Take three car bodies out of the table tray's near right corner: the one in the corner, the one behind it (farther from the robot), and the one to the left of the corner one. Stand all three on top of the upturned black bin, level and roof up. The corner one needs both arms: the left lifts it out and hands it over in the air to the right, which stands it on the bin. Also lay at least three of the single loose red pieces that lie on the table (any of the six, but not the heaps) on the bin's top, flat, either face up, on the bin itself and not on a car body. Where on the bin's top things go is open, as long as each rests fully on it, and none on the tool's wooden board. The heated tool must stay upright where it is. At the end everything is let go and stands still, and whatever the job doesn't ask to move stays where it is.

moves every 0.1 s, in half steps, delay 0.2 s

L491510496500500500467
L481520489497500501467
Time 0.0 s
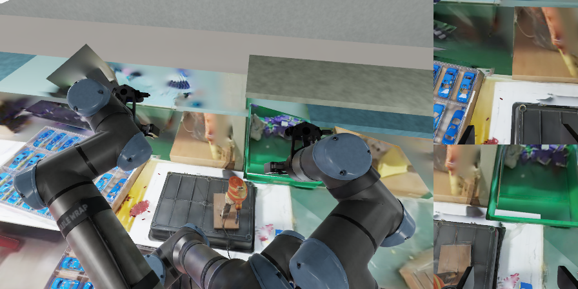C550 R552639338504588548600498495087 L437637374501588548600503492087

L453552477494502501467
L428578463490504500490
L401608449484506501474
L384630440482506502488
L371644434477508501500
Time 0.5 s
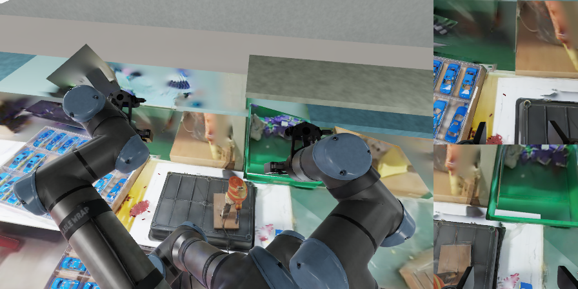C550 R552639338504588548600498495087 L432643372501589546600503492060

L364652429474510502500
L361656427472510502500
L358656425469512503500
L358656425469512503500
L359656423468512505500
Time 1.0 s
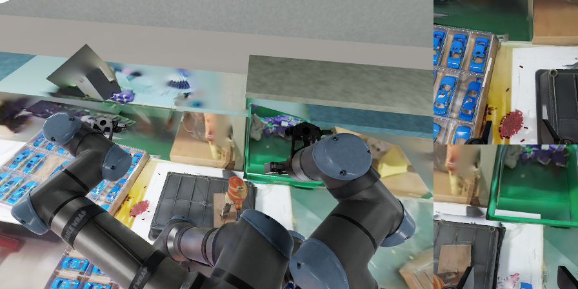C550 R552639338504588548600498495087 L413664362502594535599503487054

L359658423468512505500
L359658423466512503500
L361660424469512503500
L364662426469512503500
L382666436472510502500
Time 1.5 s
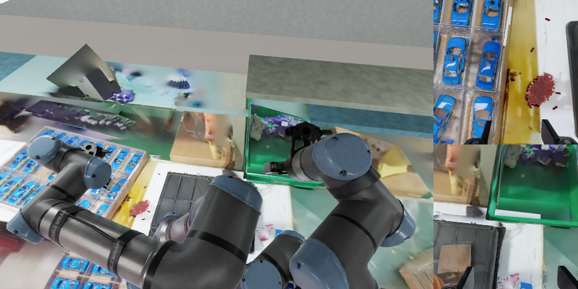C550 R552639338504588548600498495087 L391688351501598518598502480054

L399668446474510502500
L428654460479508503500
L450640471484506501500
L471610482489504502500
L483584489492502502500
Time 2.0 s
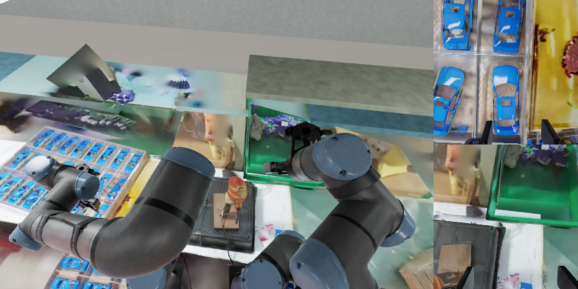C550 R552639338504588548600498495087 L374712342501600504597500475054

L492554494
L497532498
L500516500
L500508500
hold
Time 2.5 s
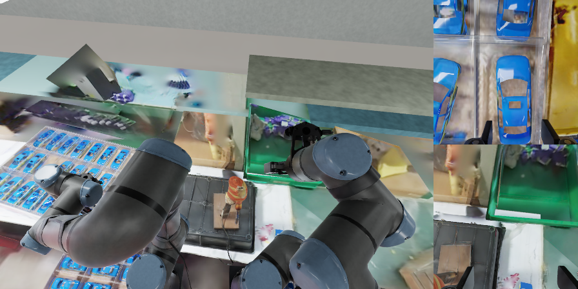C550 R552639338504588548600498495087 L371724340500600500596500474054

hold
hold
hold
hold
hold
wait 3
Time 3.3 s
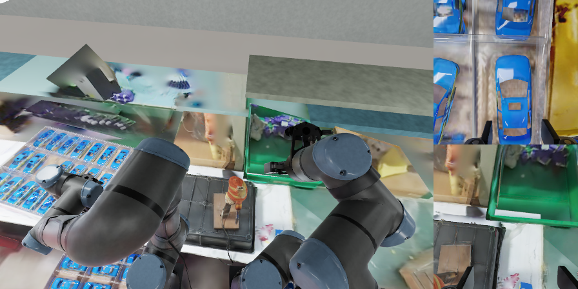C550 R552639338504588548600498495087 L371725340500600500596500474054

hold
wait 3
L501506506500498500486
L501510513500498500486
L500514517500496500486
L501516520
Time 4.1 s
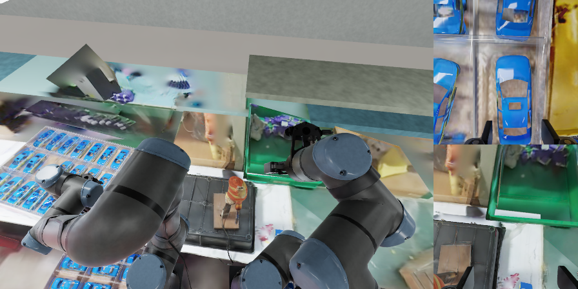C550 R552639338504588548600498495087 L371725340500600500596500474054

L501526516500496500491
L500536510
L503538507
L506538502
L506530502
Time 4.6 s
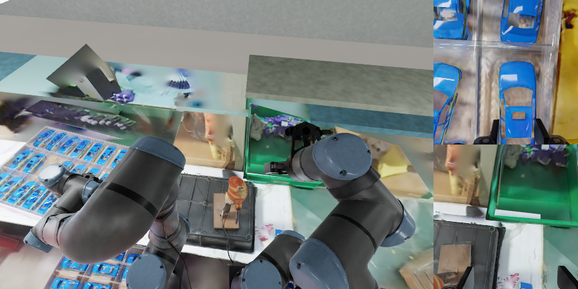C550 R552639338504588548600498495087 L371728343500600500597500476040

L506524502
L501516503
L496512502
L491508503
L485504504
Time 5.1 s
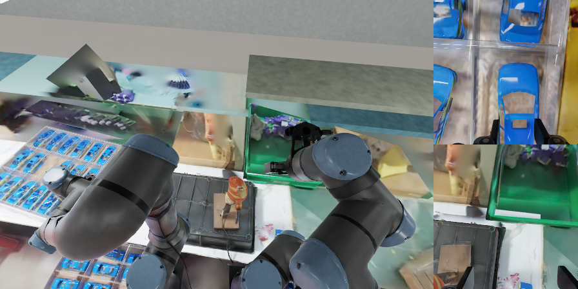C550 R552639338504588548600498495087 L371732343500600500597500476040

L482502505
L482502505
L488502504
L491502503
L494502501
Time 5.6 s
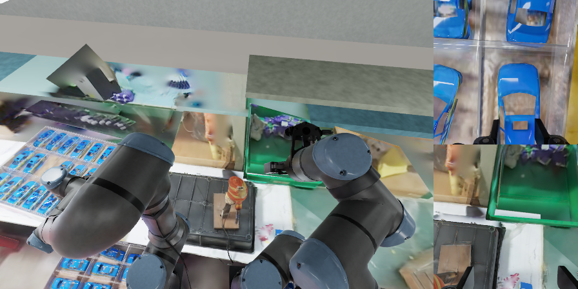C550 R552639338504588548600498495087 L369732343500600500597500476040

hold
hold
hold
hold
L504500501500500500515
L507498500500498500515
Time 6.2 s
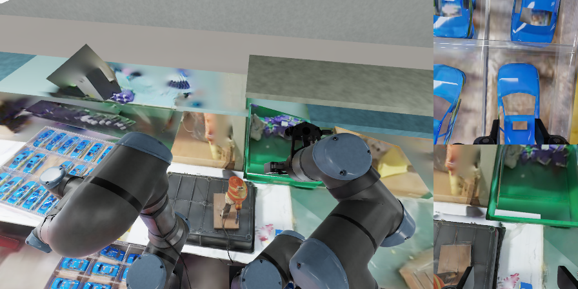C550 R552639338504588548600498495087 L368732344500600500597500476040

L507502500500498500515
L507504500500498500515
L506514502500500500509
L504522501
L504524501
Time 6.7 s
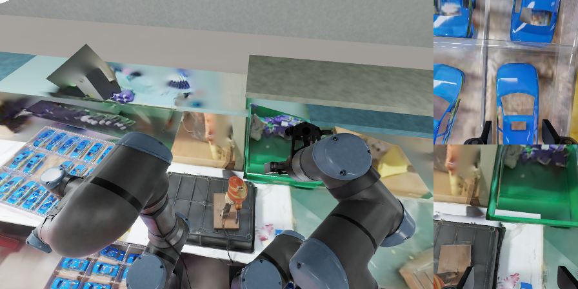C550 R552639338504588548600498495087 L368733344500600500597500477055

L504522501
L504516501
L504510501
L504506501
L504504501
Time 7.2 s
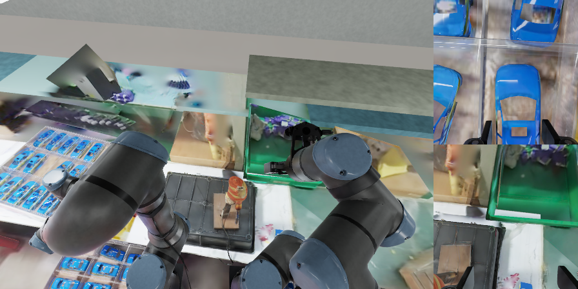C550 R552639338504588548600498495087 L368735344500600500597500477055

hold
hold
hold
hold
hold
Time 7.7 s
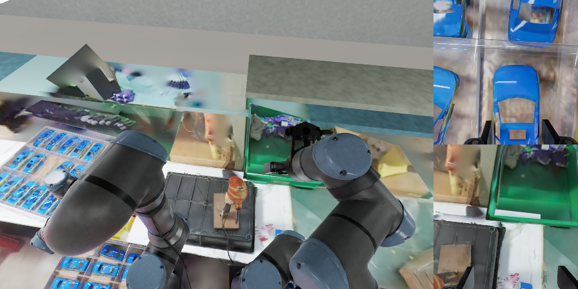C550 R552639338504588548600498495087 L369736344500600500597500476055

hold
R500500500500500500477 L498498499500500500460
R500500500500500500477 L498498499500500500460
R500500500500500500477 L498498499500500500460
L497496501
R494500513499502502485 L497480501500500500460
R487502525498506503500 L497464501500500500460
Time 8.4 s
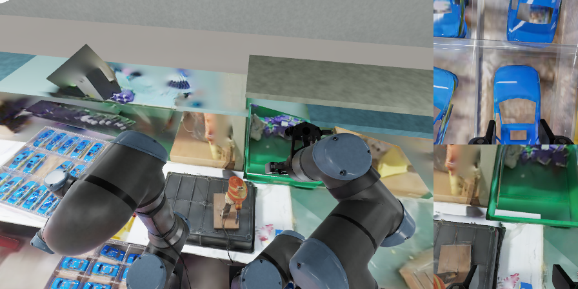C550 R552639338504588548600498495072 L369736344500600500597500476047

R470504562493516507500 L497420501500500500460
R456508593489524512500 L500380500500500500460
R439512628482538519500 L512348528502510497490
R429512653478548526500 L525328556503522495490
R418518662473560532500 L550326583507540493490
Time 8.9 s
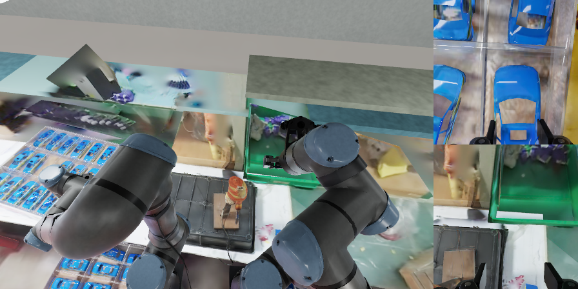C550 R549640344504589545599500489064 L369728344500600500597500476046

R411522665469568535500 L575330600510554490490
R405530653467574538500 L604350603511568488490
R397534643465580541500 L630370601512578486490
R389542623463582543500 L655400592513586485490
R382548608462586544500 L674424583513590485490
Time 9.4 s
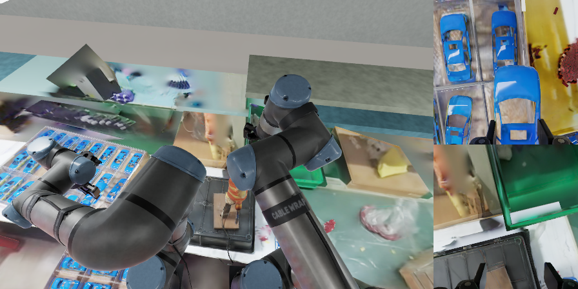C550 R536642367501595531590512459064 L377703356505600503590497456046

R372556587461586543500 L689446571514590483490
R367560571460586545500 L697462562514590483490
R358568551461586543500 L703472557511588483490
R351574536461584543500 L707478555511586483490
R342582518462580542500 L711482552511584483490
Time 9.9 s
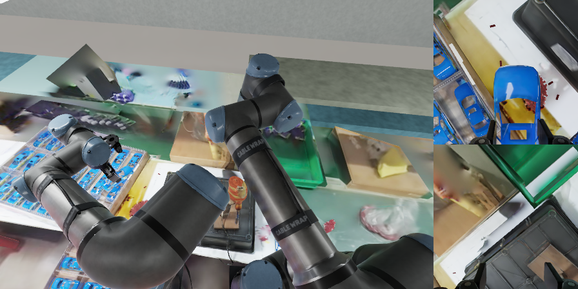C550 R518650382489598514560518422064 L402692368515599505560495420046

R336590502463578540500 L714484552513580485490
R340594490466568535500 L710484551512574486490
R343594482471560531500 L704484550511566488490
R362584478476548525500 L681486544507554490490
R379574478482538519500 L661490537506544492490
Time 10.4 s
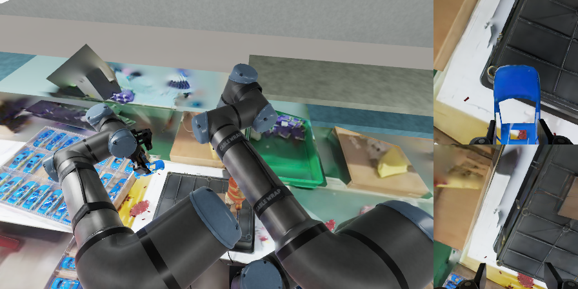C550 R495662385471596503519509402064 L434689376525597503521497402046

R408556483487528513500 L623492529503532495490
R431542487490520510500 L592494522502522497490
R457528492494512505500 L558496515502512497490
R475518495497506505500 L535498509501506498490
R485510497 L518500505
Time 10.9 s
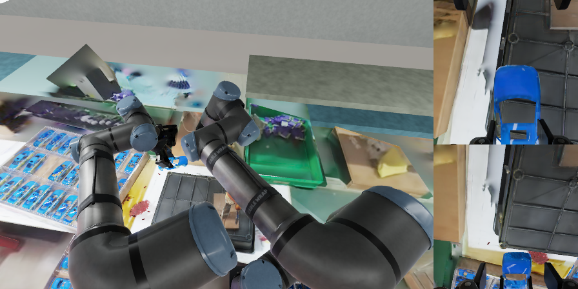C550 R478672383462593501499501400064 L456687381529596499499500400046

R492506497 L509502504
R497504498 L505502503
hold
hold
hold
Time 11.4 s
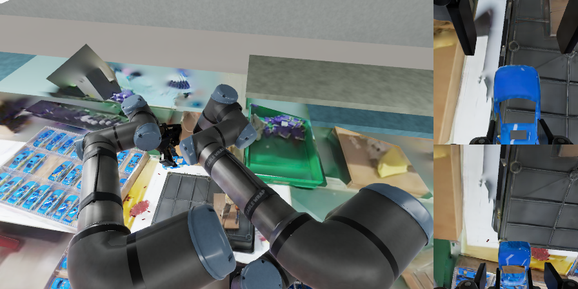C550 R475674382461592501497500400064 L459687382529596499497500400046

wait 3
R496508502
R492518502
R483538500
R476556500
R474560499
R476560500
R481548499
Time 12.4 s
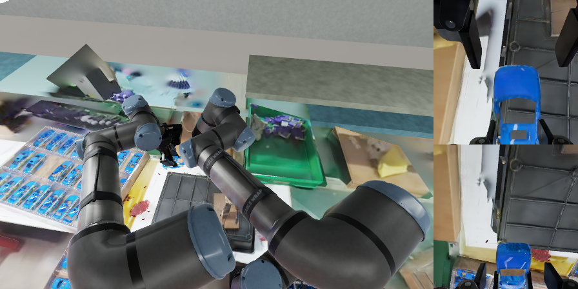C550 R473678382460592501497500400064 L459687383529596499497500400046

R486536500
R490524500
R494514501
R497508501
hold
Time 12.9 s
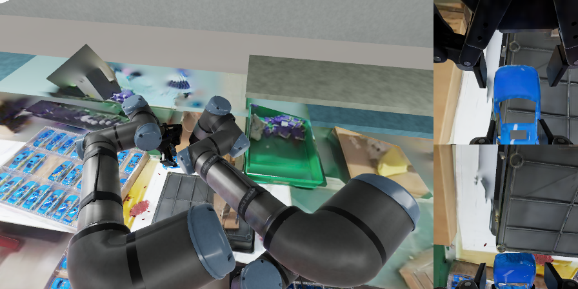C550 R471684382460592501497500400064 L459687383529596499497500400046

hold
hold
R500500500499500497460
R500500500499500497460
R500500500499500497460
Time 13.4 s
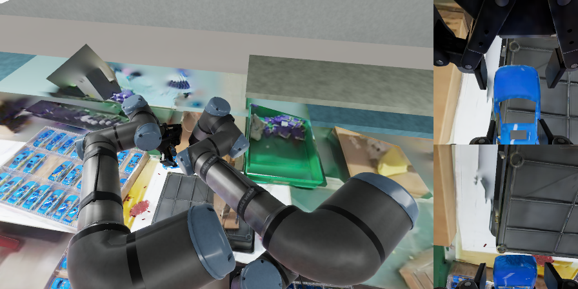C550 R470685382460592501497500400064 L459687383529596499497500400046

hold
R499496502500500500460
R499498502500500500460
R499498502502500501460
R500498500502500501460
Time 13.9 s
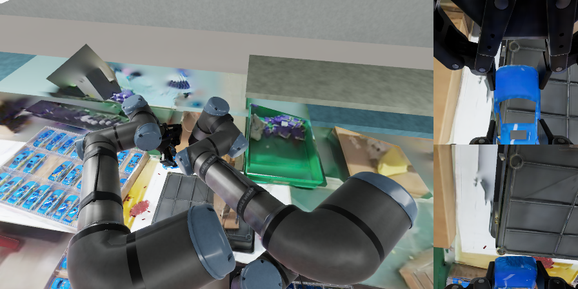C550 R470686382462592501497500400045 L459687382529596499497500400046

hold
L500500500500500500514
L501500498500500500509
L501500498500500500509
L499500497500500500509
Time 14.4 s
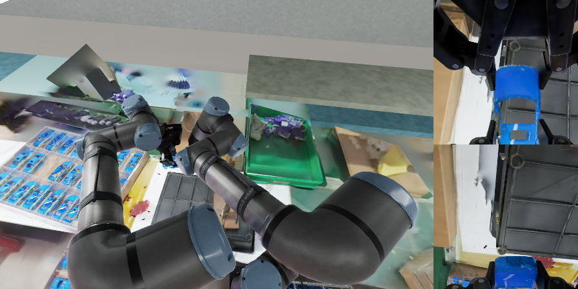C550 R470685382462592501497500400045 L459687383529596499497500400046

L499500497500500500509
hold
L496486499
L491472499
L478436500
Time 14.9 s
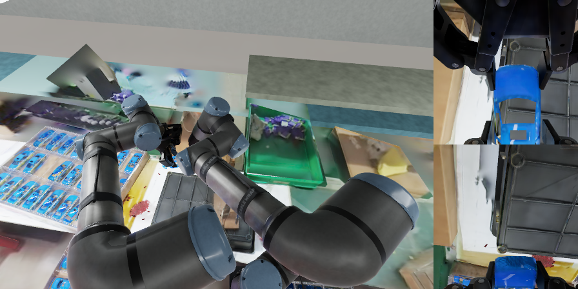C550 R470685382461592502497501400045 L459686383529596500497500400055

L463402501499496502500
R504508498497492501490 L431408501498488503500
R508514496496484502490 L402422498497482505500
R517526490493458507490 L361460497495472507500
R525534485489434512490 L331494496495466507500
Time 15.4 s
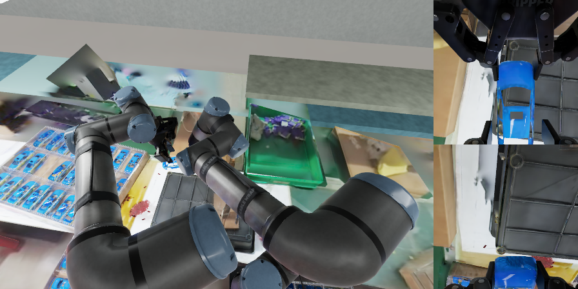C550 R471686382461592501498500400045 L455677383529596500499500400055

R530542481486408517490 L310520491494458508500
R534546479483390522490 L296538486493454510500
R535546478483376525490 L289548479492450512500
R537546477481370528490 L288554469492446512500
R537546477479366527490 L289558458491442513500
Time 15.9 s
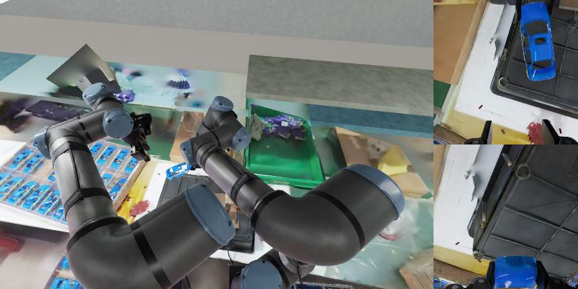C550 R474692379460590480535494406045 L430676382525597502518498402055

R540548477478366529490 L293560448491440513500
R539552478479372527490 L297564436491438513500
R541556479480378525490 L301566427491438513500
R534566482485406519490 L306568416491438513500
R529574486488434514490 L310570409491440513500
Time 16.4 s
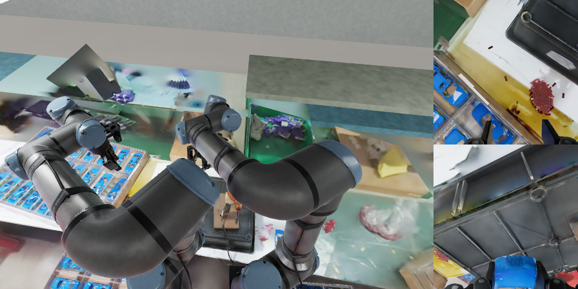C550 R480699375475581447587495451045 L398684376517598504546496411055

R520568492494460508490 L313570401491440513500
R512560496497480505490 L315570398491442513500
R506542499499490502490 L318578397491444513500
R503528499 L321584397491446513500
R502516501 L344604410492450512500
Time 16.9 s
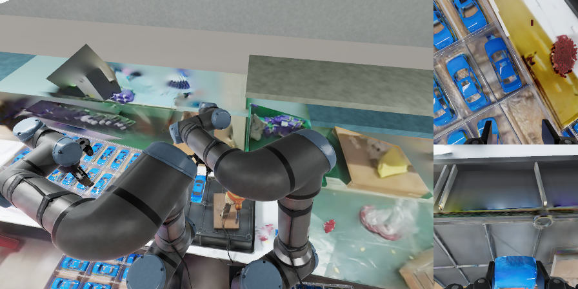C550 R484709373489576436599500483045 L369695362509600504572496431055

R502508501 L364622422493452510500
R500504500 L403626443494460508500
L433624459495468507500
L461602476497478505500
L479580485498486503500
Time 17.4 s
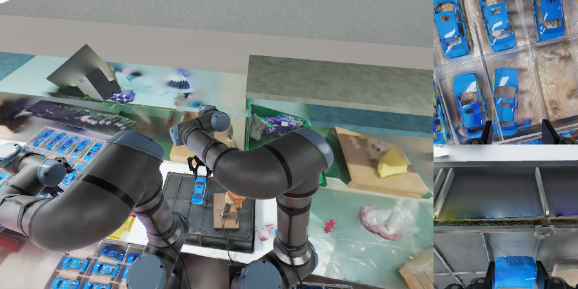C550 R484712373490576436599500484045 L347710350502600501587499451055

L488554492499492502500
L495534497
L497518498
L498510499
L500506500
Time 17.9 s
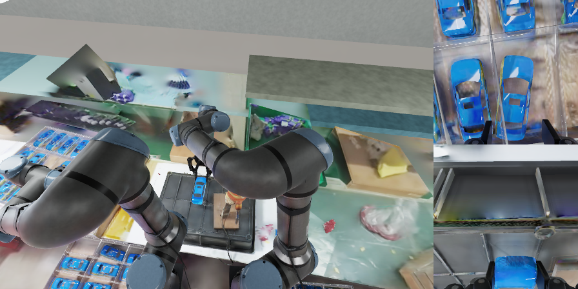C550 R484712373490576436599500485045 L343721347500600500591500458055

hold
hold
hold
hold
hold
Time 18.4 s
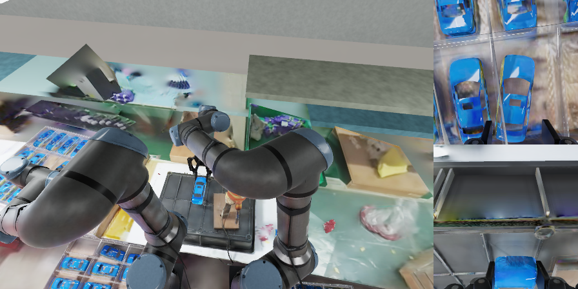C550 R484712373490576436599499485045 L343722347500600500591500458055

R499508502 L505506511500510500500
R499516502 L511514522500520500500
R499520502 L514534526500522500500
R500524500 L514554529500524500500
R500524500 L511568522500516500500
R500520500 L507576515500512500500
R500516500 L504566508500506500500
R500512500 L502554504
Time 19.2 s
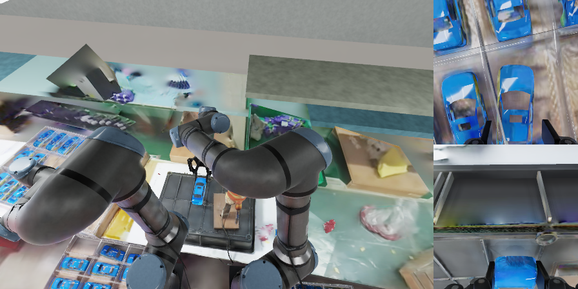C550 R484714373490577436599500485045 L345728350500600500586500450055

R501508498 L502536501
R501506498 L502522501
R501504498 L502512501
L502506501
hold
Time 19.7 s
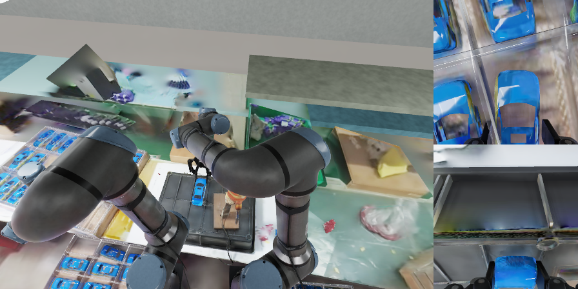C550 R484715373490576436599500485045 L345736351500600500586500448055

hold
hold
hold
hold
R499500502500500500517 L500496500500500500460
R501498503500500500517 L500496500500500500460
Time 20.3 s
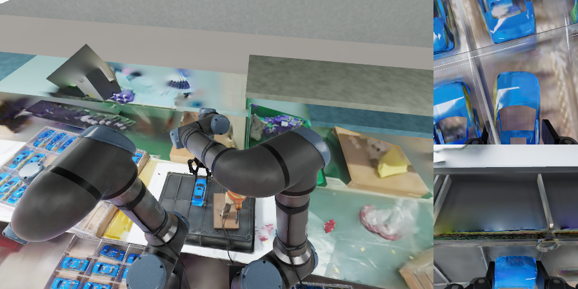C550 R484716373490576436599499485045 L345736351500600500585500448055

R501498503500500500517 L500496500500500500460
R501498503500500500517 L497496501
R501498503500500500517 L497482501500500500460
L497468501500500500460
R502488511 L497426501500500500460
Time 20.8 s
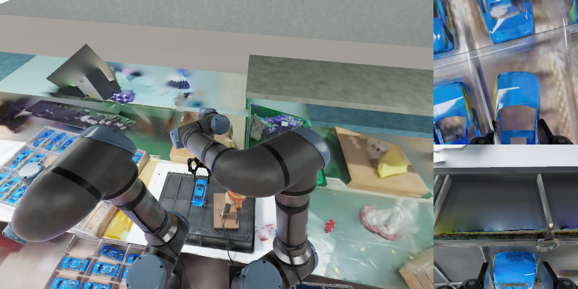C550 R484716373490576436599499484060 L345736351500600500585500448046

R504476519 L500388500500500500460
R512444547 L510348500500498500490
R517416570 L521322497500494500490
R554396588 L564330495500490500490
R589386597 L601348494500486500490
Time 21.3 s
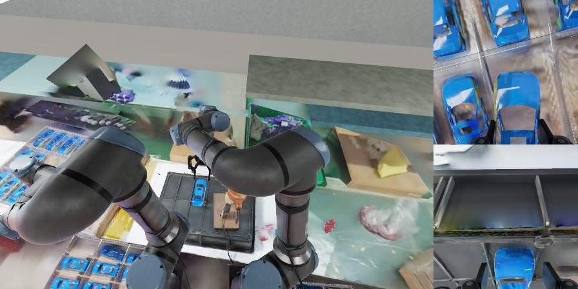C550 R485712376490576436599499484062 L345723351501600500586500448046

R633398586 L648392492500482500490
R667414575 L681430491500480500490
R690428562 L704462489500480500490
R703438554 L715482487500478500490
R709442549 L720492486500478500490
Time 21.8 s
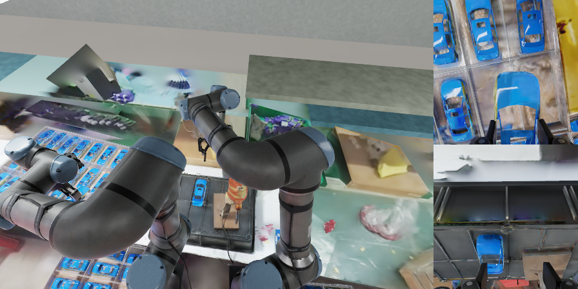C550 R499697389490576436599499484062 L361702351500600500589500455046

R712444548 L722496484500478500490
R704448545 L723498485500476500490
R696452542 L723500485500476500490
R671458537 L724500484500476500490
R648464531 L724500484498478499490
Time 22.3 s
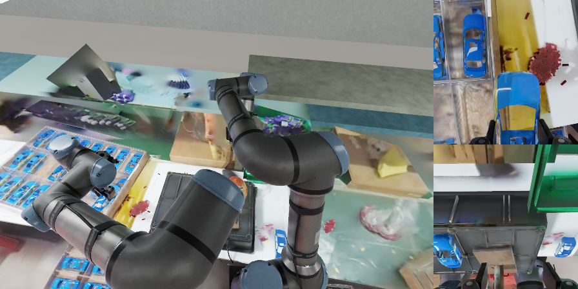C550 R530688397490576436599499484062 L394700349500600500594500465046

R612472524 L723500483498478499490
R585480517 L723500483498480499490
R554488510 L723500483500480500490
R533494505 L723498483500482500490
R517496504 L705510483500484500490
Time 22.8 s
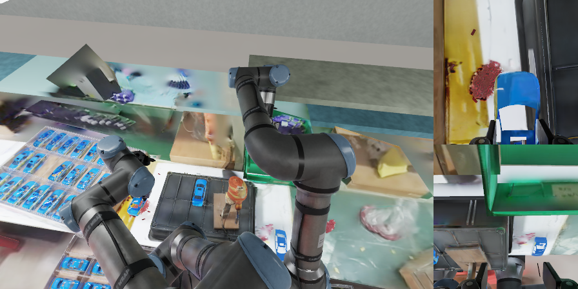C550 R551683402490576436599500484062 L428699348500600500597500476046

R509498501 L688522483500486500490
L643548486500490500490
L603570491
L562570494
L535566495
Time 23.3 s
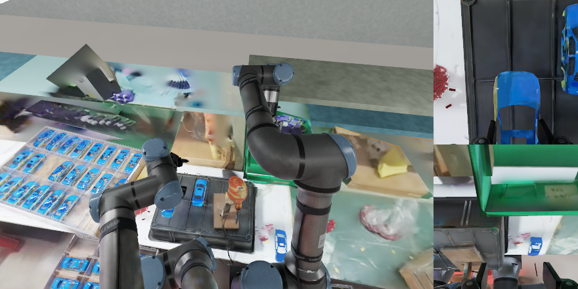C550 R554682402490576436599499484062 L458701346500600500599500484046

L518546498
L508530498
L504518498
L501510498
L500506500
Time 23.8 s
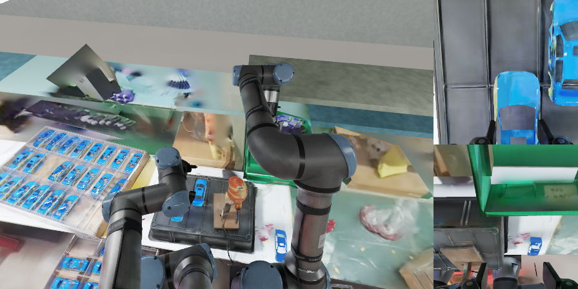C550 R554682402490576436599499485062 L464709345500600501599500485046

L500506500
L500504500
hold
hold
hold
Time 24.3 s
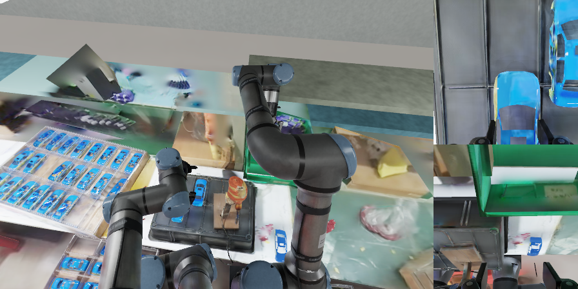C550 R554682402490576436599499485062 L464710345500600500599500485046

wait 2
L500510500
L500520500
L500524500
L500524500
L500516500
L500510500
L500506500
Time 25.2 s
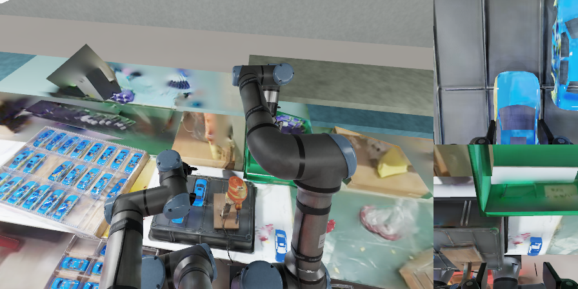C550 R554682402490576436599499484062 L464713345500600500599500485046

hold
hold
hold
hold
L500498500500500500514
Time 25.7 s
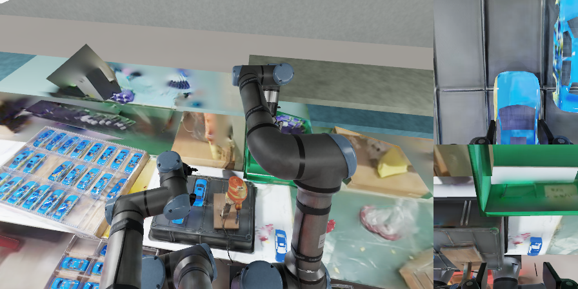C550 R554682402490576436599499484062 L464714345500600500599500485046

L500498500500500500509
L500498500500500500509
L500498500500500500509
L500498500500500500509
hold
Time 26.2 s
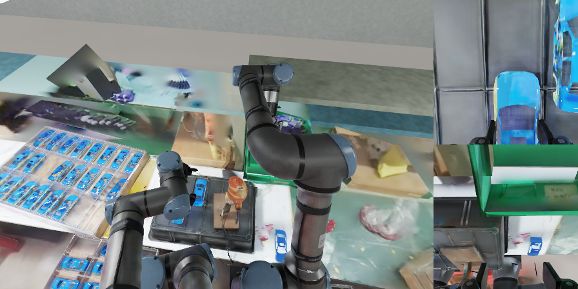C550 R554682402490576436599499484062 L464714345500600500599500485051

L500482500
L500468500
L496434502
L491406503500502500500
L458412515
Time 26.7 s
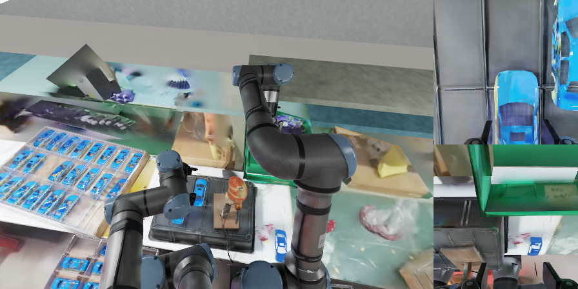C550 R554682402490576436599499484062 L464712345500600500599500485054

L426426527500504500500
L381458542500506500500
L343482555500508500500
L318502564498510499500
L300512569500510500500
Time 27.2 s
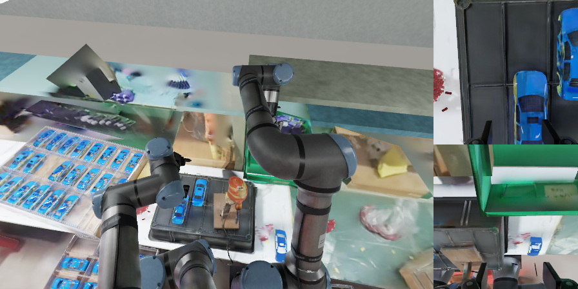C550 R554682402490576436599499484062 L456701348500600500599500483054

L292518571500512500500
L288522573500512500500
L285524573500512500500
L285524573500512500500
L285526573500512500500
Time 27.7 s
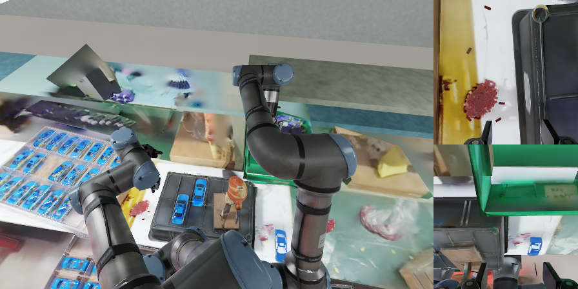C550 R554682402490576436599499484062 L427702359500600500597500478054

L285528573500510500500
L304550567500510500500
L321572559500510500500
L365590546500508500500
L401602532500506500500
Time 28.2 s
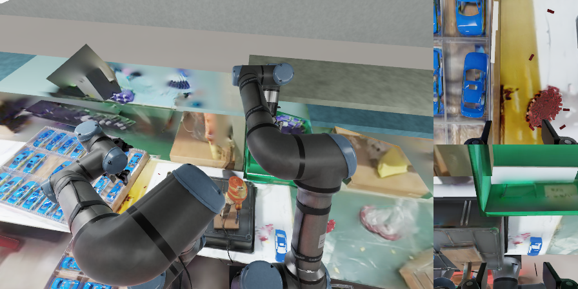C550 R554682402490576436599499484062 L396706370500600500596500472054

L439592519
L464576510
L483554503
L493534500
L497520498
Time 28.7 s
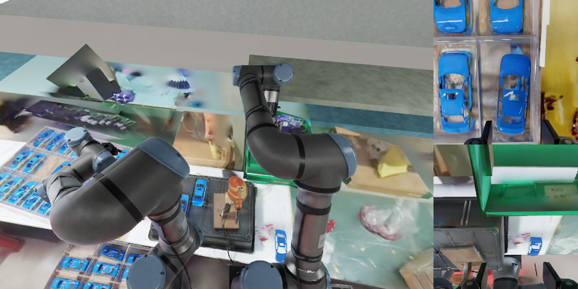C550 R554682402490576436599499484062 L381719375500600500595500469054

L498512499
L499506497
L499504497
hold
hold
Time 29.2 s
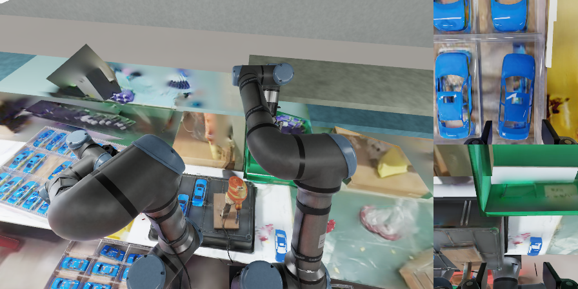C550 R554682402490576436599499484062 L381722375500600500595500469054

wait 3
L494510498500506500500
L489520495500512500500
L487528491500516500500
L485532490500516500500
L488542492500512500500
L492552494500508500500
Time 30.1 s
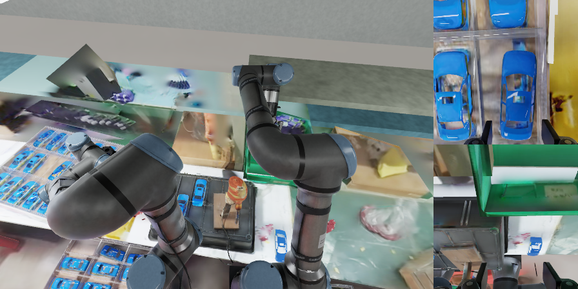C550 R554682402490576436599499484062 L380724374500600500594500465054

L498550496
L504546498
L504536498
L504528498
L503520499
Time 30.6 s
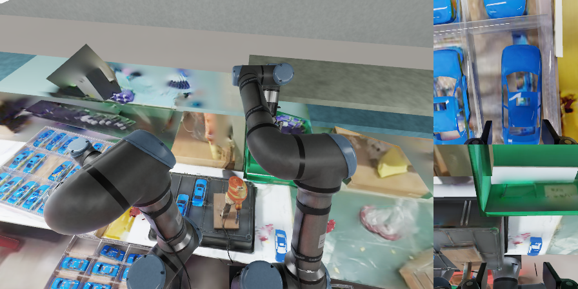C550 R554682402490576436599499484062 L379731373500600500592500461054

L502516501
L502512501
L502508501
L502504501
hold
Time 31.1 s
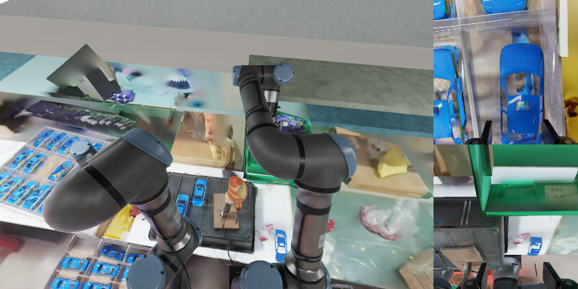C550 R554682402490576436599499484062 L379734373500600500592500461054

hold
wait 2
L503500499500500500460
L503500499500500500460
L501500498500500500460
hold
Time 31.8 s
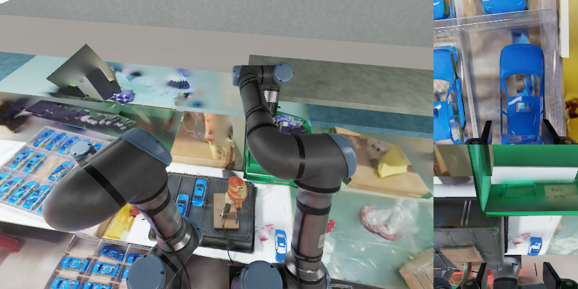C550 R554682402490576436599499485062 L379734373500600500592500461054

L498484499500500500460
L498468499500500500460
L498426499500500500460
L496388502500500500460
L504348498500496500465
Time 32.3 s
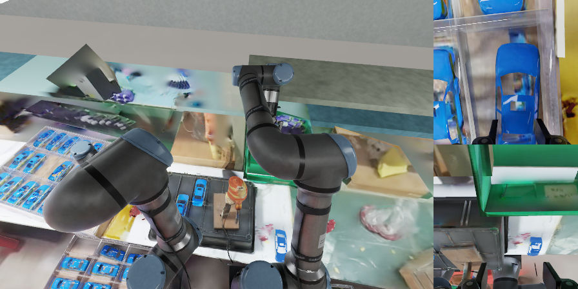C550 R554682402490576436599499485062 L380733373500600500592500461038

L512320493500494500472
L549324475500490500480
L583336460502486501486
L624378439502482501500
L654416424502480501500
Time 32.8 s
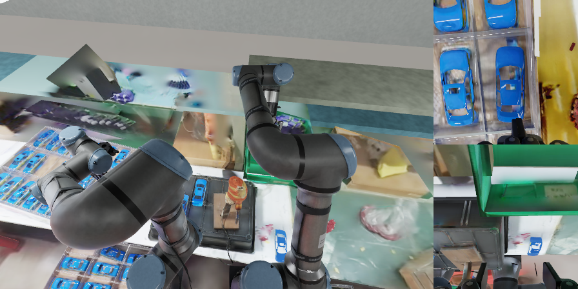C550 R554682402490576436599499485062 L382712372501600499593499463001

L675450414500480500500
L687472407500480500500
L693482406500480500500
L695488403500480500500
L695490403500482500500
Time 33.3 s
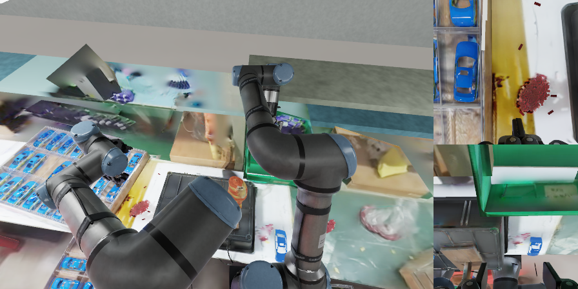C550 R554682402490576436599499485062 L404699361500600500596500473000

L693492402500482500500
L677506411500486500500
L660520418500488500500
L622546438500492500500
L587566455
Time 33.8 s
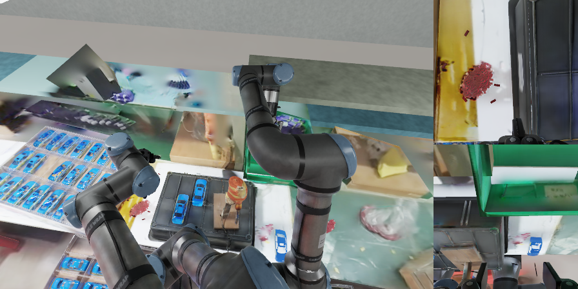C550 R554682402490576436599499485062 L434697347500600500598500482000

L552566473
L529560486
L515540493
L507524497
L503512499
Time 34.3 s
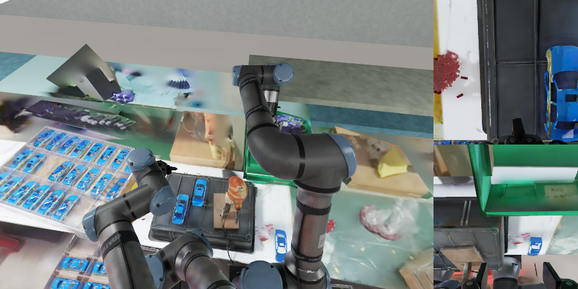C550 R554682402490576436599499485062 L446706340500600500599499484000

L500506500
hold
hold
hold
hold
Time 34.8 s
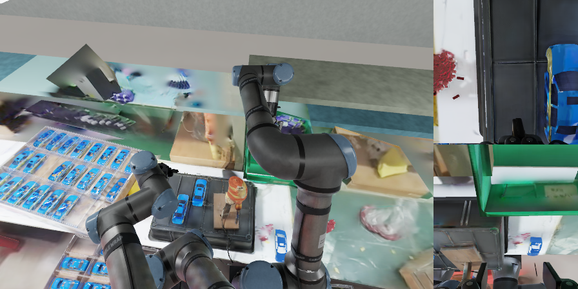C550 R554682402490576436599499485062 L447708340500600500599500484000

hold
L485502507500500500540
L474504514500500500540
L436512534500504500540
L402520552500508500540
L364526572500514500540
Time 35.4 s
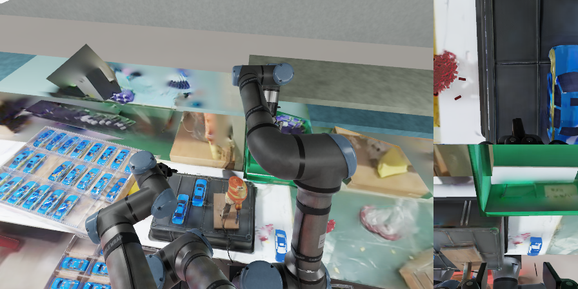C550 R554682402490576436599499485062 L446708341500600500599500484003

L336534584500518500534
L319538592500522500520
L308540596500524500514
L304542599500526500512
L301542599500526500500
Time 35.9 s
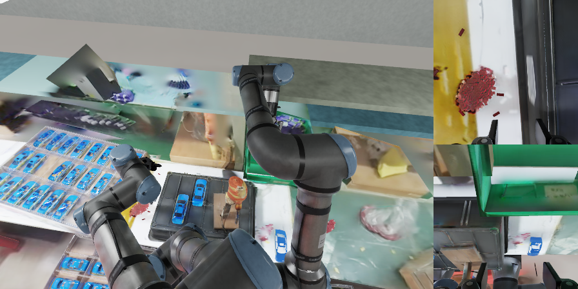C550 R554682402490576436599499485062 L426712351500600500597500477046

L308542596500524500500
L316540592500522500500
L340536582500518500500
L362532570500514500500
L395524554500510500500
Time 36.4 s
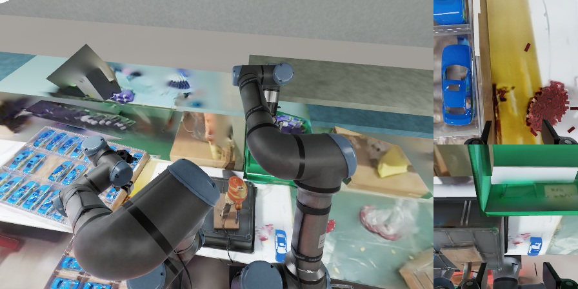C550 R554682402490576436599499485062 L397718366500600500594500465054

L421518541500506500500
L449512525
L470508516
L484504509
L492502504
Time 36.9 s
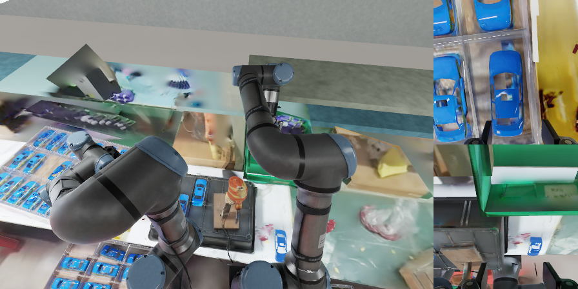C550 R554682402490576436599499485062 L382722374500600500592500460054

L496500502
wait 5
L496506492
L493512485
L485522475500496500500
L480530465
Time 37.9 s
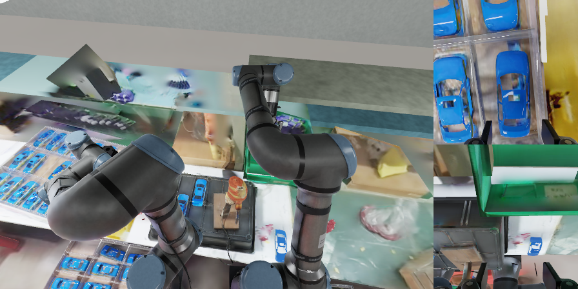C550 R554682402490576436599499485062 L380722374500600500592500460054

L479528466500494500500
L483526469
L489536478
L495548487
L500552493
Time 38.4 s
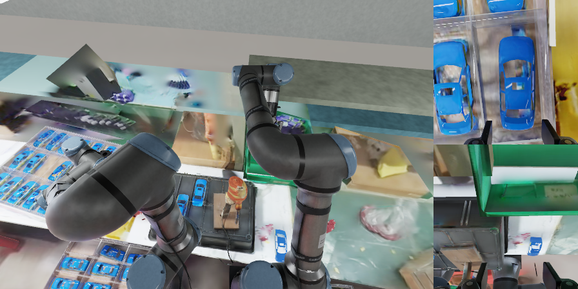C550 R554682402490576436599499485062 L377726370500600500592500462054

L503552495
L505546496
L504540498
L504532498
L503524499
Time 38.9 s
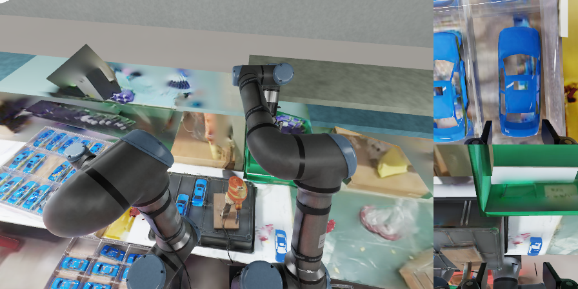C550 R554682402490576436599499485062 L377732369500600500593500462054

L501516498
L501510498
L501506498
L501504498
hold
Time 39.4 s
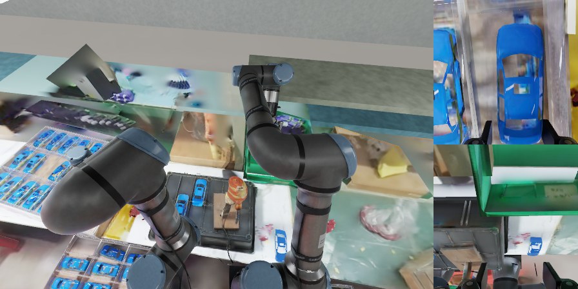C550 R554682402490576436599499485062 L377736369500600500593500462054

hold
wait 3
L500498500500500500460
L500498500500500500460
L500498500500500500460
hold
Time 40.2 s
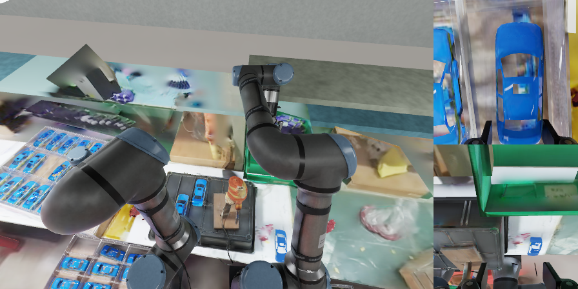C550 R554682402490576436599499485062 L377736369500600500593500462054

L500484500500500500460
L500468500500500500460
L499426502500500500460
L499388502500500500460
L507348497500496500490
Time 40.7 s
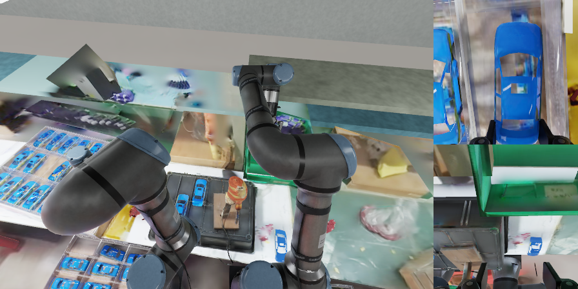C550 R554682402490576436599499485062 L378735368501600500593499462046

L517320492
L554326474502490501490
L587340458502486501490
L629382438502484501490
L658420424500482500490
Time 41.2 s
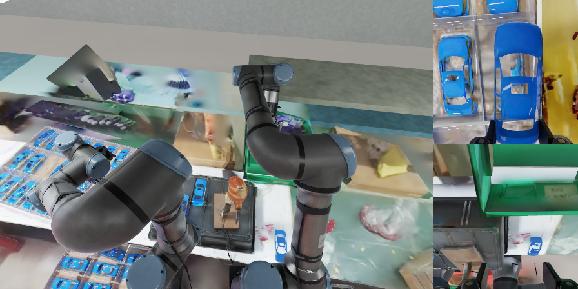C550 R554682402490576436599499485062 L380713367501600500593499464046

L681454413500482500490
L691476408500480500490
L696486404500482500490
L699492404500482500490
L698494403500482500490
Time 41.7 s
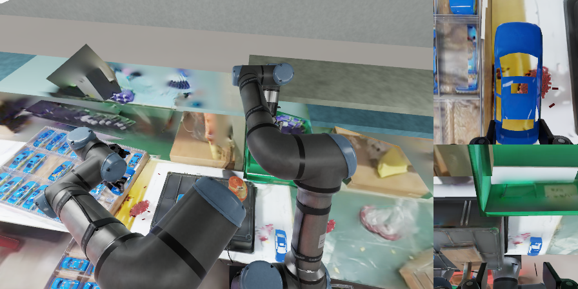C550 R554682402490576436599499485062 L403700356500600500596500473046

L696496404500484500490
L680508410500486500490
L666522417500488500490
L625546438500492500490
L590568453
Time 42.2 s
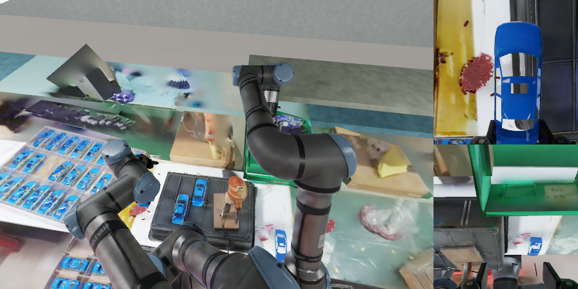C550 R554682402490576436599499485062 L432699342500600500598500482046

L554568471
L530562484
L515544493
L507528497
L503514499
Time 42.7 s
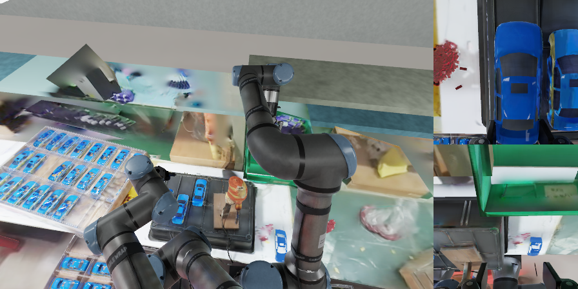C550 R554682402490576436599499485062 L446707335500600500599500485046

L503508499
hold
hold
hold
hold
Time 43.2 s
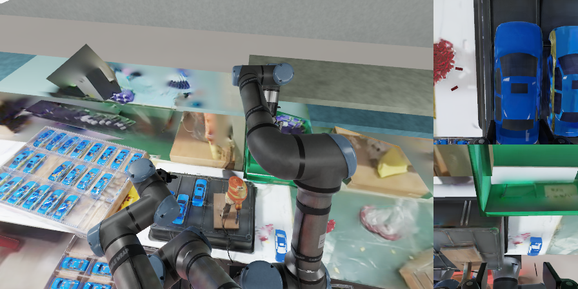C550 R554682402490576436599499485062 L446710335500600500599500485046

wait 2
L500508500
L499518502
L499522502
L500524500
L500518500
L500512500
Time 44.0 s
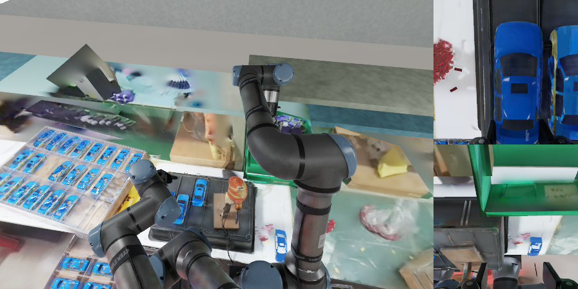C550 R554682402490576436599499485062 L446712335500600500599500485046

L500506500
L498504499
hold
hold
hold
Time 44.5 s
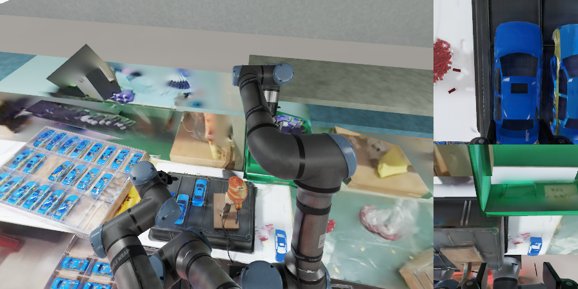C550 R554682402490576436599499485062 L446713335500600500599500485046

hold
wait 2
L500500500500500500514
L502498501500500500509
L502498501500500500509
L502498501500500500509
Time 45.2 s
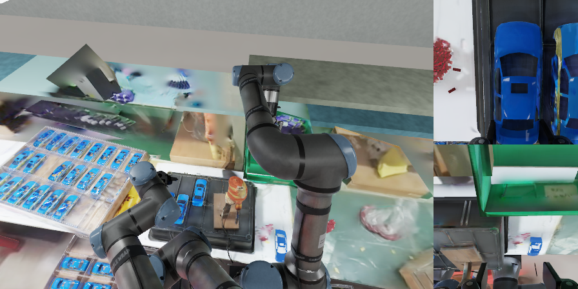C550 R554682402490576436599499485062 L446714335500600500599500485046

L502498501500500500509
hold
L500482500
L500468500
L496436502500502500500
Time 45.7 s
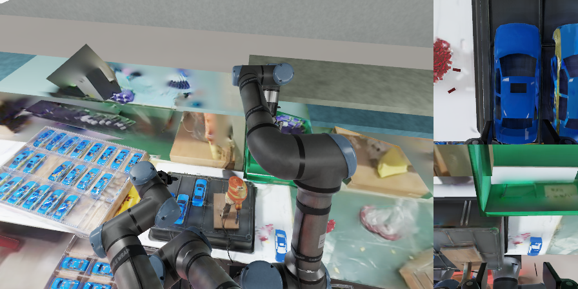C550 R554682402490576436599499485062 L446713335500600500599500485055

L493408507500506500500
L475414534500514500500
L454428560500520500500
L425458599500530500500
L402484629500538500500
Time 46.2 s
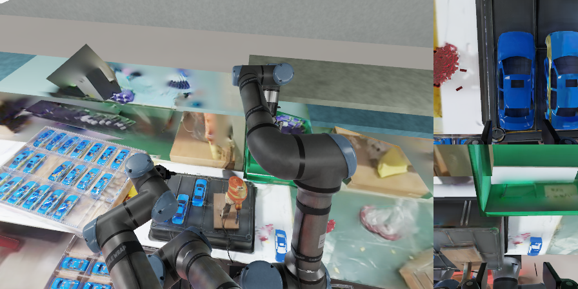C550 R554682402490576436599499485062 L445704337500600500598500482055

L385502654500548500500
L373514668500552500500
L369520674500556500500
L368524676500558500500
L380546658500556500500
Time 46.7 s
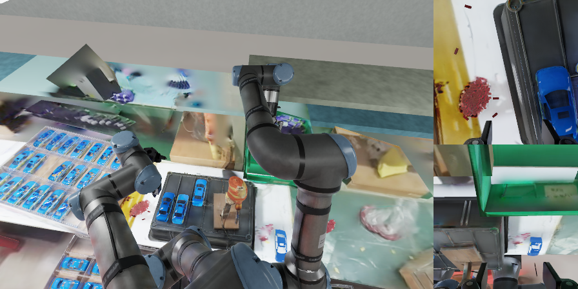C550 R554682402490576436599499485062 L431701356501600500593499462055

L394566641500554500500
L423602602502550501500
L446632568502544501500
L470638537502534501500
L484638516500526500500
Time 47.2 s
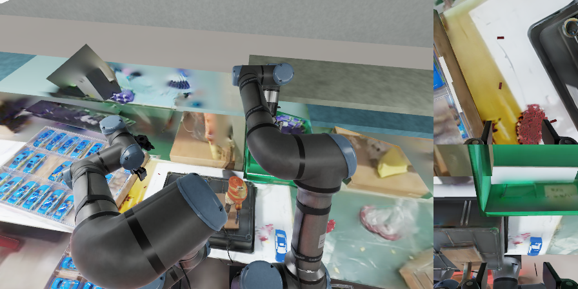C550 R554682402490576436599499485062 L414708378500600500578499438055

L494612505500516500500
L497586501500510500500
L498556499
L499532497
L499518497
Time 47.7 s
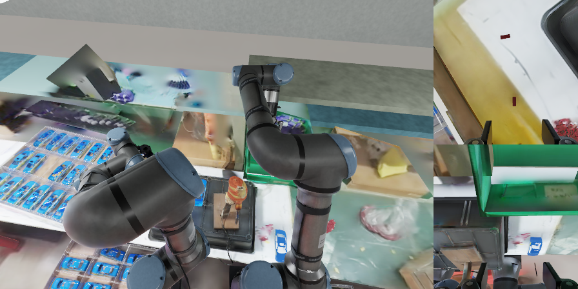C550 R554682402490576436599499485062 L412727382500600500569500428055

L499510497
L499506497
L499504497
hold
hold
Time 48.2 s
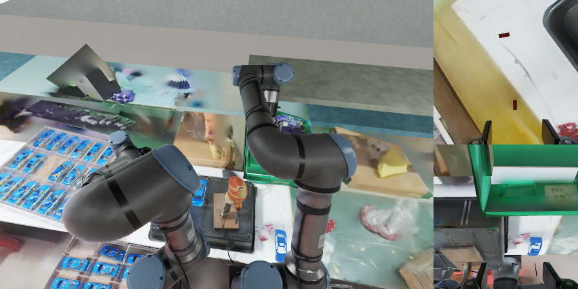C550 R554682402490576436599499485062 L412730382500600500569500427055

hold
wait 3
L502510504500498500461
L505524506500498500461
L509544508500498500461
L512560511
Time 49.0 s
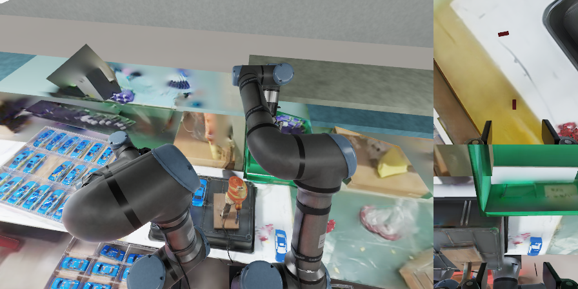C550 R554682402490576436599499485062 L411730382500600500569500428055

L510560510500498500467
L508554506500498500482
L507538505
L503526502
L503516502
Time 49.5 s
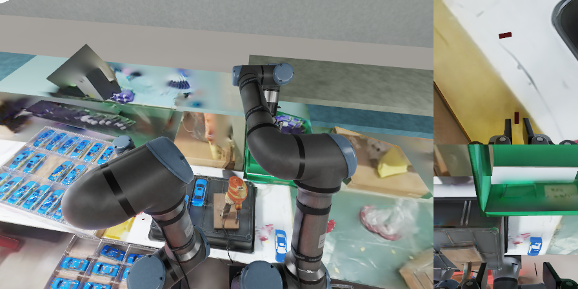C550 R554682402490576436599499485062 L412738383500600500570500428015

L502512501
L503508499
L503504499
hold
hold
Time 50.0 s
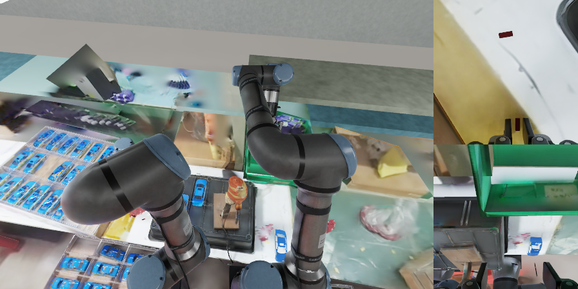C550 R554682402490576436599499485062 L413740383500600500570500429015

hold
L502500501500500500484
L502500501500500500484
L502500501500500500484
hold
L502500501500500500490
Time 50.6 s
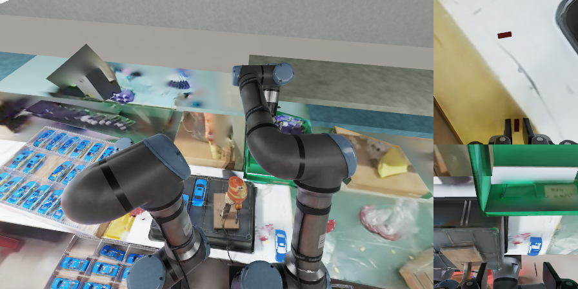C550 R554682402490576436599499485062 L413740383500600500570500429012

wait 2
L499486502
L499472502
L497428501
L497386501
L501346498
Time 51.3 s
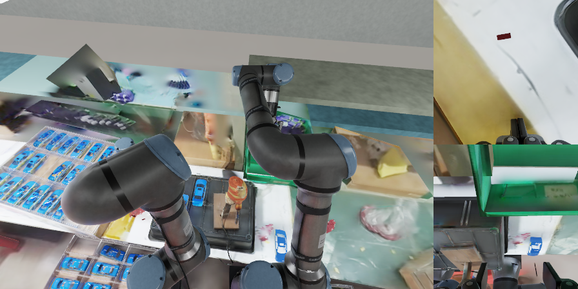C550 R554682402490576436599499485062 L413739383500600500570500429004

L504318498
L535328485
L564348474
L612392453
L652432437
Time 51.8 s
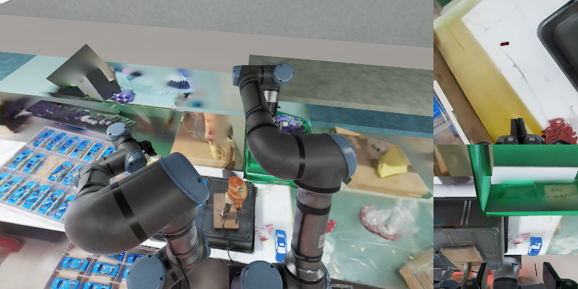C550 R554682402490576436599499485062 L414718383500600500570500429004

L675462428
L688484420
L667516430
L641540439
L598558456
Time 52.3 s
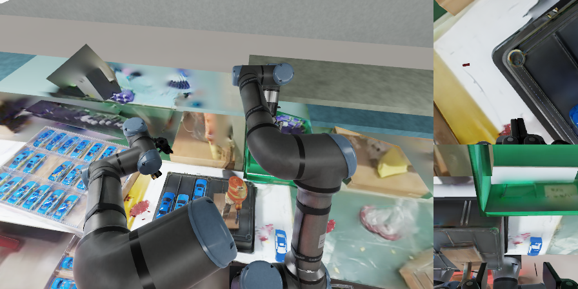C550 R554682402490576436599499485062 L436707375500600500570500429004

L561566471
L533556484
L516544491
L508528496
L502516497
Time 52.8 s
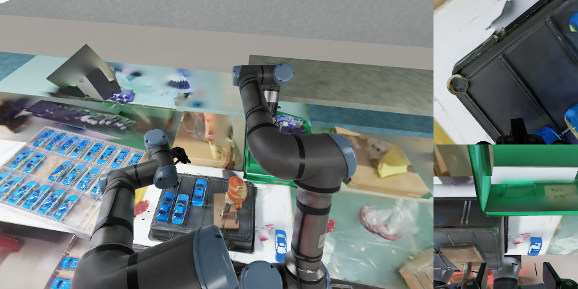C550 R554682402490576436599499485062 L451715368500600500570500429004

L501508498
L501504498
hold
hold
hold
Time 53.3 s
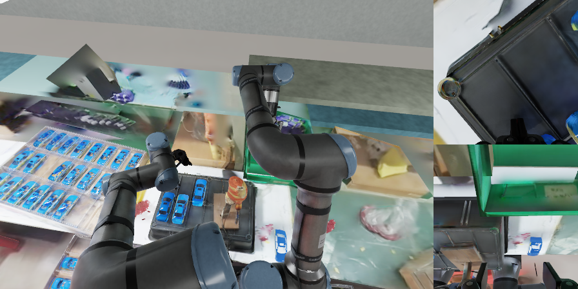C550 R554682402490576436599499485062 L451717368500600500570500429004

hold
L500500500500500500519
L500498500500500500519
L500486500500500500519
L500472500500500500519
L494440505500498500515
L488414514
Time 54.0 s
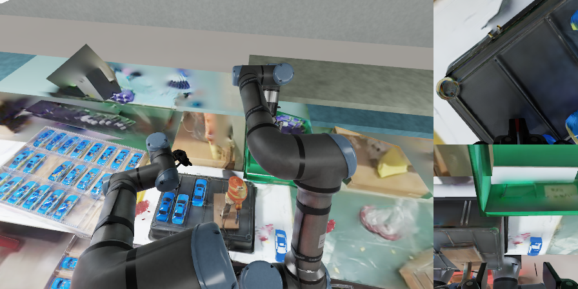C550 R554682402490576436599499485062 L451717368500600500570500429014

L466416542500494500500
L445424569500490500500
L419448604500488500500
L399470630500486500500
L389488645500484500500
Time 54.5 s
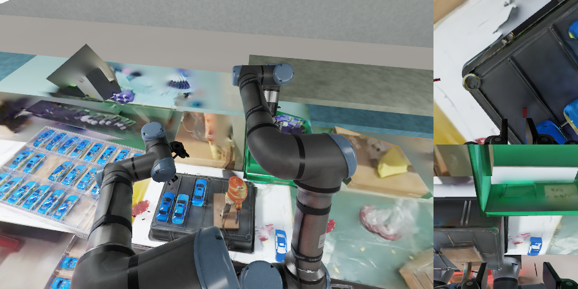C550 R554682402490576436599499485062 L448707372500600500571500430022

L383500650500484500500
L397532633500484500500
L412562612500484500500
L438598576500484500500
L460624548500486500500
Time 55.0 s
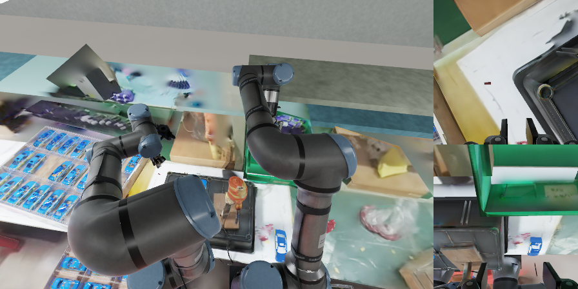C550 R554682402490576436599499485062 L433706392500600500577500436022

L478626526500490500500
L489624512500492500500
L494598505
L496576502
L497548501
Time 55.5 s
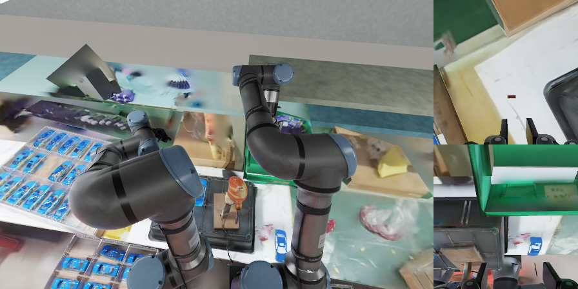C550 R554682402490576436599499485062 L427722400500600500581500441022

L498528499
L498516499
L498508499
L498504499
hold
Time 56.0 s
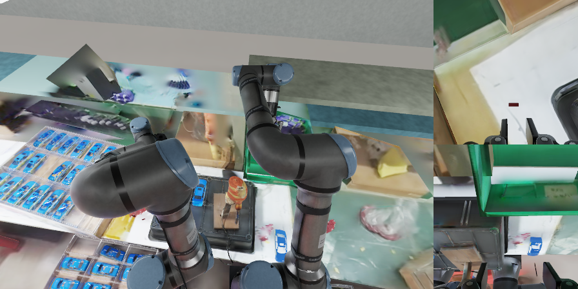C550 R554682402490576436599499485062 L427729400500600500581500441022

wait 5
L502512504
L503524507
L506544509500504500500
L508560513
L509560511
L507554507
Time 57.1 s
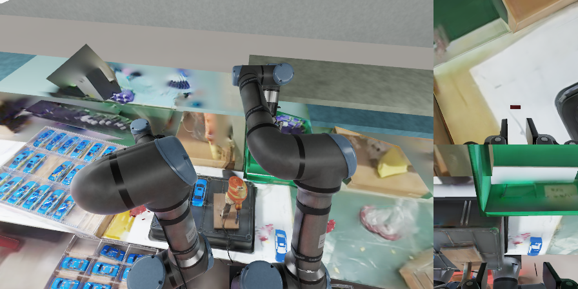C550 R554682402490576436599499485062 L427732401500600500581500442022

L507538505
L503526502
L504516501
L503512499
L503506499
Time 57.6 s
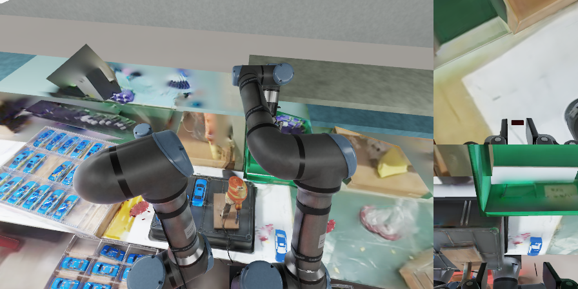C550 R554682402490576436599499485062 L427740402500600500581500441022

L503504499
hold
hold
hold
L502500501500500500477
L502500501500500500477
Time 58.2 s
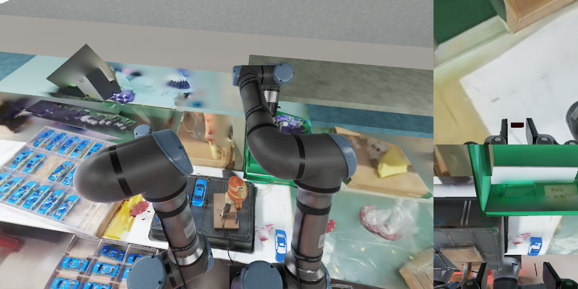C550 R554682402490576436599499485062 L428741402500600500580500441022

L501500503500500500477
hold
L500500500500500500484
L500500500500500500487
L500500500500500500487
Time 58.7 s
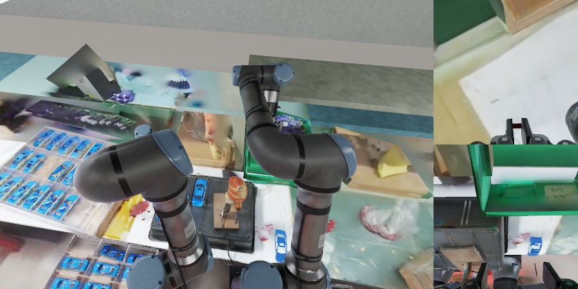C550 R554682402490576436599499485062 L428741402500600500580500440012

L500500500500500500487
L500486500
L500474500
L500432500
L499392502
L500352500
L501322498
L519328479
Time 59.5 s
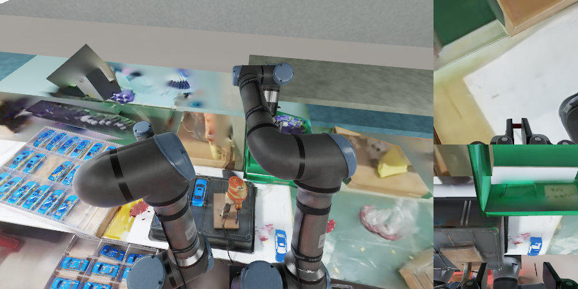C550 R554682402490576436599499485062 L428734402500600500580499440012

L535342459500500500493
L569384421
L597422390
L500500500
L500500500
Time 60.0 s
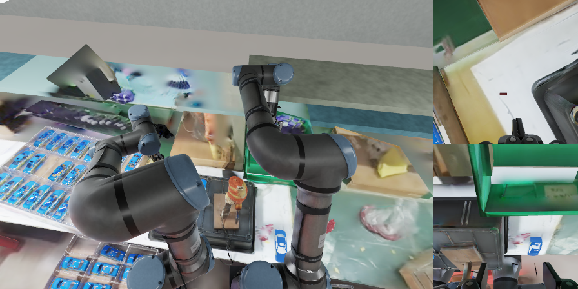C550 R554682402490576436599499485062 L432711397500600500580499440000

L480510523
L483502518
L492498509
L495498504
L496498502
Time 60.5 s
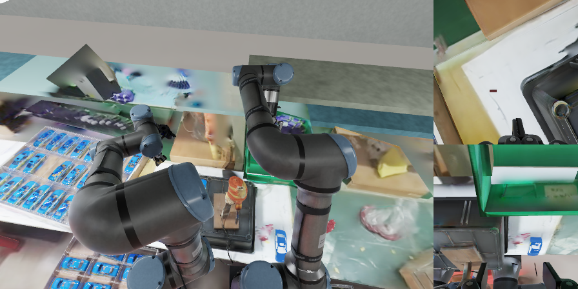C550 R554682402490576436599499485062 L434710395500600499580499440000

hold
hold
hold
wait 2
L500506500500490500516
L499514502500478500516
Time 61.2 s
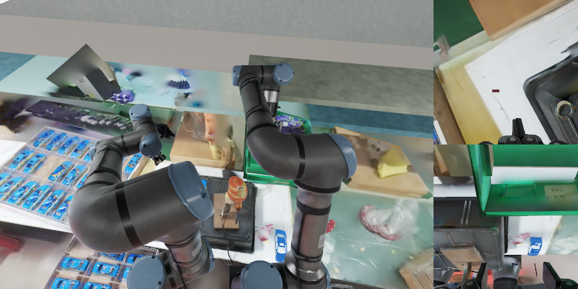C550 R554682402490576436599499485062 L433710396500600500580500440000

L497530505500446500516
L494544508500418500516
L492554512500388500510
L489560512500368500500
L489560512500354500500
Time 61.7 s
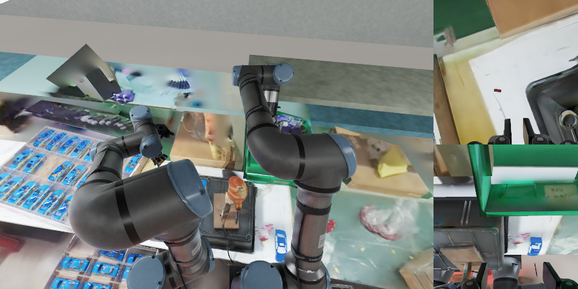C550 R554682402490576436599499485062 L433712397500600500590500457016

L489562512500346500500
L489560512498348499500
L492560512498352499500
L492556512498370499500
L493554510500386500500
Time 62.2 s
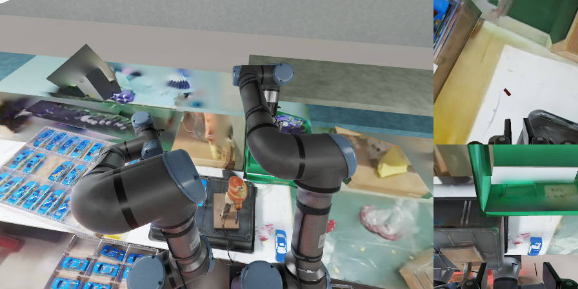C550 R554682402490576436599499485062 L431721399500600500596500530016

L494544508500414500500
L494538505500436500500
L496526502500460500500
L497518501500476500500
L500510500500488500500
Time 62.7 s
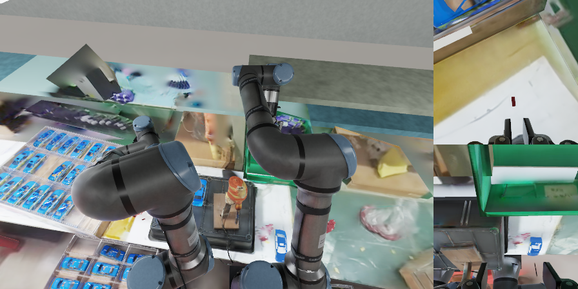C550 R554682402490576436599499485062 L430728400500600500566500575016

L500506500
L500504500
hold
hold
hold
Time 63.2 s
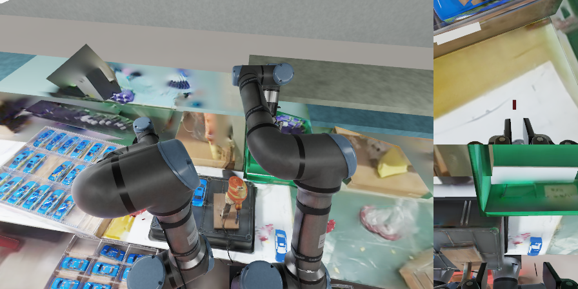C550 R554682402490576436599499485062 L430729401500600500560500580016

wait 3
L499512502
L495524504
L493544507
L490560508
L490558508
L494552505
L495538504
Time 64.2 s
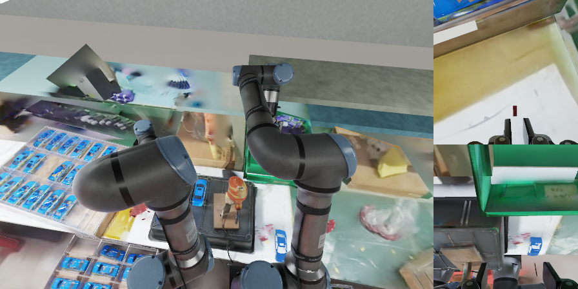C550 R554682402490576436599499485062 L429734401500600500560500580016

L499526502
L499516502
L500510500
L500506500
hold
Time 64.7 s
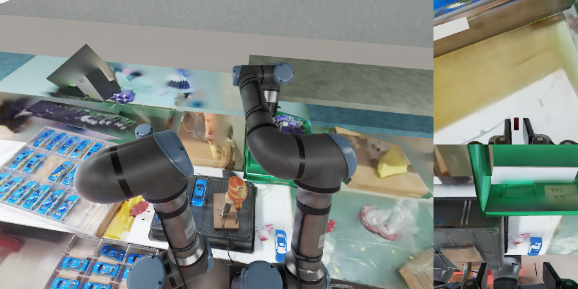C550 R554682402490576436599499485062 L428740402500600500560500580016

hold
hold
hold
L499500502498500499484
L499500502498500499484
L499500502498500499484
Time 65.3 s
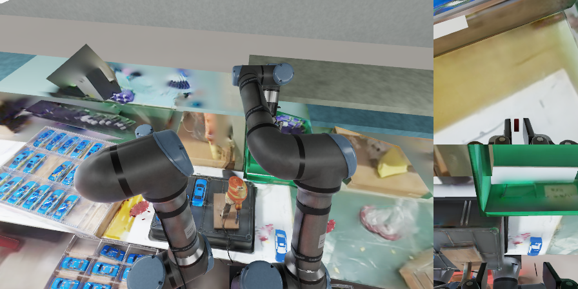C550 R554682402490576436599499485062 L428741402500600500560500580016

hold
L498500499500500500490
hold
hold
hold
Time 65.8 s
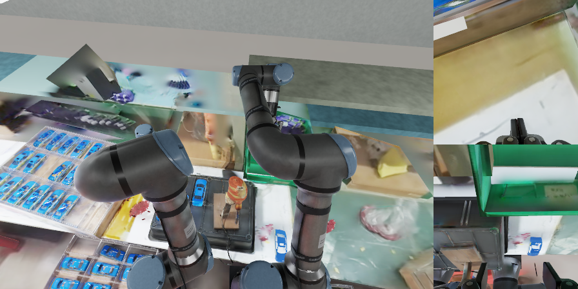C550 R554682402490576436599499485062 L428741402500600500560500580004

hold
L500486500
L500472500
L500432500
L502394501
L502352501
L503324499
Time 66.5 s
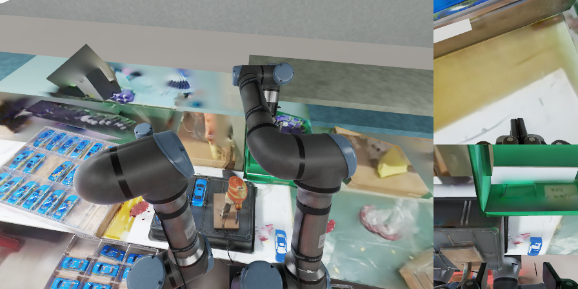C550 R554682402490576436599499485062 L428738402500600500560500580004

L519328479
L537342460
L570386422
L599424391
L616458369
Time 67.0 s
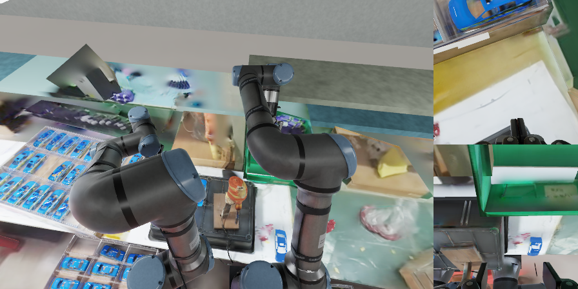C550 R554682402490576436599499485062 L430714400500600500560500580004

L624482357
L610516374
L592542393
L565558426
L540564455
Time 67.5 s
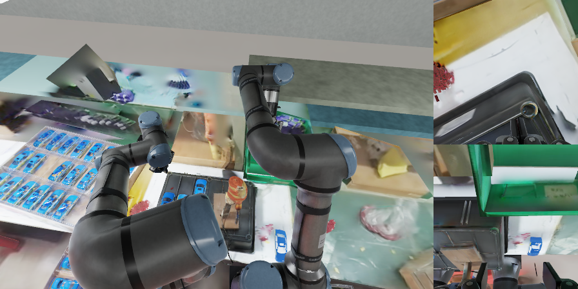C550 R554682402490576436599499485062 L446708382500600500560500580004

L522554474
L512542486
L507526493
L504516498
L503508499
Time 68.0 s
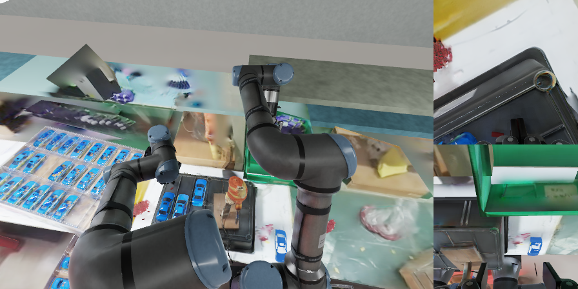C550 R554682402490576436599499485062 L452716374500600500560500580004

L503504499
hold
hold
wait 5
L500500500500500500514
L500500500500500500512
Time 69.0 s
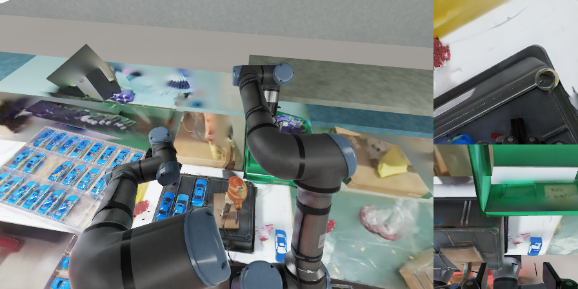C550 R554682402490576436599499485062 L452717374500600500560500580004

L500484500500500500512
L499470502500498500512
L492438494500488500509
L486410488500478500500
L458414459500460500500
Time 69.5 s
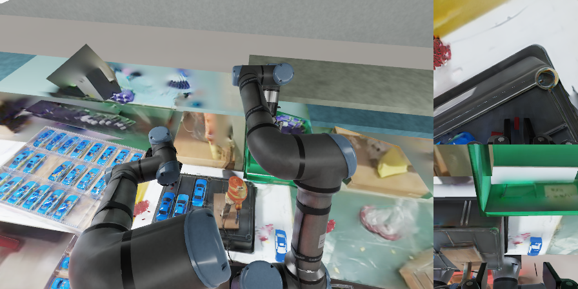C550 R554682402490576436599499485062 L452716374500600500560500580017

L430426433500446500500
L401450403500432500500
L380470382500422500500
L371488366500414500500
L366500360500408500500
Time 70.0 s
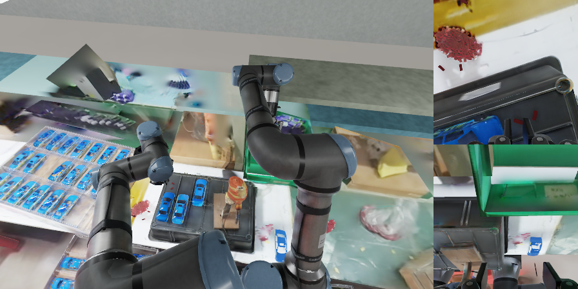C550 R554682402490576436599499485062 L445705367500600500541500591016

L381528373500408500500
L397556388500410500500
L428594421500420500500
L453624448500428500500
L473630472499444502500
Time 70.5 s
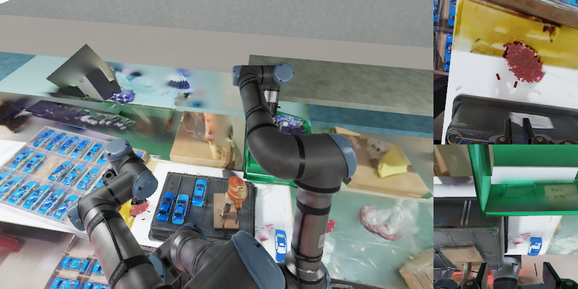C550 R554682402490576436599499485062 L426707348501600500496500600016

L487626484500458500500
L494602491500474500500
L499578494500484500500
L499550497500492500500
L498530499
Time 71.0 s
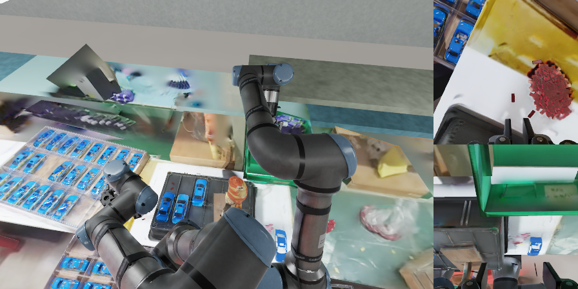C550 R554682402490576436599499485062 L422724343500600500469500595016

L498516499
L498508499
hold
hold
hold
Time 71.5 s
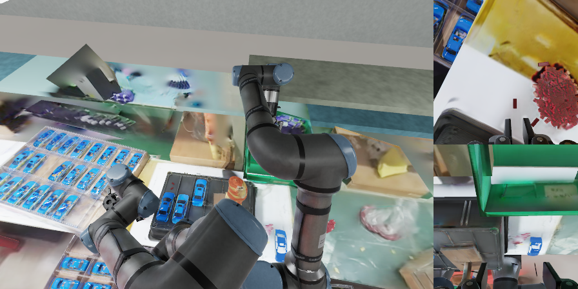C550 R554682402490576436599499485062 L422729343500600500466501594016

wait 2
L497512501
L494524498
L489544498500498500500
L488560497
L489560498
L492554497
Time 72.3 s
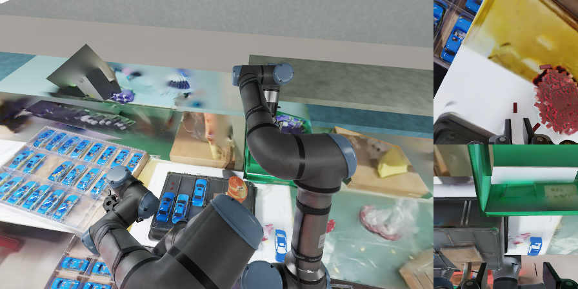C550 R554682402490576436599499485062 L421732343500600500466500594016

L497538498
L498526499
L498516499
L500510500
L500506500
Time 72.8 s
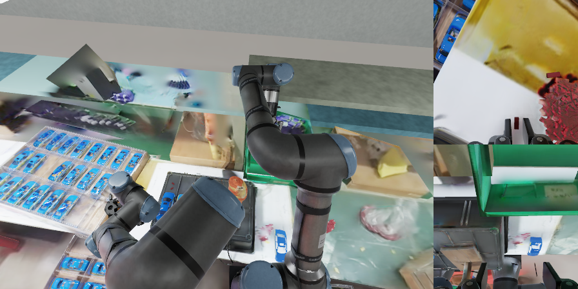C550 R554682402490576436599499485062 L420739342500600500465500594016

hold
hold
hold
hold
L500500500500500500484
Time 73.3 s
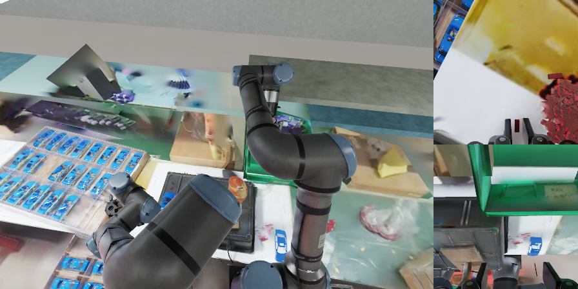C550 R554682402490576436599499485062 L420740342500600500465500594016

L500500500500500500484
L500500500500500500484
hold
L500500500500500500490
hold
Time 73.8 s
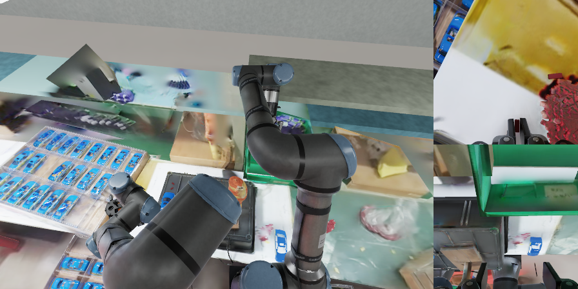C550 R554682402490576436599499485062 L420740342500600500465500594007

hold
L500488500
L500474500
L500432500
L499394502
L499354502
L501324503
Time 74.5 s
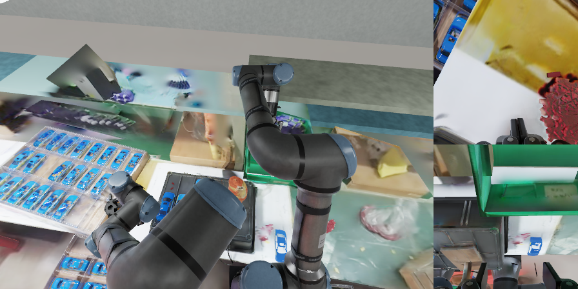C550 R554682402490576436599499485062 L420737342501600500465501594004

L520328521
L539342539
L573386577
L602424609
L626456635
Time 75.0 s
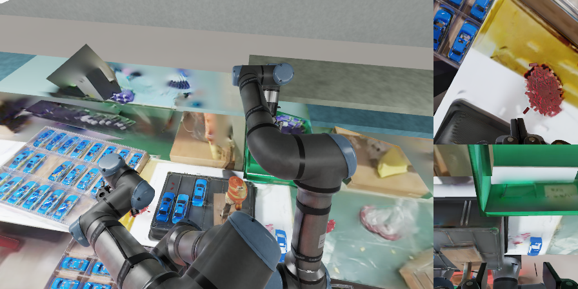C550 R554682402490576436599499485062 L421714345501600500465501594004

L639478651
L643490656
L643496656
L624522634
L604544610
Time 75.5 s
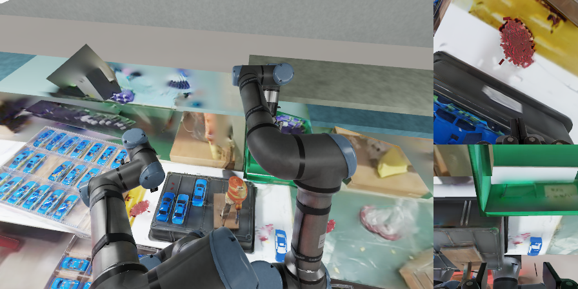C550 R554682402490576436599499485062 L438707364500600499465501594004

L572558576
L547566549
L525554527
L514542515
L508528506
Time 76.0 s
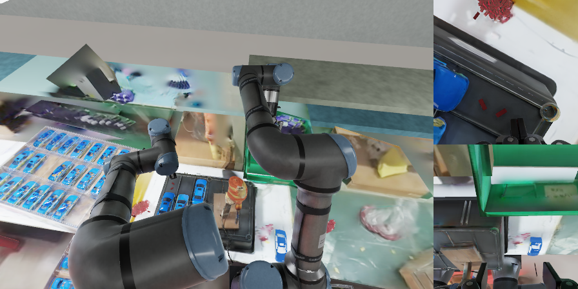C550 R554682402490576436599499485062 L452713379500600500465501594004

L503516502
L503508499
L503504499
hold
hold
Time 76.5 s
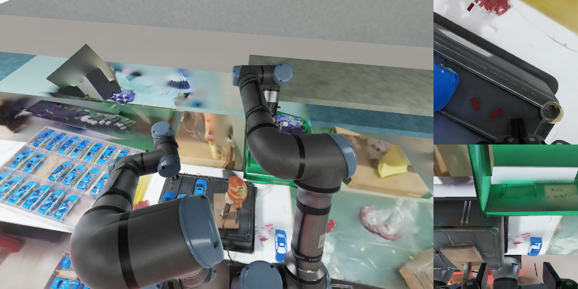C550 R554682402490576436599499485062 L454717381500600500465500594004

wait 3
L500500500500500500526
L500500500500500500526
L500484500500500500526
L500470500500500500526
L504428498500500500521
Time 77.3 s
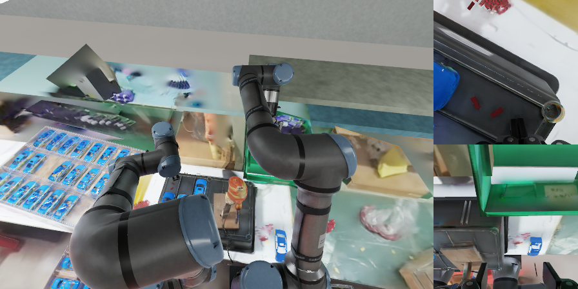C550 R554682402490576436599499485062 L454717381500600500465501594006

L509388497502500501507
L528362490
L543346483
L551354479
L554368478
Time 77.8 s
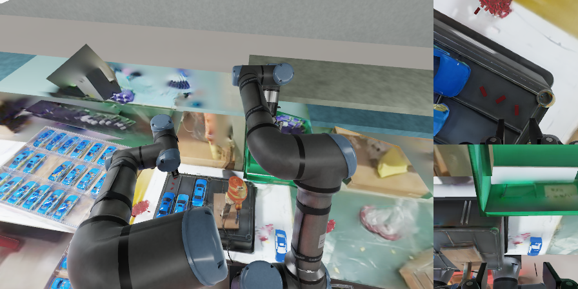C550 R554682402490576436599499485062 L455706380500600500465500594029

L544398482
L535422485
L522450489
L512470493
L507482497
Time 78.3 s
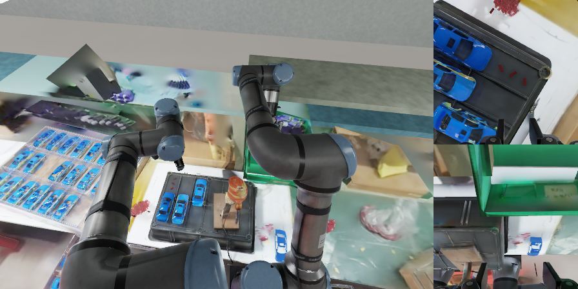C550 R554682402490576436599499485062 L462689377500600500465500594029

L503490499
L500494500
L500496500
hold
hold
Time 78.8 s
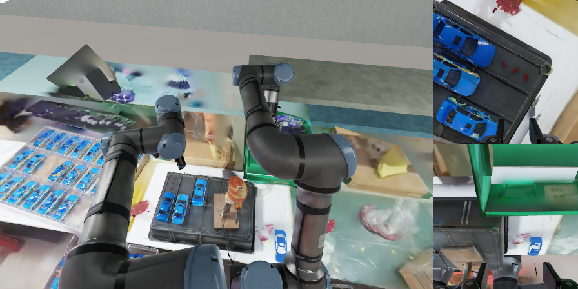C550 R554682402490576436599499485062 L464686377500600500465500594029

hold
hold
hold
hold
hold
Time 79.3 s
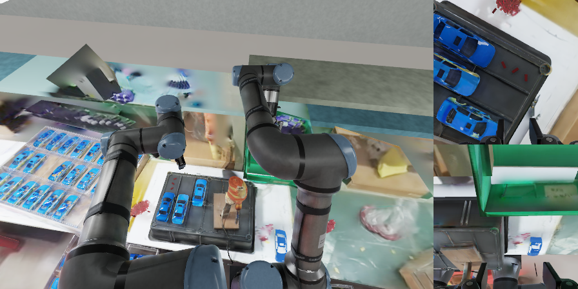C550 R554682402490576436599499485062 L464686377500600500465500594029

hold
hold
hold
hold
hold
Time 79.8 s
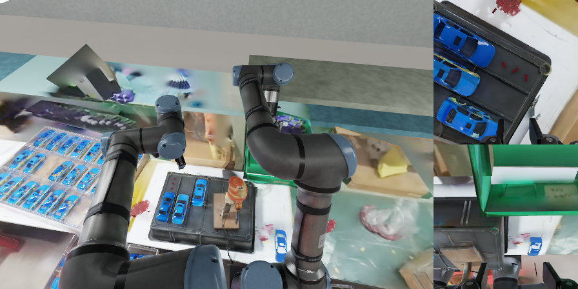C550 R554682402490576436599499485062 L464686377500600500465500594029

hold
hold
hold
hold
hold
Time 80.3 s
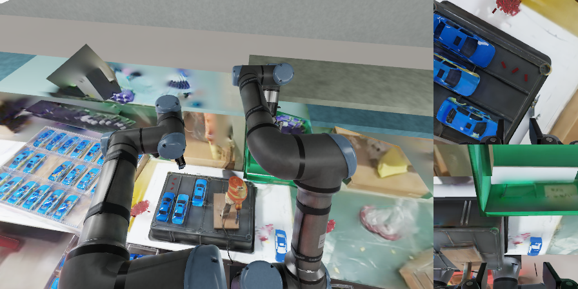C550 R554682402490576436599499485062 L464686377500600500465500594029

done
